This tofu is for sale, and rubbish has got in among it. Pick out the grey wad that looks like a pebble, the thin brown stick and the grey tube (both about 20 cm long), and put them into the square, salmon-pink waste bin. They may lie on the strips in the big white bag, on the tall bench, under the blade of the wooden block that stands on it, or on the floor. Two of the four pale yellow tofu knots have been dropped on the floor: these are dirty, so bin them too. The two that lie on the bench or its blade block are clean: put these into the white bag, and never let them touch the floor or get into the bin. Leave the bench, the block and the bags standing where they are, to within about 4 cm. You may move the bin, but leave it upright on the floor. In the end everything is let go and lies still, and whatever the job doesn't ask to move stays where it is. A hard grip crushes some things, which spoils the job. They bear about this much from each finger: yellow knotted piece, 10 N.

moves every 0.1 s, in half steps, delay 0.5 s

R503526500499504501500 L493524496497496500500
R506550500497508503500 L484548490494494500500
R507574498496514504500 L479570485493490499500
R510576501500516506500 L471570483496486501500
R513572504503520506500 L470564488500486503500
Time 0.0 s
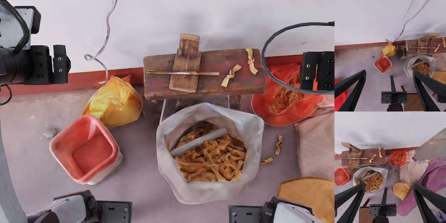C571 R574640313503588547600499495098 L435639318502587548600498500098

R514544508506516503500 L477538495504490504500
R516544510506518503500 L475540498504488501500
R516550510506518503500 L470546496503486503500
R517572503503520506500 L469564489499484501500
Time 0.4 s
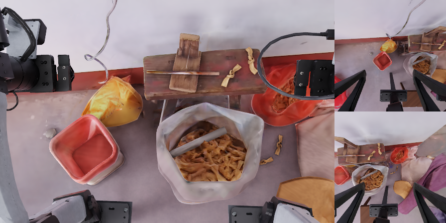C571 R574651312502591542600501492098 L434650316503591541600496502098

R514550503503516503500 L476546493501488501500
R516548507506518503500 L474544495503488503492
R516550510506520503500 L472548495503488503492
R517572503501522504500 L469564489500486503500
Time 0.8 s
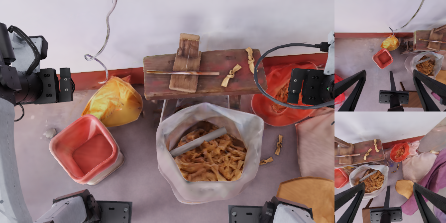C571 R575662312503592540599503486098 L431660314501592538600496508098

R514552503501518504500 L476546493500488503500
R517552505503518503494 L474546495500488503494
R519558510503520503494 L472550498500488503494
R520582503499522504500 L467572491496484501500
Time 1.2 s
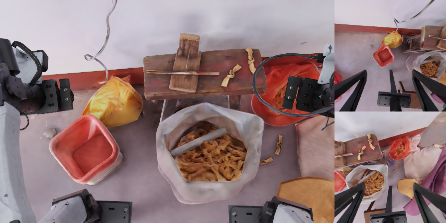C571 R576673312503593538597506478098 L427671311499594534599496513093

R517562503499518504500 L474554492496488501500
R520560505499520504494 L473556496496488501490
R520560508501522504495 L470560496497486503490
R521580501499524504500 L467578488494484500495
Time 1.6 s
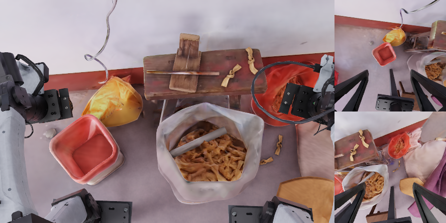C571 R578683311504593537595508471095 L424681309498595531598496519086

R516564498499520504500 L476560490494486500500
R520560503500520503492 L472558495496486501488
R523560505501522501492 L469560498497486503488
R525580500499526504500 L466578489494484500494
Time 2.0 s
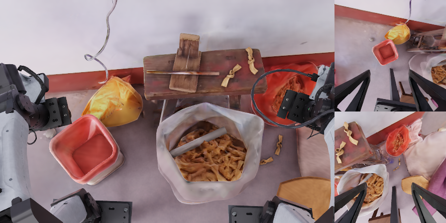C571 R579693310504594534593509464090 L422690307497596528597496524080

R518562495497522503500 L476560490494488500500
R521560498499522504490 L473558493497488500492
R523560502500524503490 L470560496499486501492
R527580495499528504495 L467578488494484500500
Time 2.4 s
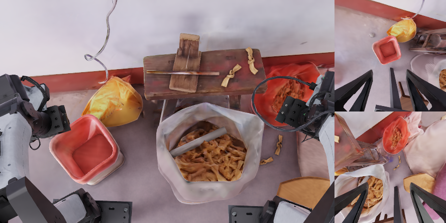C571 R582706310504595531588511454083 L418702305496597523595497530067

R518564493497522503500 L477560489494488500500
R520560494499524501489 L474558492496488501495
R521562501500524503489 L469562495496486501495
R523580494497528503494 L467580488493484499500
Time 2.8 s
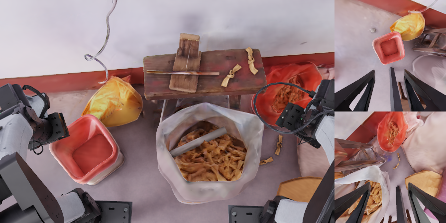C571 R584717308505596528583511446074 L415713302496598518593497536058

R517564488496522504500 L477564486493486499500
R515562493497522503493 L476560488494488500500
R516564498499524501493 L472562489496486501500
R514582494494526503500 L469578483493484499500
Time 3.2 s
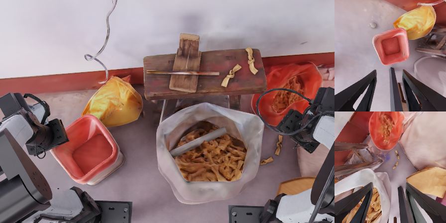C571 R586728307505597524577512437064 L412724301497599515591497541053

R511562494496522501500 L477560486494488500500
R514558500497522500494 L472558492496488501495
R517562508500522500494 L466560498497486503495
R514582503496524501500 L465578491493484499500
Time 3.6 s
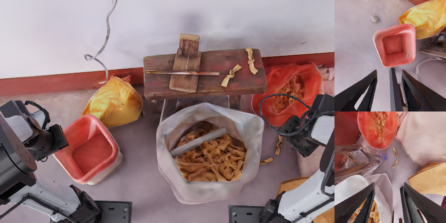C571 R588738305504598521570512430058 L409734299498599510589497546052

R510564496496520501500 L473560488493486499500
R507562496494520500500 L476550490494488500500
R507566501496520499500 L476544493496490501500
R504586499493522502500 L476554490494488500500
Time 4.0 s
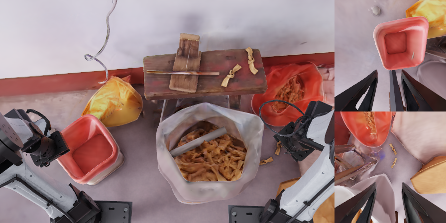C571 R588751304504599517562511422050 L406746296500600506585497552048

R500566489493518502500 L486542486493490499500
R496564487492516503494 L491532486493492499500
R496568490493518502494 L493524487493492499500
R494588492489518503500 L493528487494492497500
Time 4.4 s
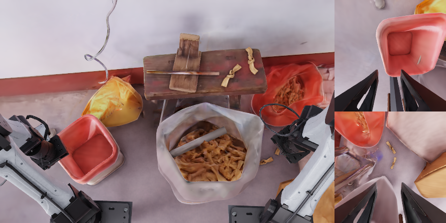C571 R589762303503599514555510417049 L402756294501600503582498557047

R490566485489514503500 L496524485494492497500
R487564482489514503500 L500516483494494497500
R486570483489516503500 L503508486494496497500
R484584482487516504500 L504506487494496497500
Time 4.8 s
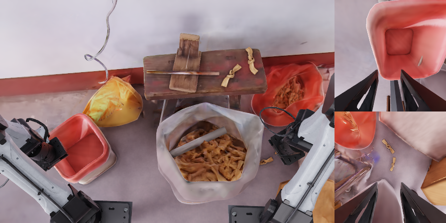C571 R589774303503599511548509413045 L400762294500600502580499559047

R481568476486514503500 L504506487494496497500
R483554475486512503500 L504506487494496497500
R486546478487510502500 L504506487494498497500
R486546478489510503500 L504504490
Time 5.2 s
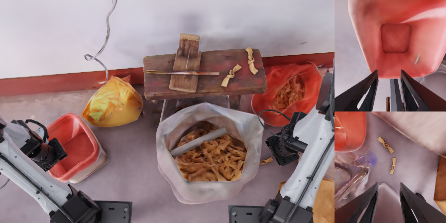C571 R589785304502600509541507409043 L398765294500600502579499561047

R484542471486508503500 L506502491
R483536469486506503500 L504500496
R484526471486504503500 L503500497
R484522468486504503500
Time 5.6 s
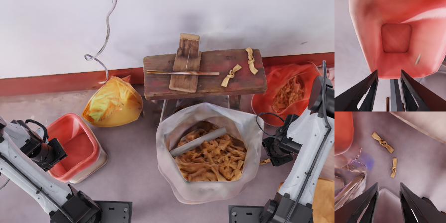C571 R588794304501600507536506407043 L398765294500600501579499561047

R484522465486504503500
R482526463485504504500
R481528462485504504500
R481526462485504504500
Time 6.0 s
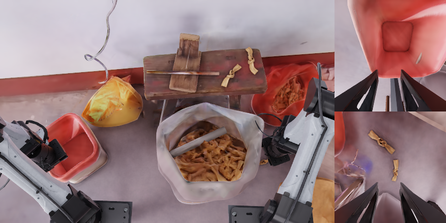C571 R587801305501600507533506406043 L398765292501600500579500562047

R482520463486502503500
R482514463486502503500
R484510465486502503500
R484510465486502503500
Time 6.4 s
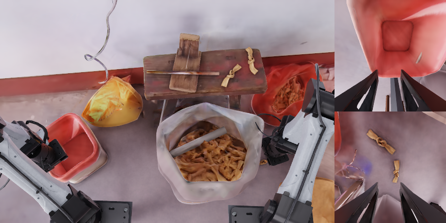C571 R587803305501600506531506405043 L399765292501600499579500562047

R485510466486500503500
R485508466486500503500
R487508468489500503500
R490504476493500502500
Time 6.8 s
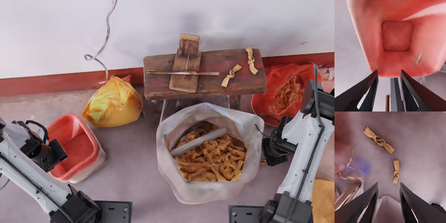C571 R587805305501600505530505405043 L399765292501600499579500562047

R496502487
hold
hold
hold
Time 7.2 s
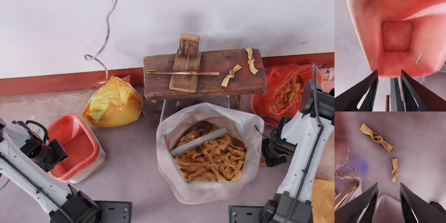C571 R586805303500600502530502405043 L399765292501600499579500562047

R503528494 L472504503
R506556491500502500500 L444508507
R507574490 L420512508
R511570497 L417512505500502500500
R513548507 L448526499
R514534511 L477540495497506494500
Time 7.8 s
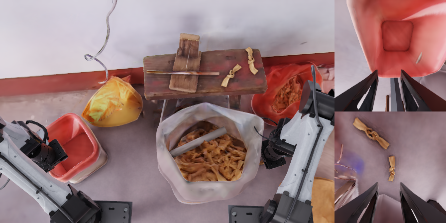C571 R585806301499600500530501405043 L398766292501600499579500562047

R511518508 L500554492496506493500
R511508505 L504560493497506494500
R510500504501500499470 L500548497
R510500504501500499470 L493534504
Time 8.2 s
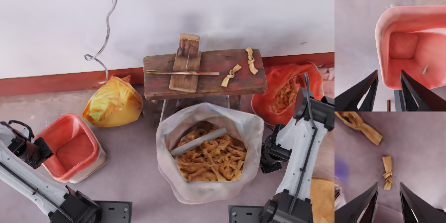C571 R584818299499600499529499404043 L384768295498600501576500565047

R510500504501500499484 L490516507
R509500506 L490506510
R509500506 L492500509501502504460
R506500503 L494500506501502501460
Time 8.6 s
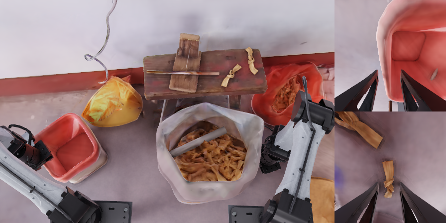C571 R585821299499600499529500404036 L383777293502600499577499564047

L496500504501502501473
L499500504501502501494
hold
hold
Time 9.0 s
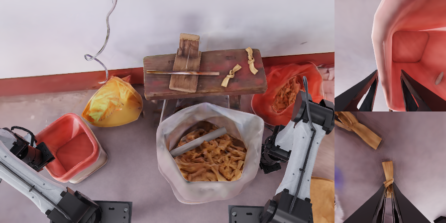C571 R585821299499600499529500404014 L383780293502600499577499563037

hold
R501490501
R501482501
R503460506
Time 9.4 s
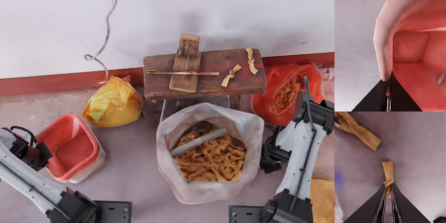C571 R586821299499600499529500404014 L382780293502600498578500563002

R504440510
R510416524
R518408539508500497500
R519428541510500496500
R515442534508500497500 L499496499
R509450520 L500492497
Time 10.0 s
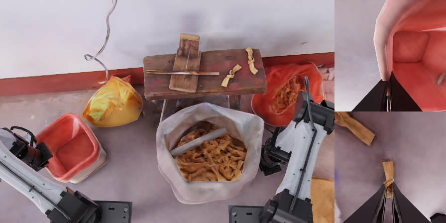C571 R584819296498600497529497404014 L382780293501600499578500563002

R504462513 L501482493
R507472518 L503472491
R510482524507502498500 L501464490
R509484522 L500460492
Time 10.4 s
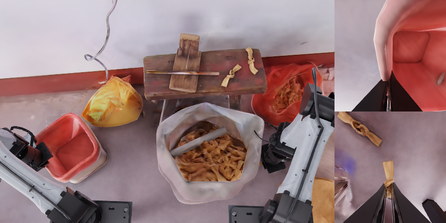C571 R585808298499600498529498404014 L382780293501600499578500563002

R509484522 L497458492
R509484522506500497500 L494456494
R507486521 L490456502
R504492515 L486454506
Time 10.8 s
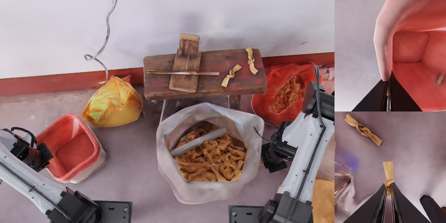C571 R585804297499600497529498404014 L383779293501600500577500563002

R500498506 L486452509506502500498
L486452509506502500498
L489456509504502499498
L490462510506504497498
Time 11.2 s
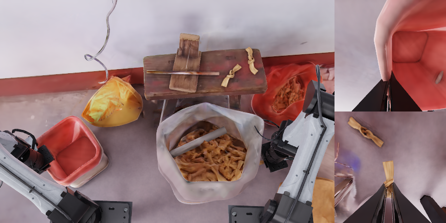C571 R586803299499600499529499404014 L385778290501600497577502564002

L492468511506504497498
L492468511506504497498
L490468513506502497498
L490468513506502497498
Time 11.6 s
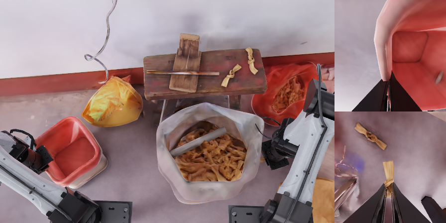C571 R586802300500600500529500404014 L384775289500600496577502564002

L490472513507502498498
L493482513506502500498
L499492510
L506500506
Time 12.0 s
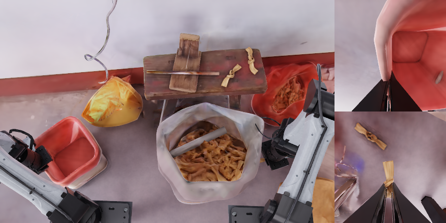C571 R586802300500600500529500404014 L384775289500600496577502563002

L507502501
L504502501
hold
hold
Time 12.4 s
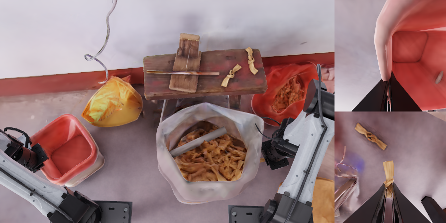C571 R586802300500600500529500404014 L382771290499600498578502563002

hold
R501478490501492501500 L516502498501508499498
R504456484501482501500 L532500495501516499498
R507428479503472500500 L552500492501524496498
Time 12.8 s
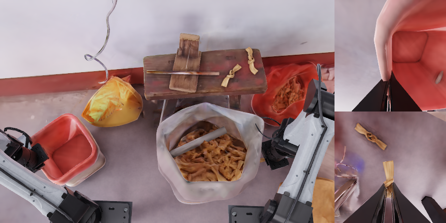C571 R586802300500600500529500404014 L383771290501600498578500563002

R517414491508464500500 L562496493501532496498
R523412500513462498500 L559494499503534497498
R520412500513458498500 L557496502506534500498
R511414491511454500500 L555498503506532500498
R506420491511456500500 L552500503506530500498
R500420492511454500500 L558502503504528501498
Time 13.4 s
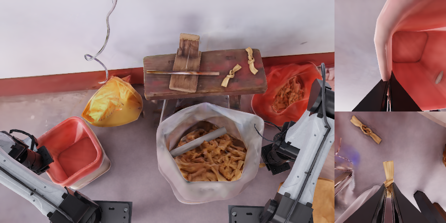C571 R585795294499600498535498406014 L389771288503600497582499557002

R496418493511452503500 L564504503504528501498
R493426496510456501500 L555504503506524503498
R487426493509454503500 L561506501504524501498
R477424489507452504500 L566510498503524500498
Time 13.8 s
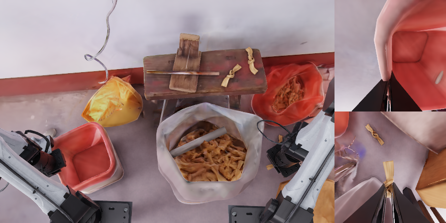C571 R587781291501600501551501414014 L400771286505600497591496542002

R474434486506458506500 L558512498501520501498
R467434485506456506500 L558526495500516500498
R459434482504452507500 L556540488499510499498
R462442488504458507500 L549542481497504497498
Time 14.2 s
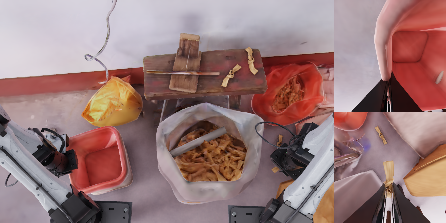C571 R588768289502600505567502425014 L410771287505600498596496528002

R453440491506456508500 L539540477
R440440490506452508500 L528534477496496496498
R442450485503458508500 L520530480497496497498
R435450487503458508500 L515528481497496497498
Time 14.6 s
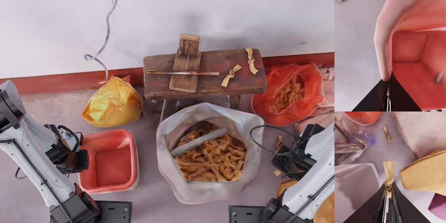C571 R585757286502600507580502439014 L418772289503600500599498514002

R429450484500456508500 L514526483497496497498
R432456484500460508500 L514524483494494497498
R428456483500462508500 L514518480494496497498
R420460476496462510500 L517514477493496496498
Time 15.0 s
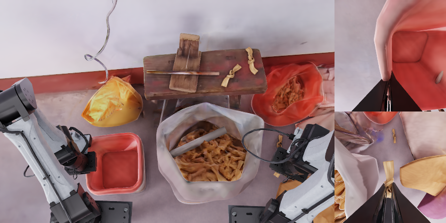C571 R581748285502599510589503454014 L422776289503600500599497510002

R423462479496464510500 L517514474493496496498
R420464479496468510500 L517514471493496496540
R418468476494470509500 L517514471493496496540
R416468480496470507500 L511510474493496499540
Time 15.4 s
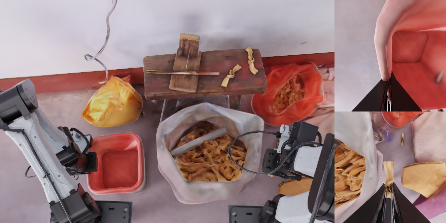C571 R572738284500599515597503476014 L422778289502600501599498511002

R418468487497474506500 L504506482493498502533
R419466494499476504500 L498502490496500504525
R414462503500476503500 L494502494499500504509
R442470508503488503500 L494502494
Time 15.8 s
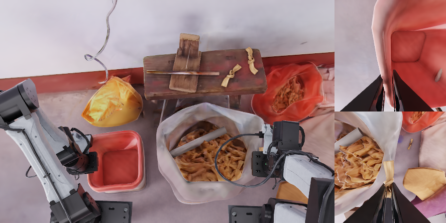C571 R560732284497599516600504498014 L423779289504600501599496512028

R442472508503488503500 L494502494
R438472507503486500500 L496500496
R415466510504474501500 L496500499
R437472514504484504500
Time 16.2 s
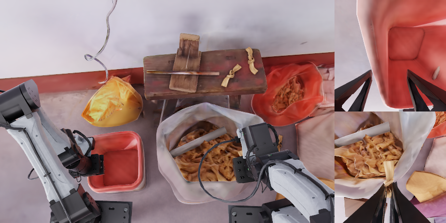C571 R546728281492599513598506519014 L425780287506600500599494513073

R438474512503484503500
R434474505504480501500
R417470505504472501500
R408466508506468503500
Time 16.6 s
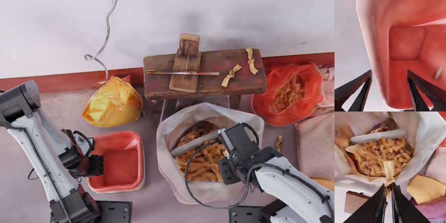C571 R536724281491599513595505531014 L425780287504600499599496513073

R410466507507468501500
R418470504506470500500
R424472498506468500500
R433476497504470501500
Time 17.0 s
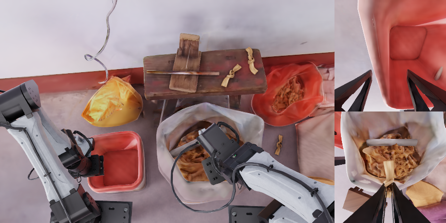C571 R526721281489598514590504543014 L424780286504600499599496513073

R441478495503470500500
R450482496503474500500
R457486492503474500500
R466488489503476500500
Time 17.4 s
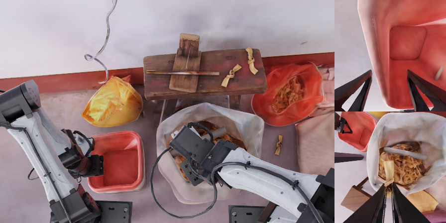C571 R512717282486598514581503558014 L424780286504600499599496513073

R470490488503476500500
R472490492504478501500
R479492490504482501500
R484496490503484503500
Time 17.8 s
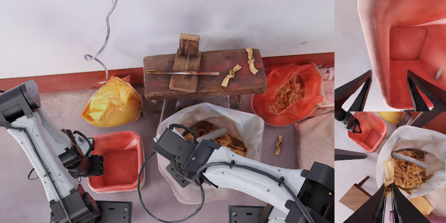C571 R504714281485598514574502567014 L424780286504600499599496513073

R490498487503486503500
R493498490503486503500
R494498492503488503500
R491494497501492504500
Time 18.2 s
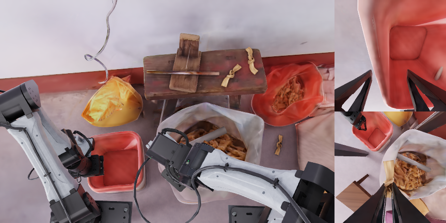C571 R501714278484598513567501574014 L424780286504600499599496512073

R490492499503494506500
R489492500503494506500
R490492499503494506500
R490492499501494504500
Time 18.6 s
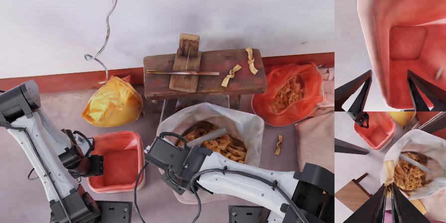C571 R501714277485598513564500577014 L424780286504600499599496512073

R493494499
R496498499
R496498499
R496498499
hold
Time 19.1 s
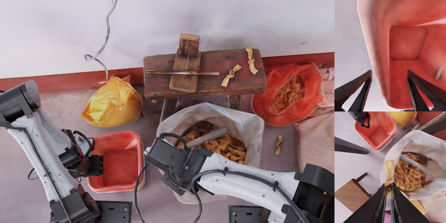C571 R500714276484598513562500579014 L424780286504600499599496512073

hold
hold
hold
R473506507 L500476500
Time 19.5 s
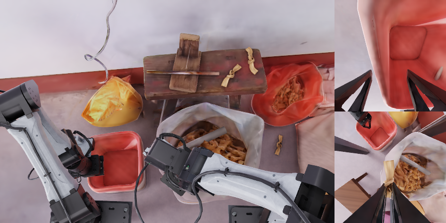C571 R500714276483598514561499579014 L424780286504600499599496512073

R451514516501498501500 L500450500
R424516527503500503500 L497424503
R414516534504502507500 L490410516
R410510538506504508500 L489410517
R435508529504504507500 L496436507
R437516528506506506500 L491458497497488500500
R437526531504508504500 L484476493496478501500
R424534535506510506500 L473478496499470504500
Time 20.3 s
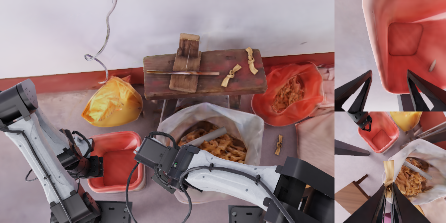C571 R493715278482597514559499581014 L425773285504600498599496512073

R442526531507510504500 L473480505502476507500
R448536528507508504500 L463486515503474508500
R450548529507508504500 L455494520503472511500
R440566533507508504500 L445496525503466514500
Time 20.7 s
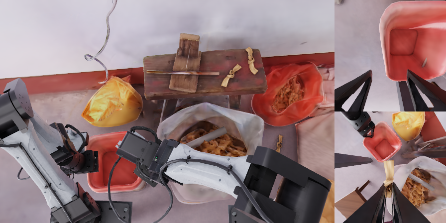C571 R481716283478596515558501581014 L424763286503600500599497514073

R454556528506508503500 L451496525504472513500
R452554526507508504500 L444500532504470513500
R450556529506508506500 L438502535503468514500
R442570531507508507500 L428506542503464514500
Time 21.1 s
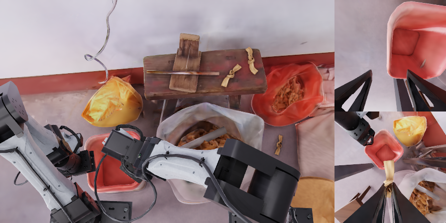C571 R472719285475595517559501581014 L422762285503600499597497524073

R459562525506508503500 L445506531500470511500
R462564522506508503500 L448512528499470510500
R458566523507508504500 L444518532499468510500
R448578528506508506500 L429522545500464511500
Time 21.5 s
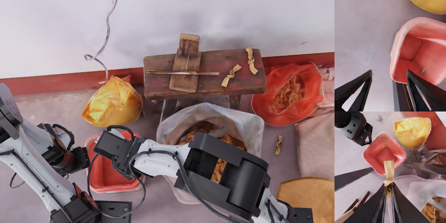C571 R463729289474595519560500580014 L416762288500600501592500538073

R465568522506508503500 L438516538502470510500
R469570520504508501500 L443522536503470511496
R465570522506508503500 L447534535503468511500
R454582525506508503500 L441546540504464513500
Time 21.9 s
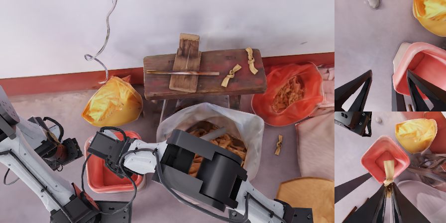C571 R456738291473594520561501580014 L407763295495600503586503551073

R471572519504508501500 L450534535504470513500
R483578514503508500500 L445534539507470515500
R486582514503508500500 L441538546509468517500
R476596519504508501500 L433552555512464520500
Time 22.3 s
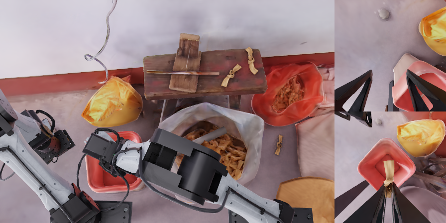C571 R449747294471593522561501579014 L398767302490599505579505562070

R487580513503506500500 L447538543510470515500
R497580509504506499500 L450538543510470515500
R499580507504506499500 L448542547512468517500
R493592510504506501500 L440554556513464521500
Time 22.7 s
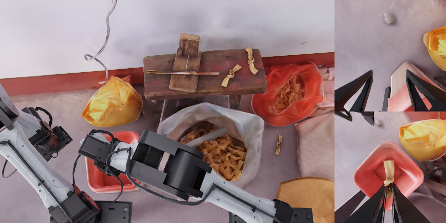C571 R443757296469592523562501579014 L393774307487599505570506571069

R503580506503506500500 L453540540510470518500
R513582504503506497500 L455540540509470517500
R511580505501506499500 L451544547510470518500
R506588508503506500500 L441556557513466521500
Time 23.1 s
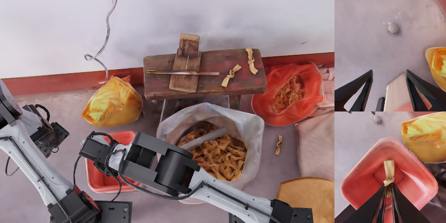C571 R440767297469592524562501578014 L386782313482598507559506580069

R513576504501506499500 L458542540510472515500
R518586501501506496500 L464538532509472514500
R517594503501506496500 L464536532509472514500
R513594504501506499500 L461538537509474517500
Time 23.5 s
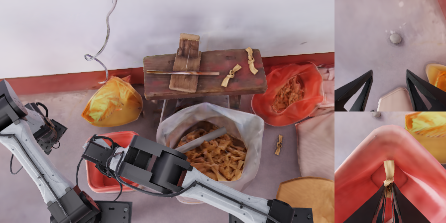C571 R439777297469592524562501579014 L381789318477597507549505587069

R521596501501506496500 L469534529506478514500
R527588498501506496500 L478526517503480511500
R521576501501506496500 L479518513503484511500
R521558501501506496500 L482510510502486510500
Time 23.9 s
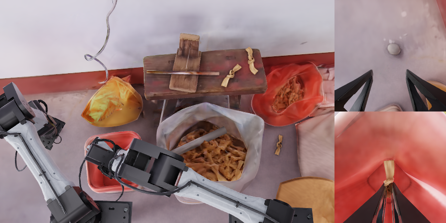C571 R438787298468591524562501579014 L374798325470595510536502593069

R521550501501506496500 L486504509502490510500
R524548501501506496500 L487500507500492508500
R527552498500506494500 L490500507500494508500
R531556497498506493500 L490500507500496508500
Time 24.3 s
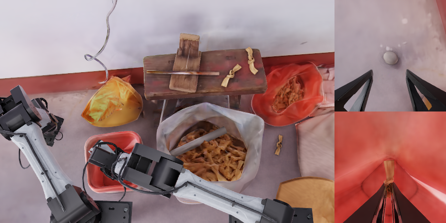C571 R437799298467591524562501579014 L371804329465593510528500596069

R534552497500506492500 L492500506500496508500
R534550497500506492500 L493500504500496506500
R534548497500506492500 L493498504
R531548497498506493500 L492496506
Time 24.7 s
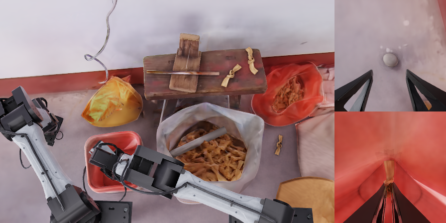C571 R436802299466590525562502579014 L370805330464593510525500597069

R534542497498506493500 L494496503
R535538495500506492500
R534534497500506492521
R532534495498506493521
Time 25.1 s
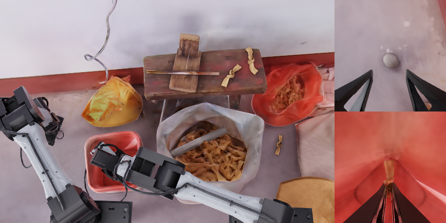C571 R436806299466591525562502579014 L370806330462592509524501597069

R534534497498506493511
R532534495498506493500
R530530498500506494500
R520520500501504496500
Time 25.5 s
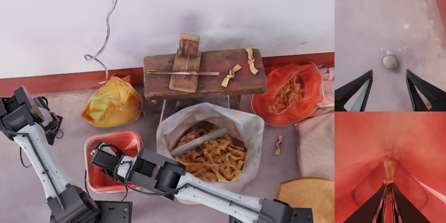C571 R436807299466590525562502579018 L369805331461592508523501597069

R507504504
R497496506
R494494506
R494494503
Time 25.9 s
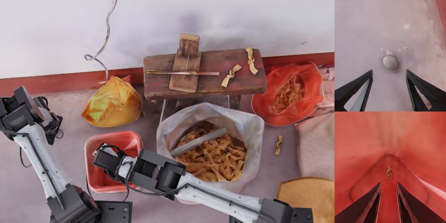C571 R438810298467591525563501578034 L369805331461592509523501597069

R494494503
R494494503
R494494503
R494494503
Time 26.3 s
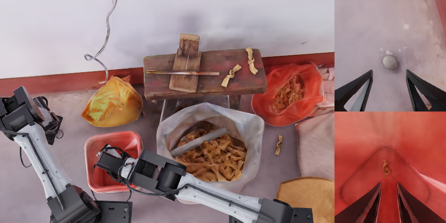C571 R441812298470592526564500577034 L369805331461592509523501597069

R494494503
R496494501
R496494501
R496496501
R497496500
R497496500
R497496500
R499496501
R499496501
R497496500
R496496501
R496496501
R496496501
R496472501
R496448501
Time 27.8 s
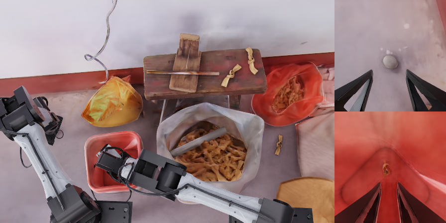C571 R441812298469592526564500577034 L369805330461592509523501597069

R492420503
R478398509502500507500
R473396510503500508500
R479400507502500507500
R489410503
R499418499
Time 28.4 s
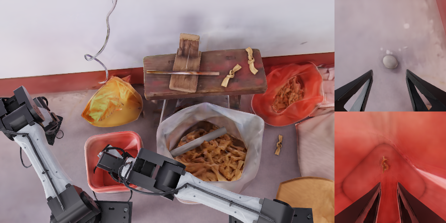C571 R443809297472593525564499577034 L369806331461592509523501597069

R501418499
R501416499
R503416497
R501416496
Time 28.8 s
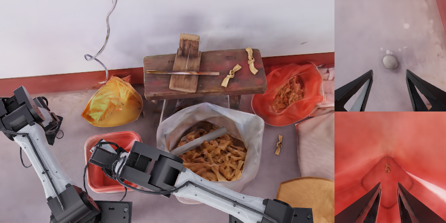C571 R440792298469592526564500577034 L369806331461592509523501597069

R504416493
R508418491
R511448491497500494500
R513448490497500494500
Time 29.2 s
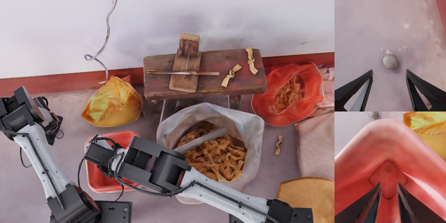C571 R439778298468591526564500577034 L369806331461592509523501597069

R517446488496498493500
R521430484496498493500
R511438489
R513432490
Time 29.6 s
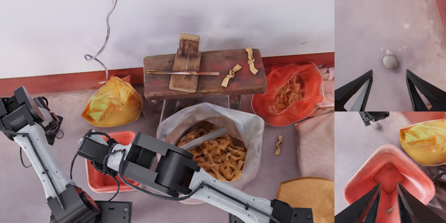C571 R438763299467590527564500577034 L369806331461592509523501597069

R522436488499500496500
R537432485496502493500
R528446488497502494500
R537444494499504496500 L494516503
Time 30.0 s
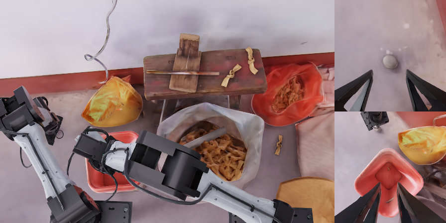C571 R439752298468591527564500577034 L369806331461592509523501597069

R549448495497508494500 L487534507
R566446495497510492500 L483550509
R548456499499508496500 L497554494
R557458508500512497500 L511564472490502493500
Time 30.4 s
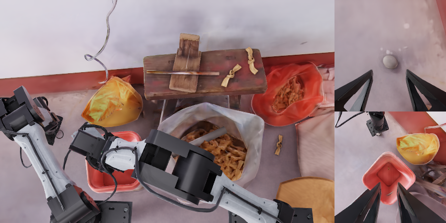C571 R441740298467591527564500577034 L369806331461592509523501597069

R569466512500516497500 L514566466489502492500
R586466511500518494500 L504566473491502494500
R564472512500516497500 L505554474491502494500
R564474512500516497500 L508546474491502494500
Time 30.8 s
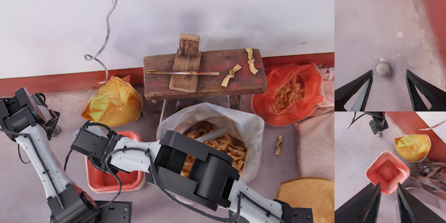C571 R447730296468591527565500576034 L365806337458590513523497597069

R572482512500518497500 L509542473491500494500
R592486511500520497500 L508542477493500496500
R572488514500518497500 L509538473493500496500
R568488516501518499500 L511534472493500496500
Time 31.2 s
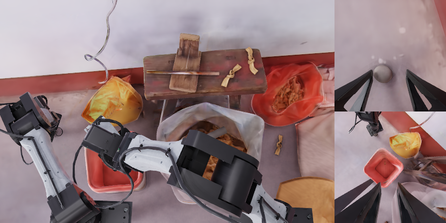C571 R457723296470591529569500572034 L364813336459590512524498597069

R568492516503518500500 L512530470493500496500
R588498513501520499500 L511528474493500496500
R570498515501518499500 L511526474493500496500
R564498517503518503500 L511526474493500496460
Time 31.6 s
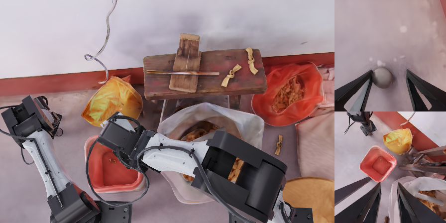C571 R468719297472591531574500567034 L363815337459590512524498597069

R567500517503518503500 L511524474494500497460
R585502516501522501500 L508516480494500497469
R565500516503518500500 L505508489497500497485
R562500516504516501500 L503506491499500499485
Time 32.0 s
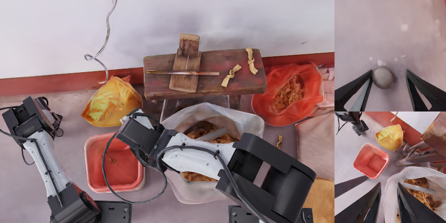C571 R481717299476591534580499561034 L364816336459591511524499597069

R568504516504516501500 L504506493499500499485
R587506517503520500500 L504506493
R564504515500516500500 L503504494
R560502513503512500505 L503504494
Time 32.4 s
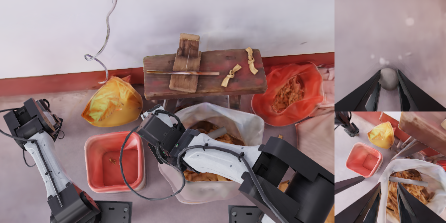C571 R493717300478591536585499553034 L365818334460591510524500597034

R565502513503512500505 L503504494
R586506511501514499500 L504504496
R564506509499510499500 L503504494
R558506509500508500500 L503498494
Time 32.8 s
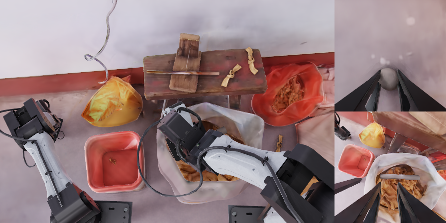C571 R505717302482590540590499543034 L365819334460591510524500597034

R561506506499508501500 L503492494
R579508504499512501500 L504486496
R559506505499508501500 L503484497
R557508505499504501500 L503472497
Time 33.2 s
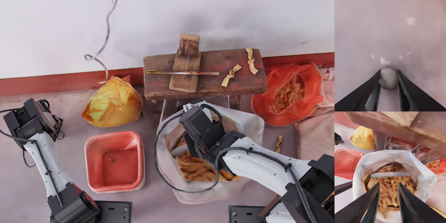C571 R517716305486589543594498534038 L365819334460591510524500597033

R561508506499504501500 L501460499
R576510507499510501500 L499448501
R554508505 L492446514
R551510505499502501500 L482430527
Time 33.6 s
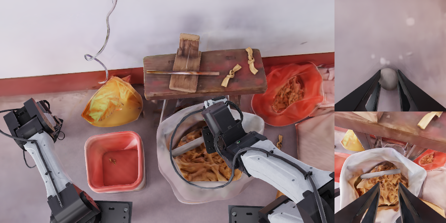C571 R528716306489589545597498526038 L365819334459591511524499597033

R557514505497504503500 L475414537506500506490
R574518507499508504500 L470398546510500507490
R552514506500504503500 L457398561514500511490
R547522509500502503500 L452402570516500512490
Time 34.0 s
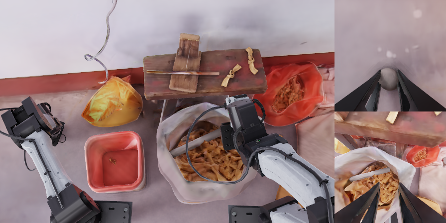C571 R540716308494588547599498517038 L367818330461592508524501597033

R550530509499502504500 L453410566516500512490
R567538509499508504500 L463416556514500511490
R550530506 L465426550513500510490
R543534511501500504500 L464434554513500510490
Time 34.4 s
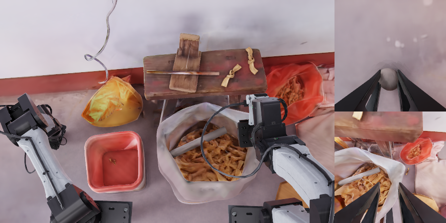C571 R554718309499588547600498506038 L371814324466594502524506597033

R547540515503502503500 L461438557514500511490
R560552513501506504500 L463440556514500511490
R544540512 L461440557514500511490
R538542518507500504500 L461440557514500511490
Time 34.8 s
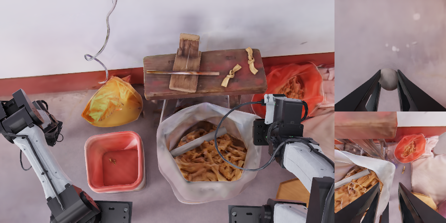C571 R565721310503589546600498498038 L370809326465594503524506597033

R539546523509502503500 L464444554514500511490
R550562520507506504500 L472456543511500508490
R540546522507502501500 L485476524506500506490
R539544532510500501500 L499496507
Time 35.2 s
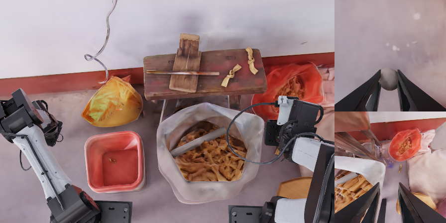C571 R575728310506589545600498491038 L370808326465594503524506597033

R537550536513500501500 L506508497
R541570529510504501500 L506508494
R530558518507502501500 L504508493
R524558521510500501500 L504508493
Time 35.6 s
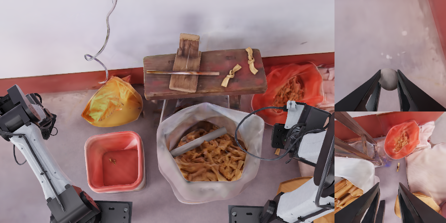C571 R582737309507590543599499485038 L365801333461592508524501597033

R526562525510500501500 L503508494
R527582521507502501500 L503508494
R517566511506500503500 L504508493
R513566510507500501500 L503508494
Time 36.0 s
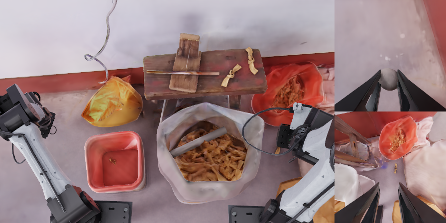C571 R588744311509589544598499481038 L364800333461592509524501597033

R511572508507500501500 L504508493
R511590505506500503500 L504508493
R504572501 L504508493
R504570501504500504500 L504508493
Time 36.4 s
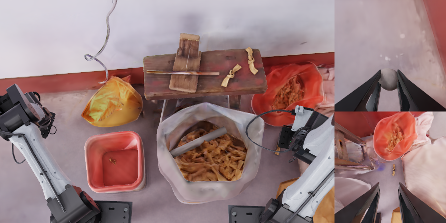C571 R594756313511589544597499478038 L364800333461591509524501597033

R504576504 L506508494
R506596500501500504500 L506506494
R497580489500500506500 L503504497
R494578486500500506500
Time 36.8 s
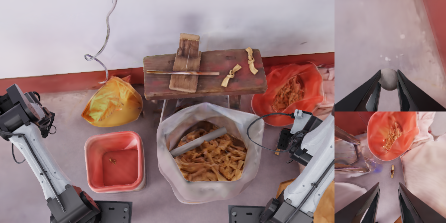C571 R597767314513588545597498475038 L364800333460591509523501597033

R498580490501502504500
R498596487499502507500
R494582486499502507500
R491570483499502507500
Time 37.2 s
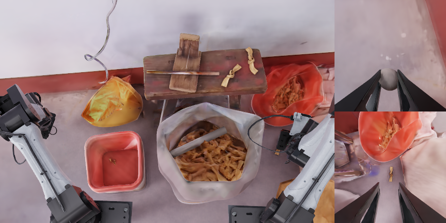C571 R600778316515587547596498473038 L364800333461592508523501597033

R490562482499500507500
R486562478497500509500
R485558475496500507500
R481550476497500509500
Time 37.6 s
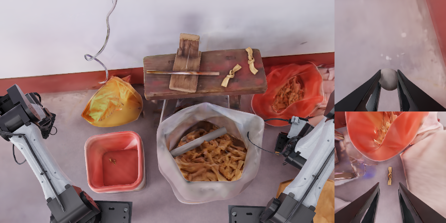C571 R602790317516587547596498472038 L364801333461592508523501597033

R480542475496500510500
R478540473494500509500
R478540473494500509500
R477544472494500509500
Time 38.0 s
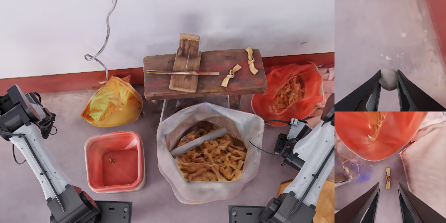C571 R604796318517586548595497470038 L364800333461592508523501597033

R475548468493500510500
R474546466493500510500
R475540468493500510500
R475534468493500510500
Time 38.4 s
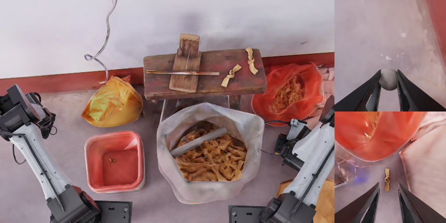C571 R605799318518586548595497470038 L364801333461592508523501597033

R475530468493500510500
R474530466493500510500
R474530466493500510500
R476526471494500509500
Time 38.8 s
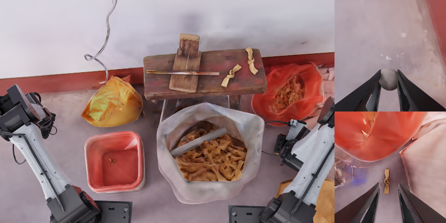C571 R606802319518586548595497470038 L364801333461592508523501597033

R483516483497498509500
R491504497
R499498504
R500498506
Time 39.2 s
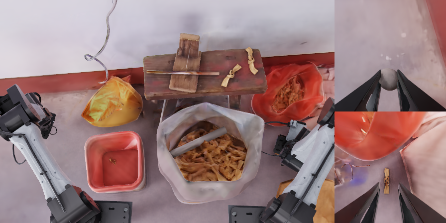C571 R605803318518586547595497470038 L364801333461592508523501597033

R500498503
hold
hold
hold
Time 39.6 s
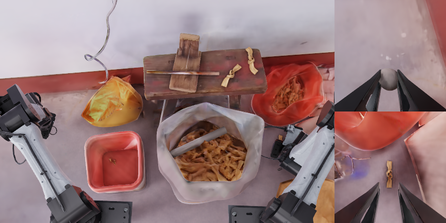C571 R603806314514588545595500470038 L364801333461592508523501597033

R506526511500500497500 L510478487499508499490
R509554520 L521458476497516497490
R506564520 L532434467496526496490
R497560503 L520402491504532499490
R491548497 L502380518513536504490
R489536495494500500500 L484394537517530508490
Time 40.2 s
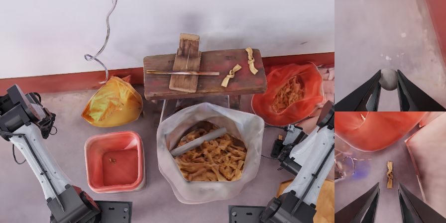C571 R603806315514588546595501470038 L365801332461592508523501597033

R490530496 L495408523514530505490
R493522496 L513418504510532501490
R494524497 L534418483506536497490
R493520496 L518428498508530500490
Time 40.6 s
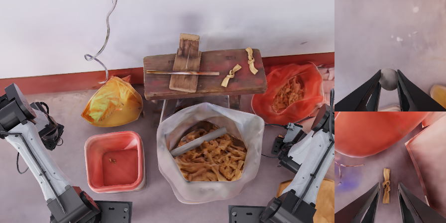C571 R606814319515586548595500470038 L376797320469595502534509594033

R494514494 L516428507510530501490
R493510493 L521428507511532503490
R493508493 L538424492508536500490
R494506494 L525436502508530500490
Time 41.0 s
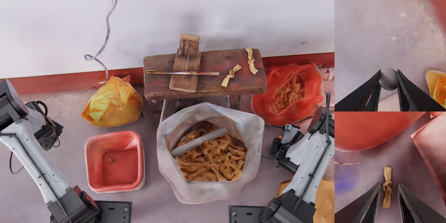C571 R605818319515587548596500471038 L380787317470595508546507588033

R494506494496502499475 L530440507510530501490
R494506494497502500475 L537442505510532501490
R497506494497502500486 L554438491507536498490
R500504494 L541448501508530500490
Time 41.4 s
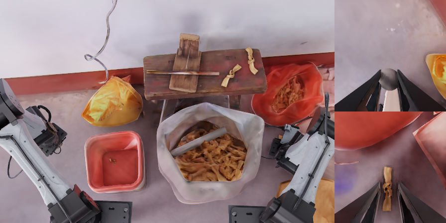C571 R605820319514587548596500471038 L387780311475596509558507581033

R499502496 L541454501508530500490
L544454504510532501490
L559450493510536498490
L548458499510530498490
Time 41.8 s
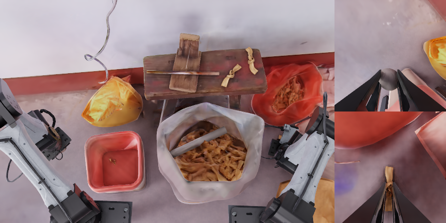C571 R605820319515587547596500471014 L392774307477597511566507574032

L547462501510528498490
L554466499508530497490
L564460498510534498490
L552466498508528497490
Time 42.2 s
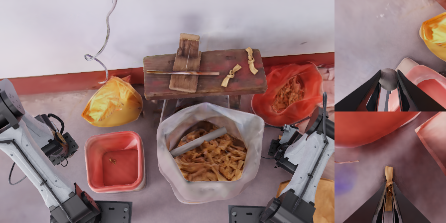C571 R605820319515587547595500470014 L403769301481598511578508563032

R500494500 L554470496507526496490
R500488500 L558472498510528496490
R503482503 L571470493508532494490
R504480507 L561474495508526494490
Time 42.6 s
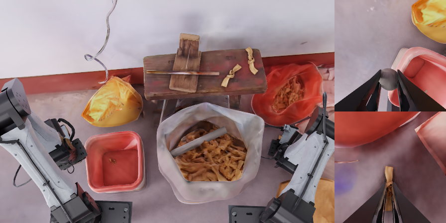C571 R605820319515587546595499470014 L413766296485598512586507551032

R513466518 L561480501508526494490
R517452525 L565484505508526494490
R522440529507500496500 L581486497507528493490
R527444541510500493500 L564488498506520491490
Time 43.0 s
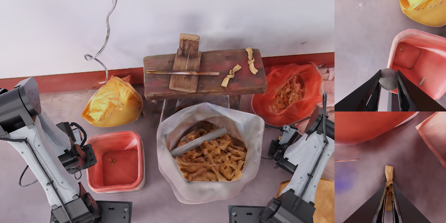C571 R604821318515588545595500470014 L423763291489599511592506538032

R533432546511500491500 L550514506504512493490
R532422545511500491500 L544540518503506491490
R527414541511500494500 L547556523501508493490
R530420546513500493500 L536566524504506493490
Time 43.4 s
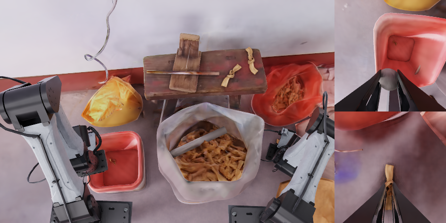C571 R601819314513590542595501470014 L433762288493599512598505521032

R530432546514500491500 L519570521506500494490
R529440542513500493500 L509574514506496494490
R525454538513500493500 L507574513506496494490
R525462538513500493500 L506574517508498494490
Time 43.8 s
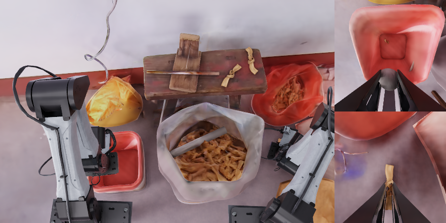C571 R601813313512590541595501470014 L442766289496599511599503510032

R526468539513500493500 L506566517508498494490
R525468538513500493500 L506568514508498494490
R525468538511500494500 L506570511506498494490
R525470538511500494500 L506566511506498494490
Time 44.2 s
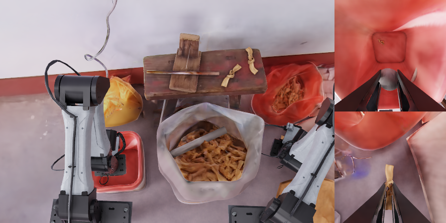C571 R602806314513590542595501469014 L445780289497600509600503507032

R523472536511500494500 L506558508504498496490
R516480527508500494500 L506548506
R506492511 L506542506
L506526503
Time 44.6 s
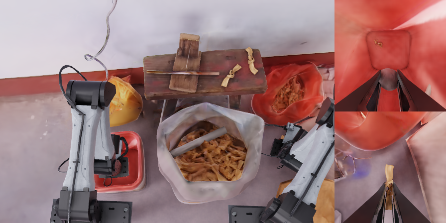C571 R602805315513590542595501469014 L445793290497599511600502508032

L506520503
R497502497 L506518503
R497502497 L506518503
L504516499
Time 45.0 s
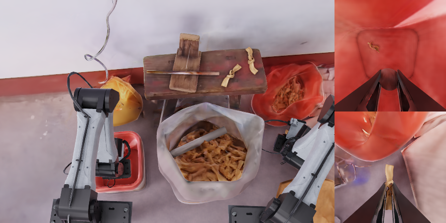C571 R605802319516587546595499469014 L445804291497599512600502508032

L504512499
L504512499
L506512497
L506510494
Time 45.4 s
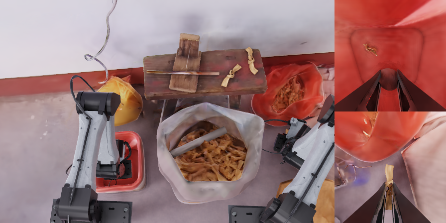C571 R605801319516587547595499469014 L445809291497599513600502509032

L506506494
L506500494
L506498497497500494520
L504496496497500494520
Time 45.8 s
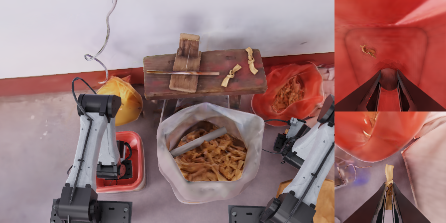C571 R605801320516587547595499469014 L445812292497599514600502509032

L506496497497500494515
L506496497
L504496499
L503494500
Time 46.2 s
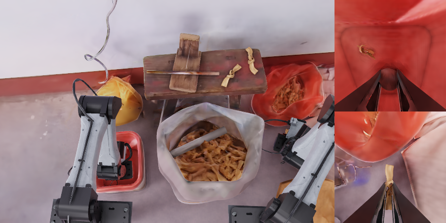C571 R605801320516587547595499469014 L445813292497599514600502509034

L501494501
L501494501
L501496504
L502496507
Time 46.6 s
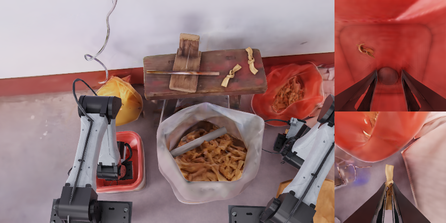C571 R605801320516587547595499469014 L445814291498599513600501509051

L500496508
L500496508
L500498508
L500498506
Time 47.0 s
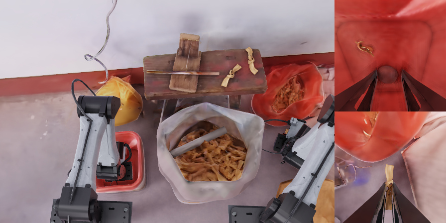C571 R605801320516587547595499469014 L446813290499599512600500509051

hold
hold
hold
L500476503
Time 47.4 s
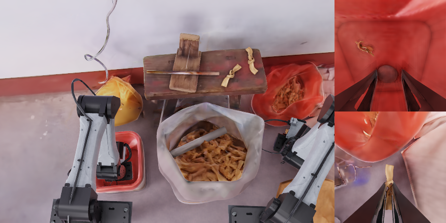C571 R605801320516587547595499469014 L446813290499599512600500509051

L500452503
L500428503
L500418511
L500418511
R491476494499498501500 L500404508
R483452492499496501500 L500390506
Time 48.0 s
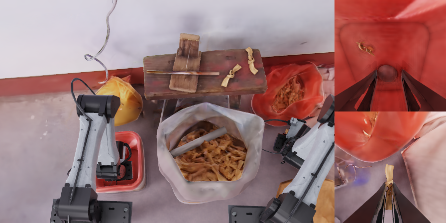C571 R605801320516587547595499469014 L446811290499599511600500509051

R470406491500492500500 L500378503
R472368506506490497500 L500376503
R475344517510488496500 L511380500497492500500
R476342519511488494500 L520382494493486499500
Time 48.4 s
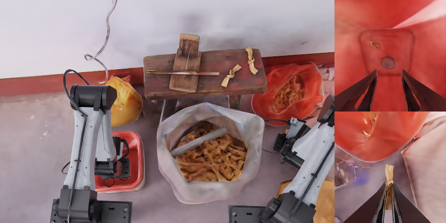C571 R605801319516587546595499469014 L446797291499599512600500509051

R469350509510488496500 L540392494486472495500
R459356499506488497500 L552402489480458492500
R446366489500486500500 L561416484473446491500
R440370487499484501500 L558424475466438489500
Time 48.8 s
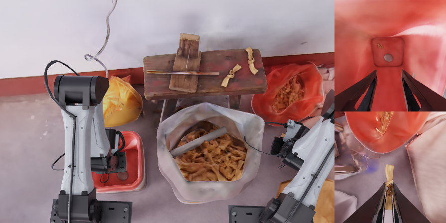C571 R598792313511590542596501472014 L446778293499599515600500509051

R429378481496484501500 L553426477463434489500
R420388473494482503500 L551424485465432491500
R405400466490480504500 L549420489466432492500
R398412459486480506500 L549418495467434491500
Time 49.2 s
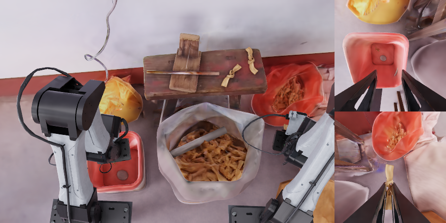C571 R591763314511587548598499479014 L454755299502598519598495517051

R389426454482478505500 L545416505469434492500
R383438448480476503500 L543414514472436492500
R397462442476480502500 L534424516473442493494
R414480445476486502500 L527434515474450495494
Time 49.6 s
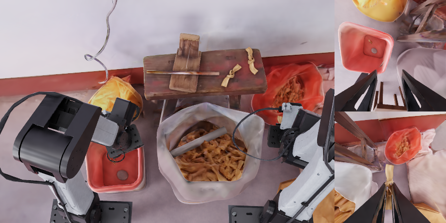C571 R579740314506585552600498491014 L465741302507599512590489542051

R431484456479490499500 L521442515477456495500
R453482474486494497500 L514456508480466497500
R449474489494492497500 L513458518483466497500
R442472497497490497500 L513456527483466497500
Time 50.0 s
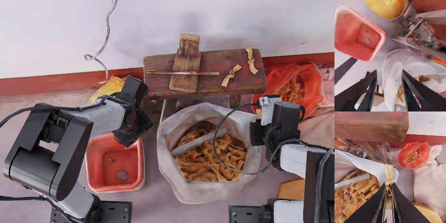C571 R559724313496584554600499510014 L473727308511599506573488567050

R425470497499486499500 L515450542484464496500
R443472501500490500500 L509464534484468499500
R443476504501492499500 L503470534482468499493
R438480501501490499500 L503472537479466499492
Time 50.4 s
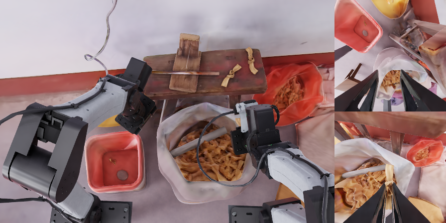C571 R546722306490589545598500521014 L477718313514599502559490580046

R421480501500484497500 L506464551479464496500
R439482505501488499500 L505472541483470497500
R441484507501490499500 L508476538482470496500
R435486504501488499500 L510480538479468496500
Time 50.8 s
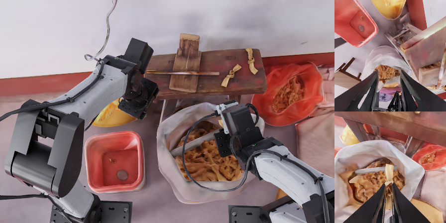C571 R534719304486589543595500531014 L481709321518598503548489587044

R418486501500482497500 L515478554479464496500
R435484507501488499500 L511486544483470497500
R436482508501488499500 L510496532483472497495
R434484505501486499500 L512504525482474499495
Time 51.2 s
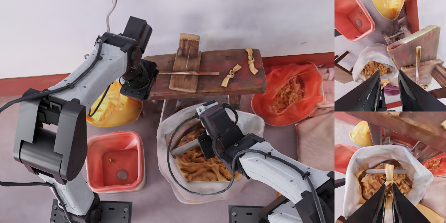C571 R522717303481589541591500541014 L482702330520598502535491593038

R419486500500482497500 L516506535482472499500
R435486501501486499500 L513508530484476499500
R434490502501486499500 L512512520484480499500
R431494502500484497500 L511516511484484499500
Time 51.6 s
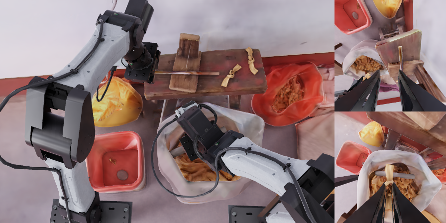C571 R510716302478590538587500550014 L485697340523597502522493597037

R418496501500480497500 L513518515487484499500
R434494502500484500500 L510520513489488500500
R434498500500484500500 L507518504489490500500
R429506498499482499500 L504516501490492502500
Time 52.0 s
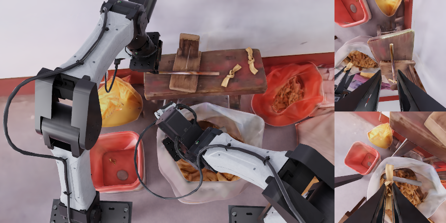C571 R498715302474590536581500559014 L488696345525597501512496599034

R412510496499478499500 L504516499492494500500
R428506497499480499500 L503516500492496500500
R431512497499482499500 L503516500492496500500
R431522497499482499500 L503514500493496502500
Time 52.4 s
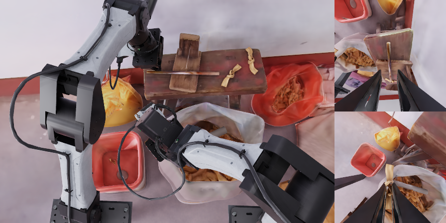C571 R487715301471590533576500565014 L489696348526597500507498600034

R418532496499480499500 L501508499494498500500
R433526494499484499500 L500502497
R435528498500486500500
R435534501501488501500
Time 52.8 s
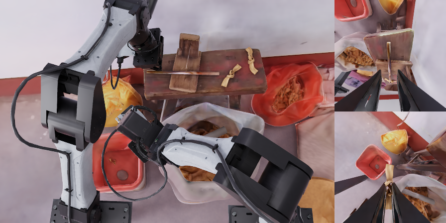C571 R476717301469590530571500571014 L489697348526597500506499600034

R425548503501488501500
R439540499501488501500
R445544502501490501500
R446548504501494504500
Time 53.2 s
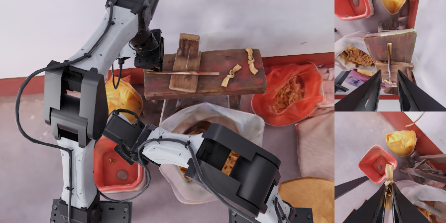C571 R465723300469591527565500576014 L489698348526597497505502600034

R439562508501494504500
R452554504
R458556503501498501500
R459558505
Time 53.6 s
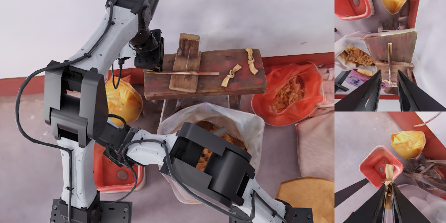C571 R456731299469592525562500579014 L489698348526597497505502600034

R453570508503504506500
R466560506
R473564507503506503500
R472564512503508503500
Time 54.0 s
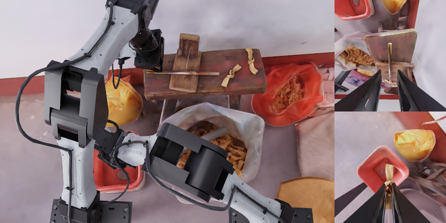C571 R450742299469592524560499580014 L489698348526597497505502600034

R466574515504508504500
R478562512504508501500
R486566509504506501500
R486568509504506501500
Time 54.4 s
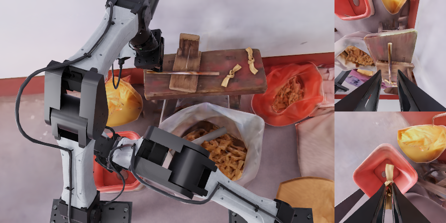C571 R445753298469592523560500580014 L489698348526597497505502600034

R480580512504506504500
R486560509
R493564507
R492566509
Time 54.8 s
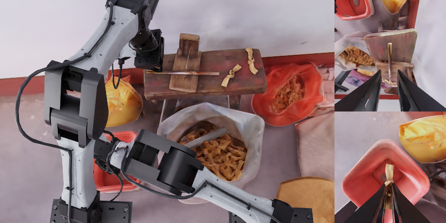C571 R442764298470592524562500578014 L489698348526597497505502600034

R486572512506502503500
R493582507
R500588506
R497580506
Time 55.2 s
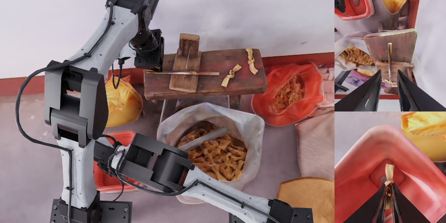C571 R442776298470592525564500577014 L489698348526597497505502600034

R497574506
R497562506
R496552507
R497536506
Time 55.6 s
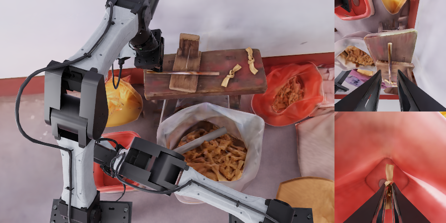C571 R440788299470592525564500577014 L489698348526597497505502600034

R500530506
R501528504
R501528504
R506530503
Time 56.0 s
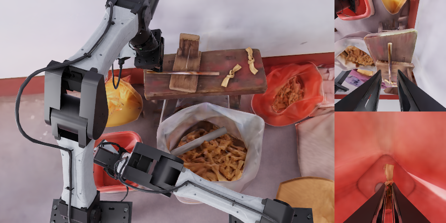C571 R440800299470592526564500577014 L489698348526597497505502600034

R510528501
R510528501
R510526501
R510526501
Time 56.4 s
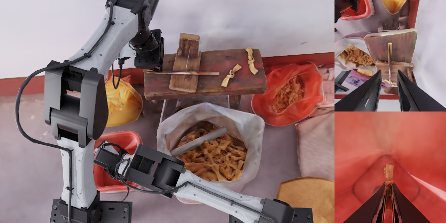C571 R439804299468591526564500577014 L489698348526597497505502600034

R510520501
R510514501
R510510501501502496521
R507508501500502497521
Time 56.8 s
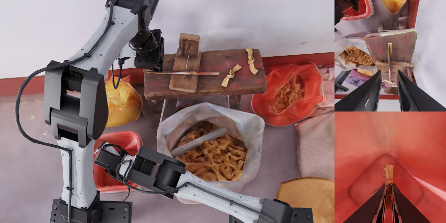C571 R439807299468591526564500577014 L489698348526597497505502600034

R507508501500500497511
R507508501
R507508501
R510508501
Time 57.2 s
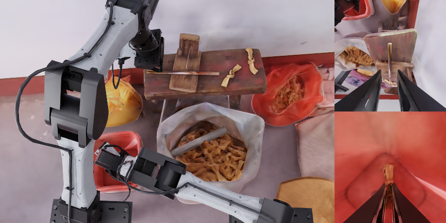C571 R439809299468591526564500577018 L489698348526596497505502600034

R507506501
R504502501
hold
hold
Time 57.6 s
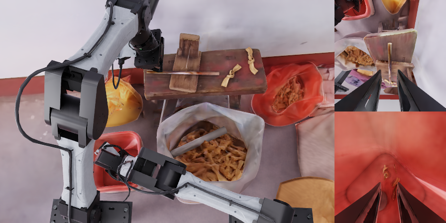C571 R439809299468591526564500577034 L489698348526596497505502600034

hold
R500474503
R500450503
R497420503
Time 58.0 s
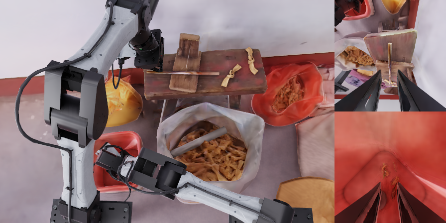C571 R440810299469591526564500577034 L489698348526596497505502600034

R468380513504500507500
R445356522507500513500
R444354523507500515500
R455362520506500514500
R470374513504500510500
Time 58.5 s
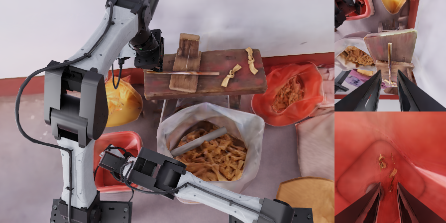C571 R446812297474593524564498577034 L489698348526596497505502600034

R478378509503500508500
R480378509503500506500
R482374507503500506500
R492374506503500506500
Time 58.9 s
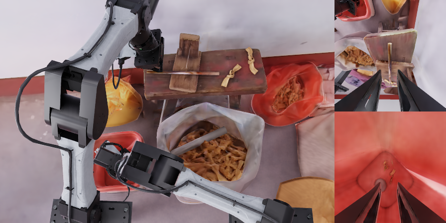C571 R444796298473593525564498577034 L489698348526596497505502600034

R506376503
R517382500
R508410500
R516414498500500503500
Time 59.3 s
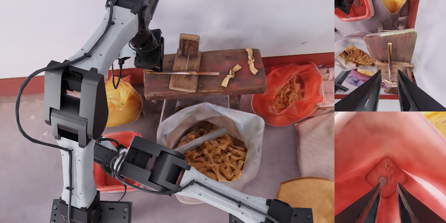C571 R443781298472593526564498577034 L489698348526596497505502600034

R527412498
R542402494
R527410501
R524408504500500506500
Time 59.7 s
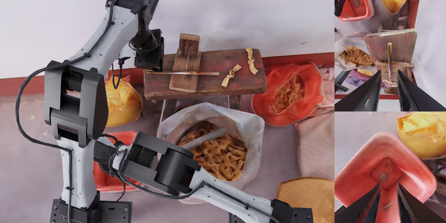C571 R445767297472592526564498577034 L489698348526596497505502600034

R531410500
R547406492
R534418494499500501500
R531416494
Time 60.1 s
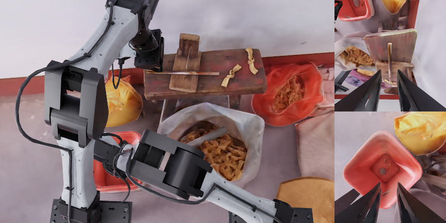C571 R451759295474593525564497577034 L489698348526596497505502600034

R538416492
R556412488
R541422492497500503500
R537422494497500503500
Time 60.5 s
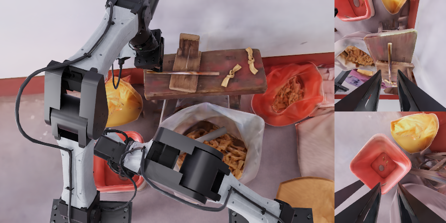C571 R458747295474593525565497576034 L489698348526597497505502600034

R541422489
R559418482496498499500
R548428485
R546428487494498500500
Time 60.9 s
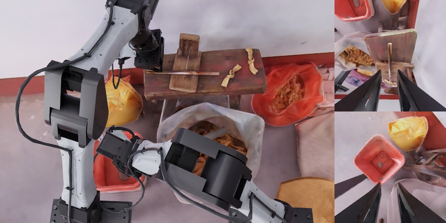C571 R464736294475593526565497576034 L489698348526597497505502600034

R552432484493498499500
R565426482493500499500
R554436485
R555436486494500500500 L503516500
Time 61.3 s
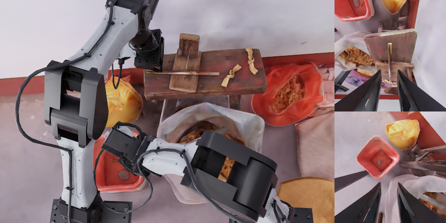C571 R470726293475593526566496575034 L489698348526597497505502600034

R559438488494500497500 L506532500
R573434488493502496500 L508544500
R559444488493502499500 L510536504
R562446491493502499500 L513534507
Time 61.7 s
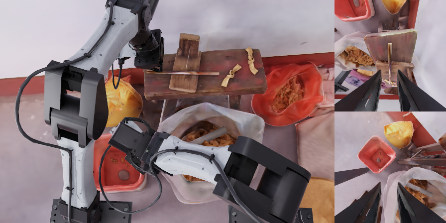C571 R477715292476594526567496575034 L489698348526597497505502600034

R569450492491504497500 L513538507
R578442497491506497500 L511546503500500503500
R562450496493504499500 L510542501
R559452499493504499500 L510536501
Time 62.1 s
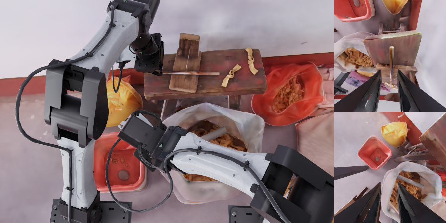C571 R484706293477594526568496573034 L489702347526597496505503600034

R561450506493506499500 L510530501
R570438517494510503500 L508530500
R553442515497508506500 L507528498
R551448516497508506500 L507528498
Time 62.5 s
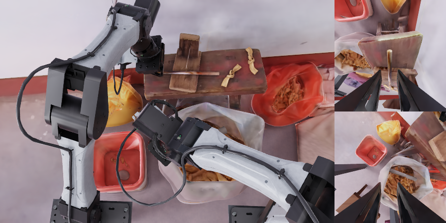C571 R494698295480595526572496570034 L490706348526596498505501600034

R553458520496508504500 L506526497
R563456530496512504500 L507526496
R550458523497510506500 L507524496
R546462528499508507500 L507522496
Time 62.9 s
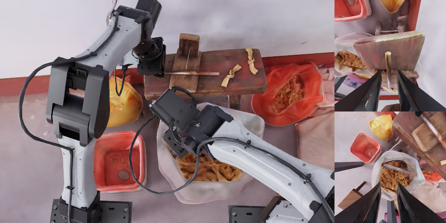C571 R505693298485596525576495564034 L490708348527596499505500600034

R547466532497510506500 L507522496
R556468543497514506500 L506520494
R542474535499512504500 L506520494494498503500
R537486536497512506505 L504518496496498501466
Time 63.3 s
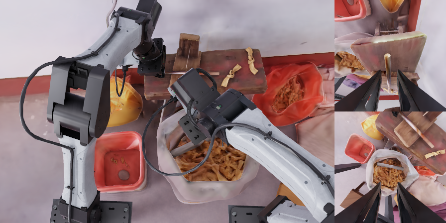C571 R515688304489596524582495557034 L490709348527596499505500600034

R540494539494512506505 L501510499497498503466
R547494554494518506500 L500502500500498500488
R537490545497514506500 L499500501500498500493
R532492545500512506500 L499498501500500500493
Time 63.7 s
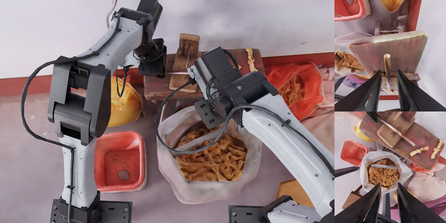C571 R524684312491596525587496549034 L491710348527596498505500600034

R535494548500512506500 L499498501500500500493
R545496560499518507500
R536496549500514506500
R532500548500512506500
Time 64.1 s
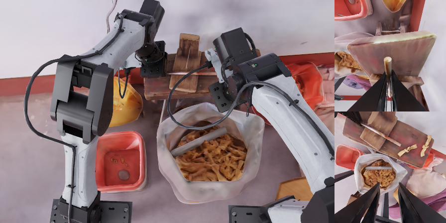C571 R533684320494597523592496539038 L491712348526596497504502600008

R530502552500512506500
R539506566500516506500
R533504552500514506500
R529510550500512506500
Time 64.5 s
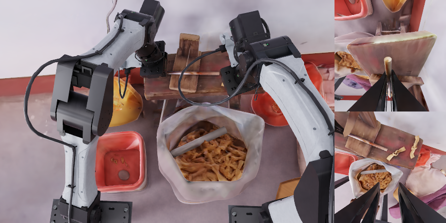C571 R540685329497597523596496529038 L491712348526596497504502600008

R526514556500510506500
R531520569500512506500
R526518553500512506500
R519524549500508506500 L501490499
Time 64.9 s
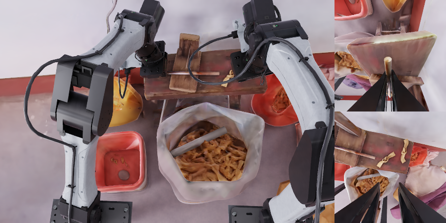C571 R547688338499598521598496521038 L491712348526596497504502600008

R514530552502506507500 L500482497
R509522545503504506500 L500482497
R506522537503504506500 L495478479
R500518528503502506500 L492476459
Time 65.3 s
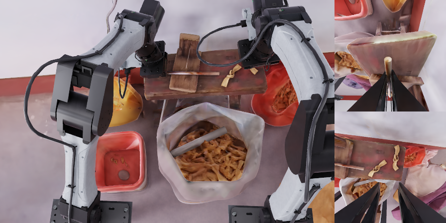C571 R553692347501598519599496514038 L491712348526596497504502600008

R498506525504500507500 L486468434
R497500520504500507500 L483456420
R497492511504500507500 L492456445507502498493
R497488509504500507500 L501440476511500497493
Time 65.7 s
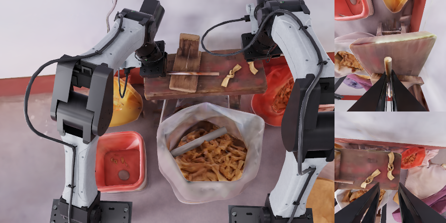C571 R556698354502598518599496511038 L491711347526597496504503600008

R496490507504500507500 L504436496511500497493
R494490506504500507500 L501436493508498497493
R494490506503500506500 L501434493507498496493
R496490504 L503436494507498496493
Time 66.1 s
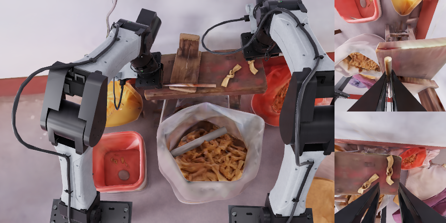C571 R556702356502599517599496511038 L488711336524597492504507600008

R497492503 L504438496507498496493
R499496499 L503444494507498496493
L503446494507498496493
L503446494507500496493
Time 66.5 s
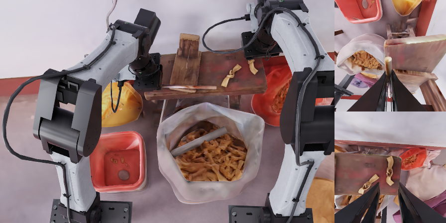C571 R556701357500598518599498511038 L488706334524597493505506600008

L504446496508500497493
L503450497508498497493
L503456497508498497493
L504462499507498496493
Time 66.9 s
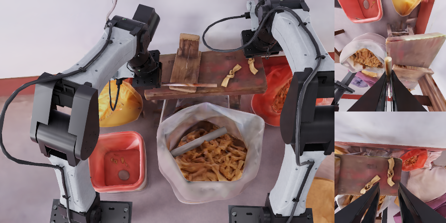C571 R556701358499598519599499511038 L488702334524597494504506600008

L503464500508498494493
L504464501508500494493
L504468501507500496493
L503480500
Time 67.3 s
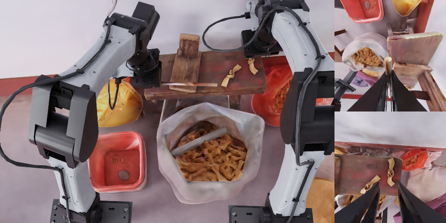C571 R556701358498598519599499511038 L488699333524597493504506600008

L503496500
L501504499
L501504499
L501504499
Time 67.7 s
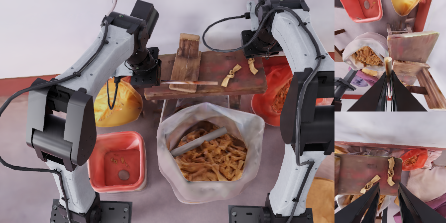C571 R556701357498598518599500511038 L488696333525597496504503600008

L501504499
L500504500
L500504500
hold
L500504500
hold
R504526504 L475504498503504506493
R506554508501502501500 L448502494504508513493
R507566510 L422510488507514518493
R506568511 L404510487510518524493
R504566515 L395510487513522527493
R502560513 L424506493513520521493
R500560506 L425512494513522521493
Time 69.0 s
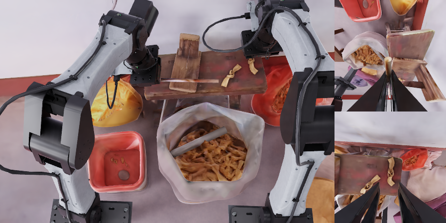C571 R556701357499598519599500511038 L488694333525597497505502600008

R500554503 L422518494514524522493
R500554503 L407522490515524525493
R500552500 L425514497514520522493
R500548497494502500500 L425516500516522524493
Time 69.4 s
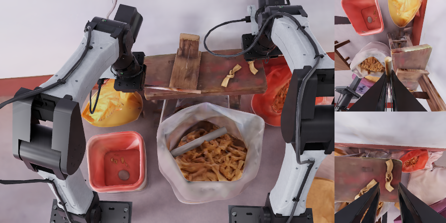C571 R557706359499598521600499510038 L475697330516599497510501599008

R500544494494502500500 L424522498516524527493
R500540497494502500500 L411532489516526529493
R500538497494500500475 L408538486516526532493
R500536497494500500475 L415542487520528534493
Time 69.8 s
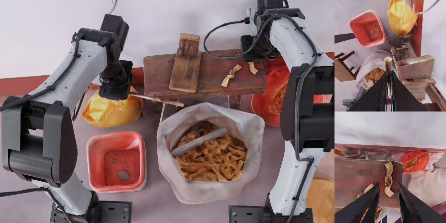C571 R557709360499598522600499510038 L464700327506600499519500598008

R500532497494500500486 L424542493520528534493
R499522496 L433548491522528532493
R500512497 L438552492523528534493
R500506497 L442556491523528534493
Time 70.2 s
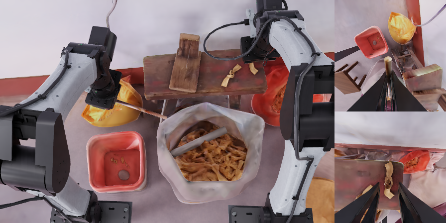C571 R557710360499598522600499510033 L453705323496600503528498596008

R500504497 L452556492523526534493
R500504497 L459558496525524532493
R500502497 L465558496526524534493
L473538507523518525493
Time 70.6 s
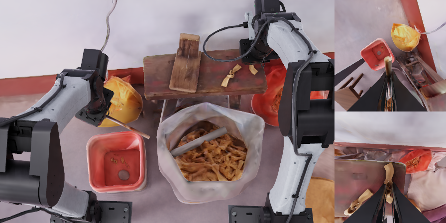C571 R557714360499598520600499510014 L444714317484598508540499592008

R500494497 L480544509522516524493
R500488497 L485552507520514522493
R500484497 L487570490517516525493
R500482497 L489550495516512521493
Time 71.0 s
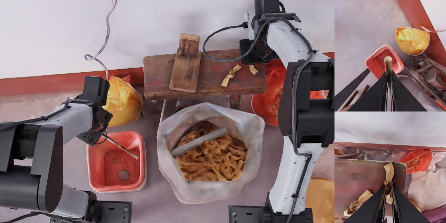C571 R557714360499598520600500510014 L438726308474595515551501586008

R499468499 L490548513519508515493
R500452500 L492550528523504514493
R500440503 L495562520519504512493
R499418507 L495568511516504510493
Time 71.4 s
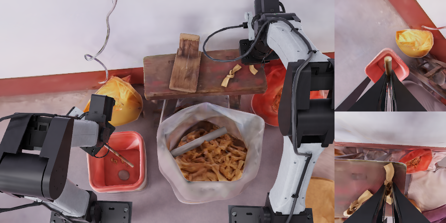C571 R557714360499598520600500510014 L436735305467592522558501582008

R499400510506500500500 L496568518518502507493
R500398511507500501500 L496554524518500507493
R500404508508500500500 L499556527517500505493
R500412500507500501500 L500558528518498504493
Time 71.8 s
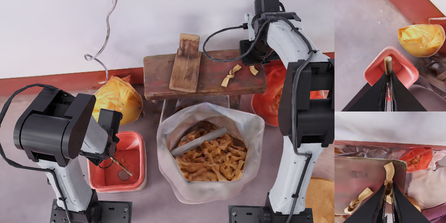C571 R557714358499599517600500510014 L436747301463590524561504579008

R500418500508502500500 L497554514514496505493
R500426503510502501500 L497562503511496505493
R500432508511502500500 L496562504511498505493
R500438508513500501500 L494558506511498505493
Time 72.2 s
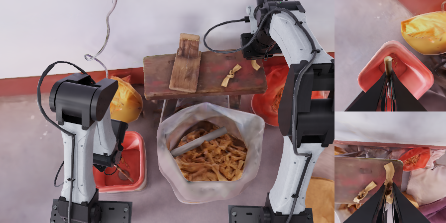C571 R557707359499599516600500510014 L437759300462589525563505577008

R500440511514500500500 L492552500509496506493
R500444511514500500500 L493542502509496506493
R500444511514500500500 L493538502507498507493
R500448511513500501500 L490524496504498507493
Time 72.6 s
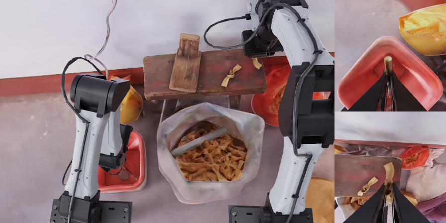C571 R557704358499599514600500509014 L438771302463588528563502577008

R499464510508500500500 L487520490503498508493
R500486506 L487518490503498508493
R501506499 L487520490503498508493
R501512496 L487518487502498507493
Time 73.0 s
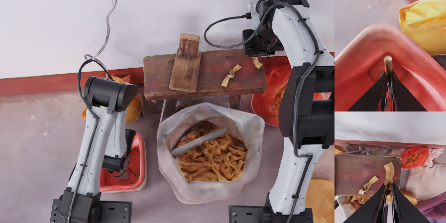C571 R557702358499599514600500509014 L439780303464588530563500578008

R500510497 L486512489502498507493
R500510497 L486512489503498508493
R500510497 L487514487502498507493
R500510497 L486514486502498507493
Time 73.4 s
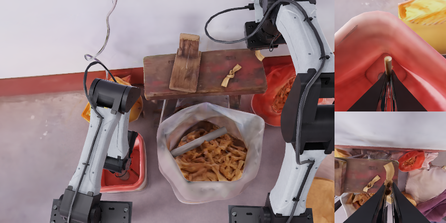C571 R557695360499598520600500509014 L440784303464588531563499577008

R499510499 L486508486502498507493
R499510499 L484502488502498507493
R500510500 L486500489502498507523
R499510499 L486500489502498507523
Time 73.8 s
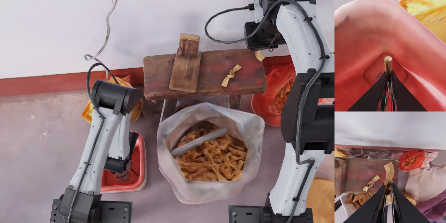C571 R557695360499598520600500509014 L440787303464588531563499577008

R499510499 L486500489502498507517
R500510500 L486500489502498507500
R500508500 L491498492
R499508499 L494496494
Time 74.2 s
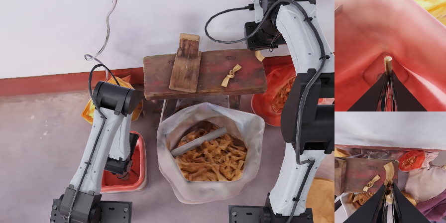C571 R557695360499598520600500509014 L440788303464588531563499578010

L497496497
L499498496
L498500493
L500500494
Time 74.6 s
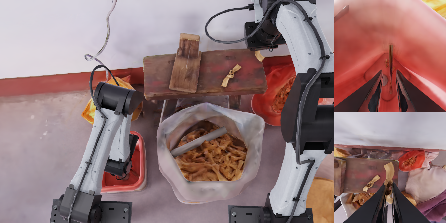C571 R557695360499598520600500509014 L439789302461587532563499578029

hold
hold
hold
hold
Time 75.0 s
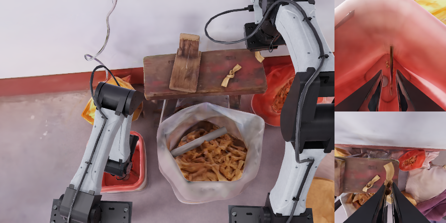C571 R557696359499598519600500509014 L438788302460586532562499578029

R493510482499504501500 L500476500
R484522462496508501500 L501452499
R474520438493512502500 L501426504
R462494436499514501500 L507410524
R452470440506514503500 L510406532506502497500
R466460467510512501500 L507436524
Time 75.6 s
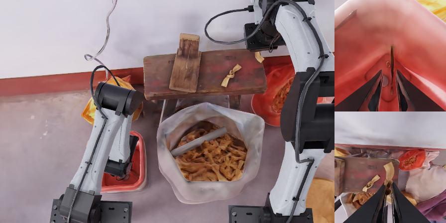C571 R557697359499598518600500509014 L438788302460586532562500578029

R471470464508512500500 L506452514499512499500
R471482455506512500500 L507462507494522500500
R465492433500512500500 L509454506493530499500
R471484452503510500500 L513462518497526497500
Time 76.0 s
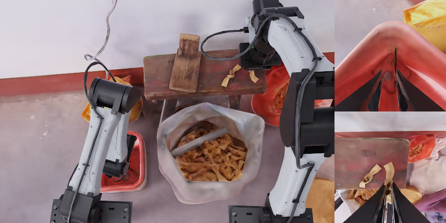C571 R553706347498600507600501503014 L438777300460586530562502578029

R475488457503508500500 L516478527500528494500
R479494452506508500500 L519492529497532494500
R475504434503506500500 L519494524497536494500
R479496452 L517494522497530494500
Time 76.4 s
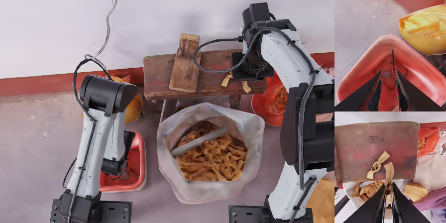C571 R548705338498600507600502498014 L438769300460586532566503575029

R480500461506502500500 L519494524498532493500
R482506458506502500500 L519494524498534493500
R479516441 L520492525498538493500
R484506456 L519492524500532494500
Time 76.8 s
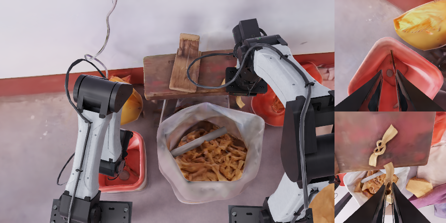C571 R544708328498600504600502494014 L438766300464587534575505566029

R484508462508498500500 L522490524500534494500
R484512462508498500500 L523488525501536493500
R481522445506496500500 L523484525501540493500
R487512462506498500500 L520484528504532493500
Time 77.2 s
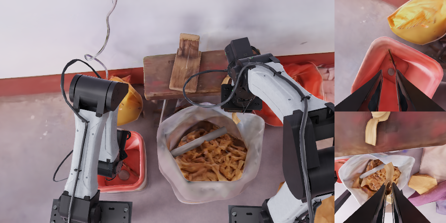C571 R541712317499600501600501493014 L439766300469589535583507555029

R488514466507498501500 L523480534504532493500
R487518465510496501500 L526476536504536493500
R482528447507494501500 L526474534503540491500
R485518463506496500500 L522480524501532493500
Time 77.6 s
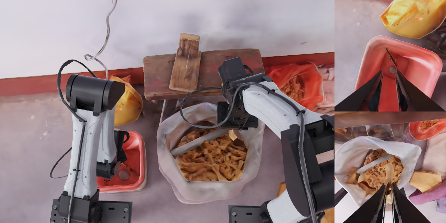C571 R539717307499600499600501495014 L440766300475590535590509542029

R485526475507498501500 L523480517500534494500
R486536480510498501500 L526476514498536493500
R487552465507496501500 L529468517498540493500
R490566473506496500500 L534450516498546493508
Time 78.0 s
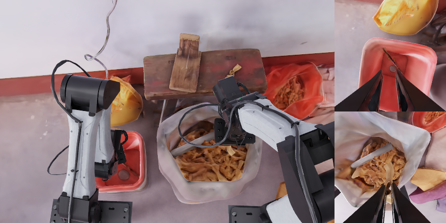C571 R538723297500600497600500497014 L442764301481591536595509529029

R490574490507498501500 L540438511496554493508
R487564510509500503500 L545426499493556493509
R486548520513500504500 L548422491491556494505
R485530527513500504500 L544436484489548495500
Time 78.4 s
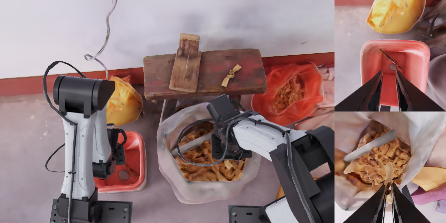C571 R536729289500600497600500500014 L444762301486592536599509515029

R488522524510500504500 L548440477484550496500
R492520517507498501500 L550440471479552496500
R495514511506498500500 L544450478483544495500
R496506510 L546442487484546493505
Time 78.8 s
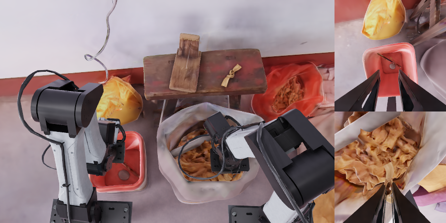C571 R537740283502600494600498501014 L447753302494592538600508496039

R497500509 L549442484482548496505
R499498504 L544452489486542495500
R500498503501498499521 L545448496489540495500
R500498500501498499521 L541454492487538493500
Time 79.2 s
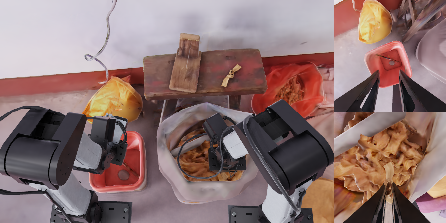C571 R535745285500600498600500500014 L452740301502593535596508472042

R501498501501498499511 L541448498490538493500
L538452506496532490500
L535456507497528492500
L534460505498526490500
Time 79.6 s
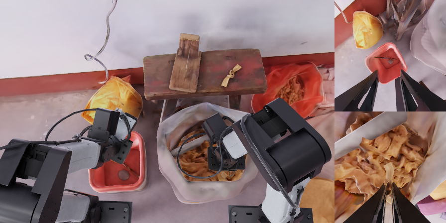C571 R535746286499600499600501500018 L457732300508595529589507454046

L534460511500524489500
L533458518503520489500
L533460518503518489500
L534460519504518487500
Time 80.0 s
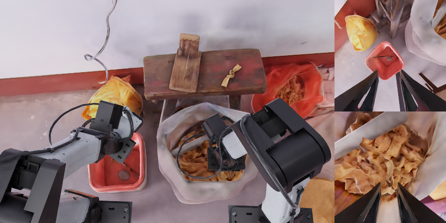C571 R535746286500600499600500500034 L461728298510597521581504442046

L533460518504518487500
L531460519504518487500
L530464521507514487500
L529468519507512487500
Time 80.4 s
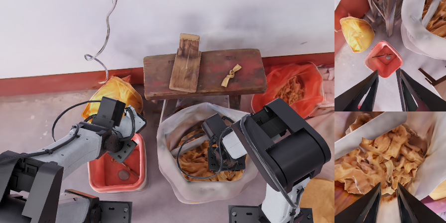C571 R535746287500600499600500500034 L462725298511598517576502435046

L526472517507510487500
L524472518507508487500
L524472521510506487500
L524472524510506487500
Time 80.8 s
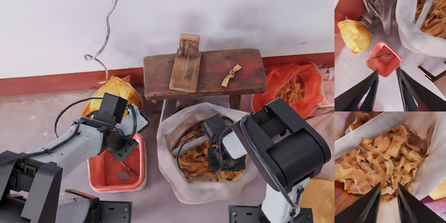C571 R535746286500600499600500500034 L464723298512598514572501431046

L522474521508506489500
L514484514506504491500
L507494504
hold
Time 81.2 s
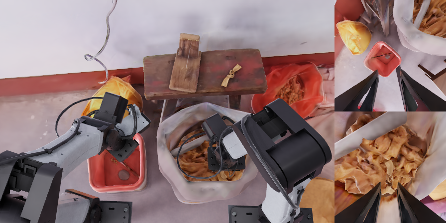C571 R535746287500600500600500501034 L464723297513598513571500429046

hold
hold
hold
hold
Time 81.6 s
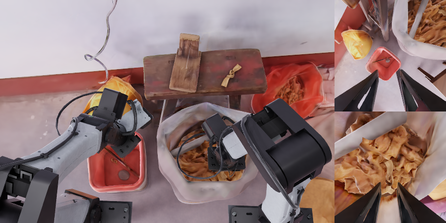C571 R535746287500600500600500501034 L467720300518597517569499428046

hold
R500478500
R500456500
R499430504
R500418506499504499500
R504420504496504496500
R507436527494514494500
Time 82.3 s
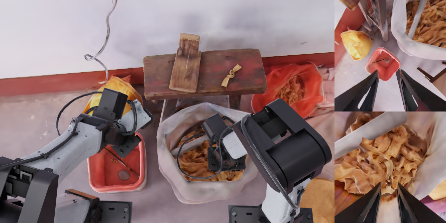C571 R535745286500600499600500501034 L467720300519597516569499427046

R511454547496522493500
R511464563496528493500
R511468572498532493500
R510472573498532493500
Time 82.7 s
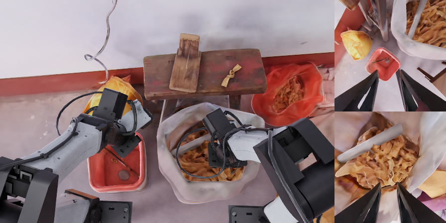C571 R534734289498600503600502501034 L467720300519597516569499427046

R508472575501534493500
R509484551500526494500
R508478549500526494500
R509474554500528494500
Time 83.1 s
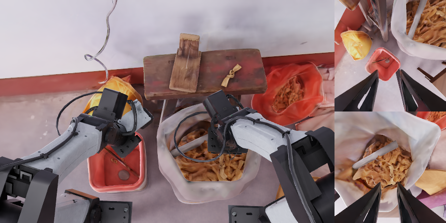C571 R533725298499600505600501493034 L467720300519597516569499427046

R505462572503532494500
R505474558503526494500
R508472549503524494505 L509496511503498503500
R511470547498526493505 L517492520504496504500
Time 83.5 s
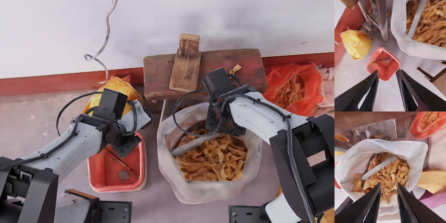C571 R534720309501600507598501481034 L467720300519597516569499427046

R511456563501530493500 L526488531504494504500
R508468555503524494500 L520488531503494503500
R512472551503526494500 L540490531504498504500
R518478548500528494500 L560494525506502506500
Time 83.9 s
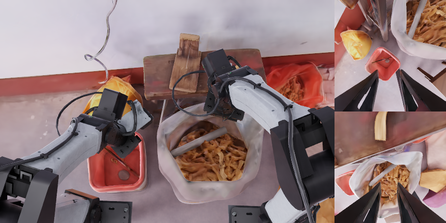C571 R533713319503599511595501470035 L467720300519597516569499427046

R519470566503532494500 L584494526509508508500
R516476558503526494500 L563494527509502506500
R521486551503524494500 L561494529509500506500
R525498541500524494500 L567496526507502507500
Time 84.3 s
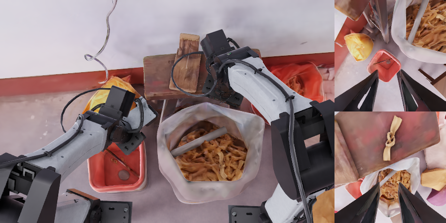C571 R533706328505599514592501461038 L470718303517597519569502427046

R529500550500526494500 L581498526509506508500
R525502543501522496500 L567498520507506507500
R520504536501518496500 L561504517507504507500
R519510527501516496500 L567508517509506508500
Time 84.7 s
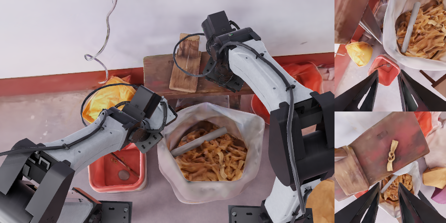C571 R534700336507598516587501452038 L482718304515597520563506422046

R520514531501516496500 L581514520509508508500
R519514529501514496500 L565510516507506507500
R516512524503512497500 L561522517509504506500
R512510517501510499500 L562532516509506506500
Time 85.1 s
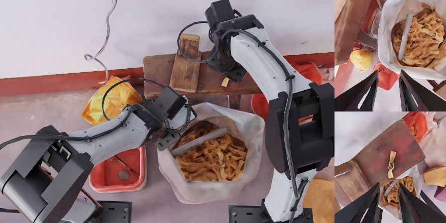C571 R536699342510598516583501445038 L493717306514596523557511419046

R507508515501508499500 L575546517509508508500
R507508515501508499500 L562536513509508506500
R506508514501506499500 L554544513509506503500
R507508513501506499500 L548554513509504503500
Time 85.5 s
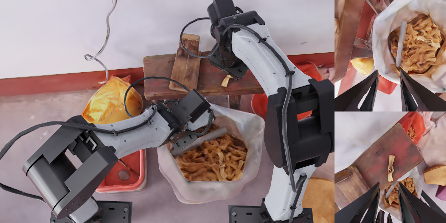C571 R538699344511598515581500441038 L505718307512596525551516415046

R506506508 L551568513507504504500
R502502507 L544560512506502503500
R500500506 L535550509506502500500
R499500504 L528542511507500498500
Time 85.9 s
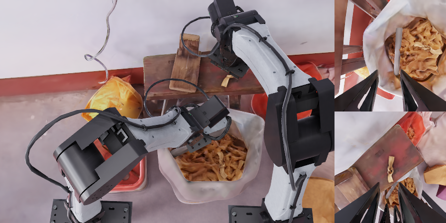C571 R539699345512598515580500439038 L514724307510596527544520413046

L524542512507500498500
L521544510
L518538507
L517526508
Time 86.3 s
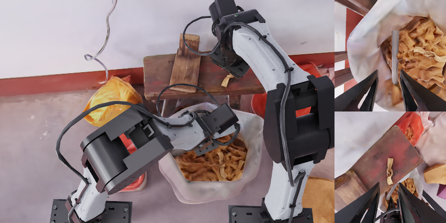C571 R540700346513598515578499438038 L519734307509596528541522411046

L514522508
L513524507
L510530507
L509534503
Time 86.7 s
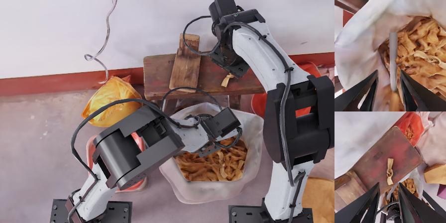C571 R540700346513598515578499437038 L521739307510595529540524411046

L509532503
L509524506
L509518506
L507514507
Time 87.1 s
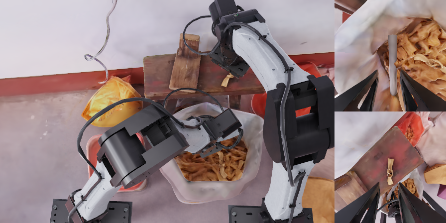C571 R540700346513598515578499437038 L523741308511595530540524411046

L506514506
L504514504
L503516503
L501514501
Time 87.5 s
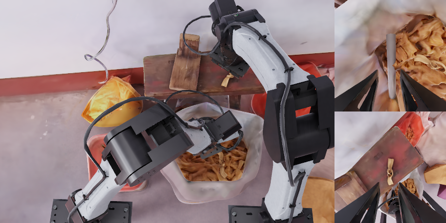C571 R540700346513598515578499437038 L523743307510595530540524411046

L500508500
hold
hold
hold
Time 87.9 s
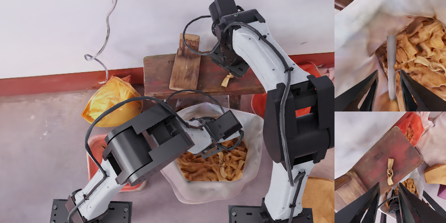C571 R540700346513598515578499437038 L524744308511595531540524412046

hold
hold
R503528500 L504528507
R506554503 L507554515
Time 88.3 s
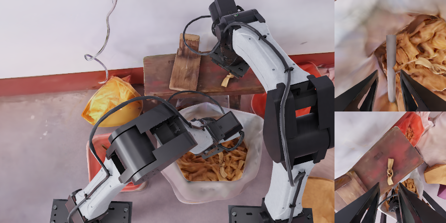C571 R540700346513598515578499437038 L524745308510595531541525412046

R509574503 L510570518
R511580500 L506568517500500503500
R510560504 L507546515
R500500500500500500500 L500500500
R500500500 L500500500
R500496500 L490498487
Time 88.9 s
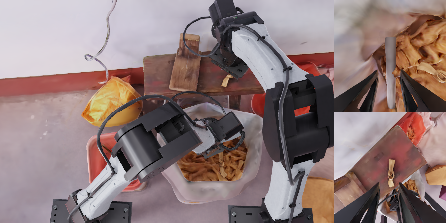C571 R540704347513598516578500437038 L525750309509595531541525412046

L489500489
R501498496 L489500489
R503506497 L489502489490500496492
R504514499 L487504487486502489492
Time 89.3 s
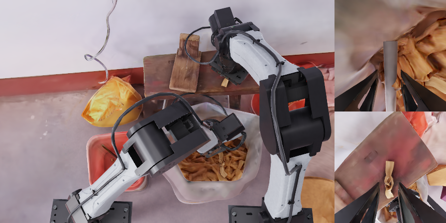C571 R541712346513598514578498437038 L527755311509594533541527413046

R506518497 L490506487484502485493
R507520496 L491504489483502483500
R507518493 L493502487484504488500
R507516493 L494500483487506493500
R507512493497500500475 L495498482490506496472
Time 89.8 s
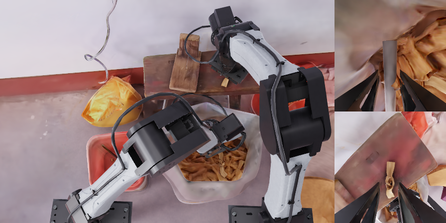C571 R541712347513598514578499437038 L527755311509594533541526413041

R507512493497500500475 L495498482491506497472
R506512491497500500486 L494496489494504500485
R506510491 L491496492494504500485
R504508493 L493496490494504500485
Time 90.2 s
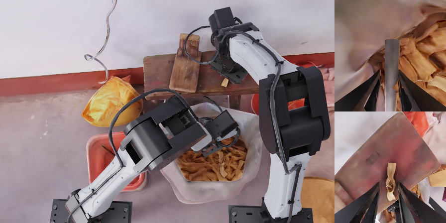C571 R541713347513598515578499437038 L526756311515594530545520413036

R503504494 L493496490
R501502496 L491496492
R501502496 L493498493
L494498497
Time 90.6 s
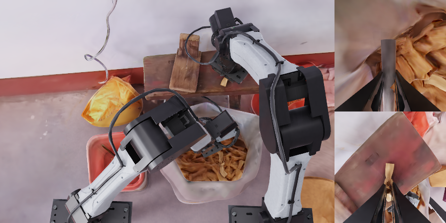C571 R541713347513598515577500437014 L527756310517595528543518412024

L494498500
R500490497 L496488499
R500482497 L497478497
R500462497 L501456493
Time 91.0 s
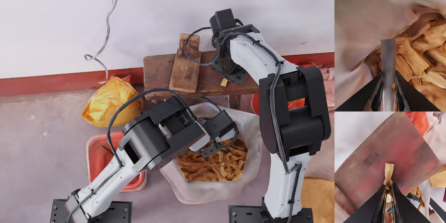C571 R541714347513598515578500437014 L527756310518595526542516411024

R499440499 L504438490
R499412501 L511414494
R496388507 L518398498506498500490
R496390507506498503500 L523396505507496501490
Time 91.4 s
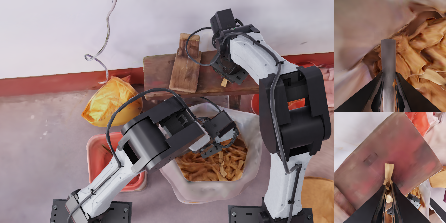C571 R541714347513598515578500437014 L526756308519595524542514410024

R496398504509498503500 L528398511507496501490
R496422499506498503500 L530418518507496498490
R496444496 L526428517507496498490
R496456501506500503500 L520436514507496498490
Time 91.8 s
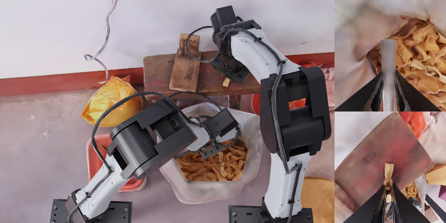C571 R542710346514598512577496437014 L526746306518596522541512410025

R494458506509500503500 L523436514507496496490
R493458510510500504500 L529436517510496493490
R492458511510500504500 L531440519511496491490
R492458511510500504500 L531448519511496491490
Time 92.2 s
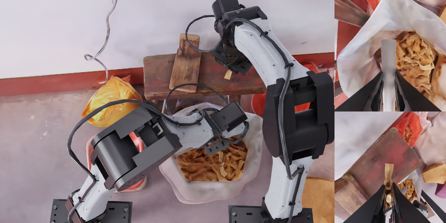C571 R542701347514598512578496437014 L528733306517596521541513410025

R492462511510500504500 L530454518510496490490
R493472507509500503500 L530456518510496490490
R496488501 L531454519510496490490
L534452522511496489490
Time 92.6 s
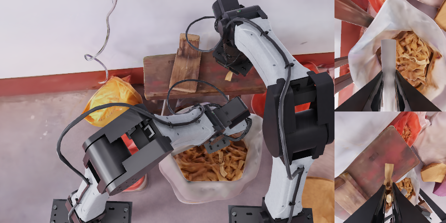C571 R542701345514598510578495437014 L527728305514597520540513409025

R497506500 L536452521511496489490
R497506500 L533460521511496489490
R499506499 L533466521511496489490
R500506500 L533470521511496489490
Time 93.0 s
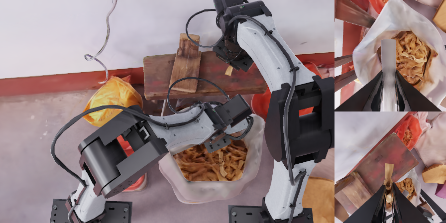C571 R542695347513598515578499437014 L527724305513597520540513409025

R500506500 L534470522513496487490
R500506500 L537470522513496487490
R500506500 L533472521511498489490
R500506500 L526480517510498490490
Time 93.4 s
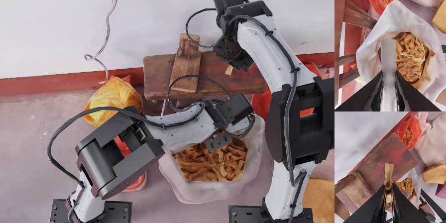C571 R542695347513598515578500437014 L527721305513597519541513409025

R500506500 L513490510506498494490
R500506500 L504498504
R500506500
R501506499
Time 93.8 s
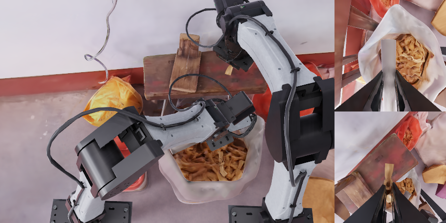C571 R542695347513598515578500437014 L529719306514597521542514410025

R501506499
R501506499
R500506497
R500506497
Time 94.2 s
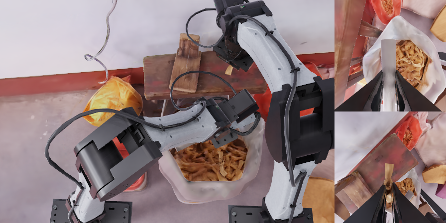C571 R542695347513598515578500437014 L531717308517595525543515411025

R500506497
R501506499
R501506499
R500504497
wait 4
L476492490
L452482484501500499490
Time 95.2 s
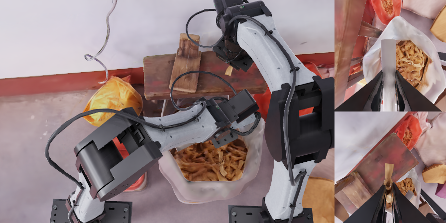C571 R542695347513598515578499437014 L531717308517595525543515411025

L425478480501498496490
L416476483503496491490
L415478493504494487490
L438488498504496490490
R496506487499496501500 L441498498503496489490
R488514475499492501500 L438504498504496487490
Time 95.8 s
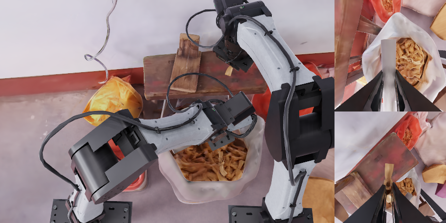C571 R542696347513598514578499437014 L527717305517595525543515411025

R484516465497488503500 L419508497503492486490
R478498476501488504500 L439504499504496487490
R470488474507484507500 L446504504507496484490
R466490464509480508500 L443508504507496482490
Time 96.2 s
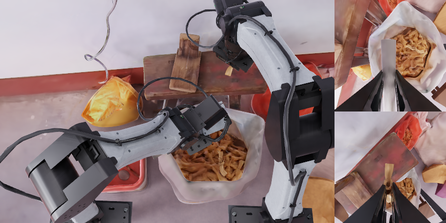C571 R542696347513598514578499437014 L514713303519594528548516414025

R462500444504476507500 L425514503505494483490
R467496459504478507500 L443508504505496486490
R468500464506478508500 L451510505507498484490
R468502461506476508500 L448516505507500482490
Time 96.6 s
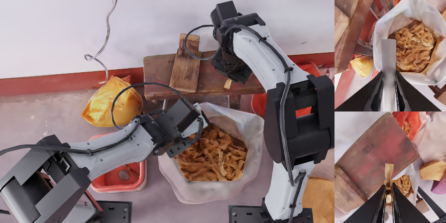C571 R541703340513599508579494439014 L501714303522593530553515417025

R467508445504474510500 L429524501505496480490
R468500461504478510500 L449516501505500483490
R470500462504478510500 L459518502508502483490
R473504459504478510500 L456522505511502480490
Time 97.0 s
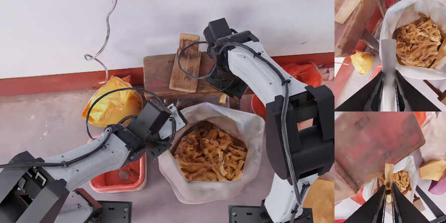C571 R537706331511599506584494446014 L489716303525591534560513421025

R474510441503474508500 L441532504510500479490
R477504455503478508500 L456524502510502481490
R474506461504476510500 L470530505512506481490
R473512462504474510500 L470540505512506481490
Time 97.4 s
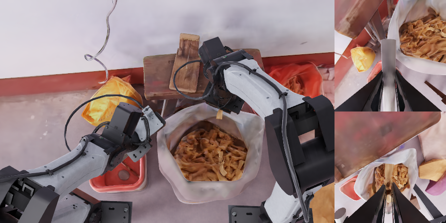C571 R534711321509600504589494455014 L477720303529588537566510426025

R472520445502470510500 L458552501511502480490
R475512459503474508500 L470536505514504483490
R471514464504474510500 L482532516520508483490
R468520464506472511500 L485538521524508481490
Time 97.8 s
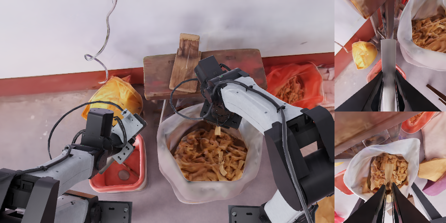C571 R532715311507600502593494463014 L466725303532585541572507431024

R467528451503468511500 L479558516521504481490
R471520464502474510500 L486538517522504486490
R470526474504476510500 L493534530530508490490
R469536478506476511500 L496538535530508492490
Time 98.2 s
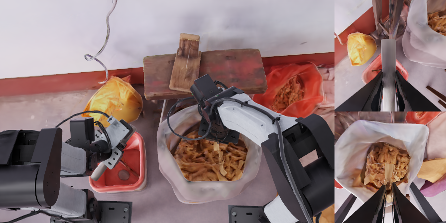C571 R530720301506600499597494475014 L458734301535584541576500435025

R470552465502474510500 L497562520521506490490
R476540476502480507500 L502540510517504491490
R477542495503486508500 L504538507517506494490
R479546507506490508500 L506546508515506496490
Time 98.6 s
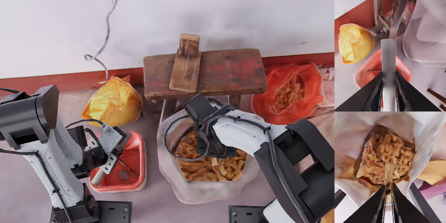C571 R527726292504600498599495487014 L454746300539581543578495438025

R483548506504492507500 L507556501511506494490
R486546503503492506500 L510564490506506494490
R482538510504494507500 L510566490506506494490
R482530513506494508500 L510560490506506494490
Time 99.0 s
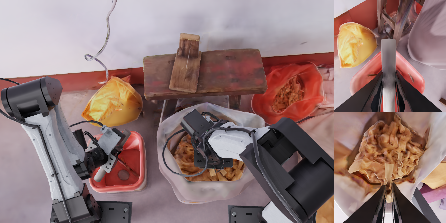C571 R525733286503600497600497496014 L452756303541578548578497438025

R485524510504494507500 L511566483503504491490
R486518506503494506500 L512568481503504491490
R487514504501494504500 L512564481503504491490
R490508504501494504500 L515556476500506492490
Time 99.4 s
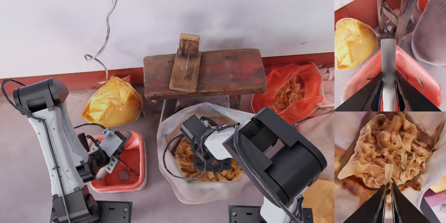C571 R525740285503600497600497498014 L451765305540576550578500437025

R489502503501494504500 L515548476498504493490
R490500502501494504500 L515542479500504492490
R493500499500494503500 L517532474497504492490
R494500497499494501521 L515526476498504493490
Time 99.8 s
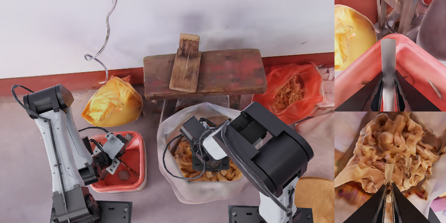C571 R524745286502600499600498498014 L450779306540575552578502437025

R496500499499494501521 L515522476497504492490
R497500500499496501511 L515524476497504492490
L517522474497504492490
L515520476496504493490
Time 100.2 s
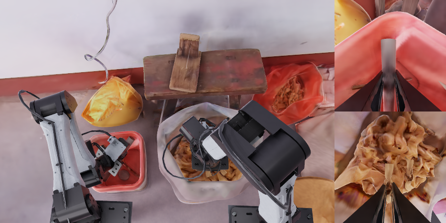C571 R524746287501600500600499498014 L450787306540575553578502437025

L515520473496504493490
L515520473496504493490
L517520471496504493490
L517514471496502493490
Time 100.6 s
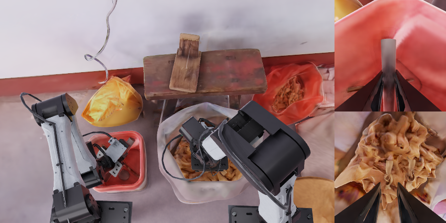C571 R523746286500600499600500500034 L450791306541574553578503437025

L515508473496502493490
L517506474496502493520
L515506476496502493520
L517506474496502493515
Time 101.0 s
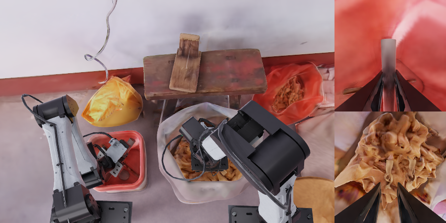C571 R523746286500600499600500501034 L450793306541574553577503437025

L515504476496504493500
L512500481497502494500
L507496490
L504498493
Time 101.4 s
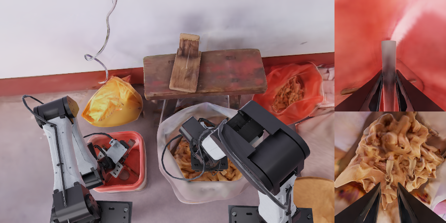C571 R523746287500600499600500501034 L450794306541574553577503437036

L504498493
L503498494
L503498494
hold
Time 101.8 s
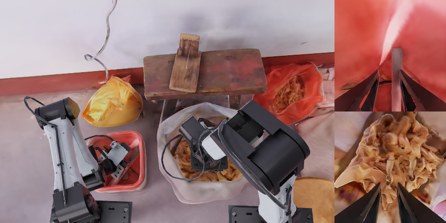C571 R523746287499600499600501501034 L451795303543574552577500436043

hold
hold
hold
R500478500 L500478500
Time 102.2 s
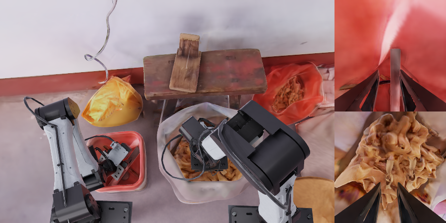C571 R523746287500600499600500501034 L452795303543574551577499436043

R500458500 L500454500
R499420501 L497412503
R496390504 L489380526507500501500
R497374503501500501516 L484362546513500504500
R507372493499502499516 L485362553513500504500
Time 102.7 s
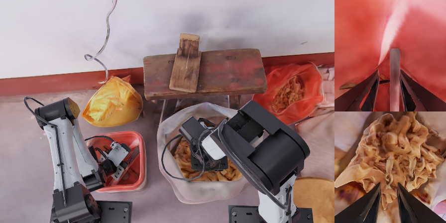C571 R523746286500600499600500501034 L452794302543574551577499436043

R514388483494502494522 L491368561509500503513
R518402479491500492514 L497376569504500501513
R518432479491500492513 L500408564500500500515
R515456481493502493507 L501444542493496499509
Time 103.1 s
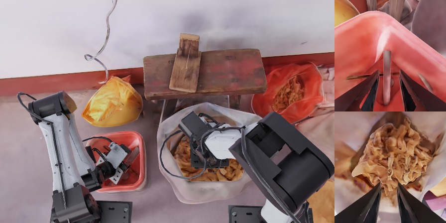C571 R522734288498600501600502501037 L453781299545576548577495436043

R514472483496502496500 L500478514484494499500
R508476491 L499490504482494499500
R501474499 L496486513489494500500
R496476504 L492488517494496503500
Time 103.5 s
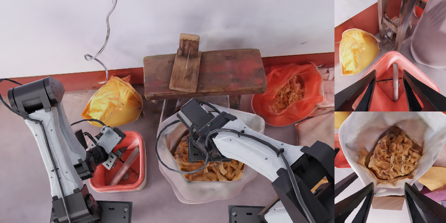C571 R521717289497600501600502501064 L452758310544572554576503435058

R494480506506500503500 L490488521499496504500
R496484507506500503500 L490488524499496504500
R496486507506502503500 L491482530501496504500
R496486507506500503500 L489478534503496506500
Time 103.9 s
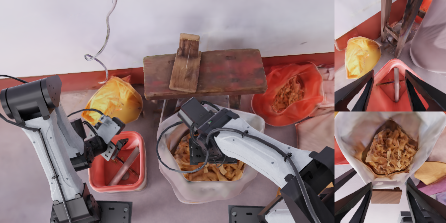C571 R523714286501600497600499501069 L453752313546572552575500434064

R496486507507502504500 L491480533503496506500
R496488507506502503500 L489484528503496506500
R497492506 L489490523503496506500
R497498503 L488492521503496506500
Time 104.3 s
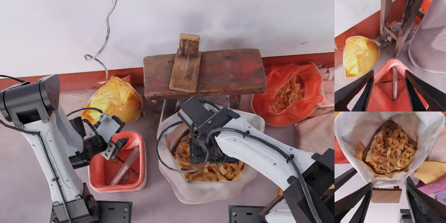C571 R523713286502600497600498501069 L453751313546574550576496435064

L488492521503496506500
L489490523503496506500
L489490523503496506500
L490492519503498506500
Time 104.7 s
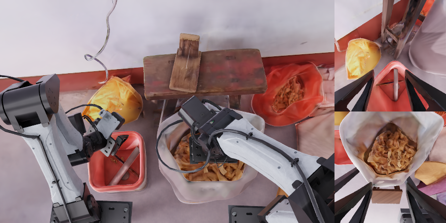C571 R523711286500600499600500501069 L453749315546573550576497435064

L493496513
L496500504
hold
hold
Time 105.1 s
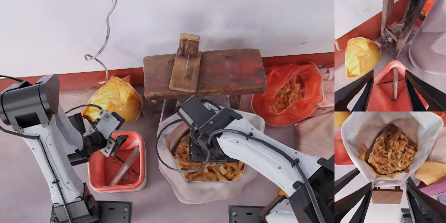C571 R523711287500600499600500500069 L453749315545574550576496435064

hold
hold
hold
hold
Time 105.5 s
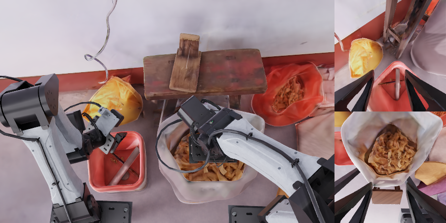C571 R523711287500600499600500500069 L452748317543575550577498436064

hold
hold
hold
hold
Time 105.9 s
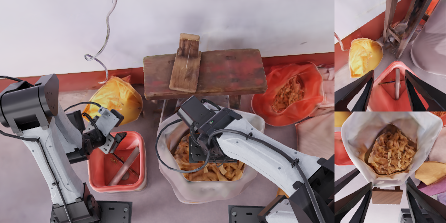C571 R523711287500600499600500500069 L452748317543575550577498436064

hold
hold
hold
hold
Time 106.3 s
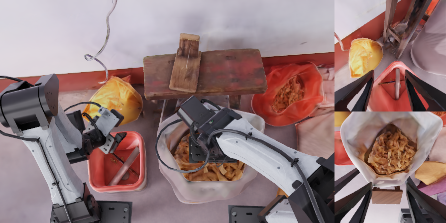C571 R523711287500600499600500500069 L452748317543575550577498436064

done
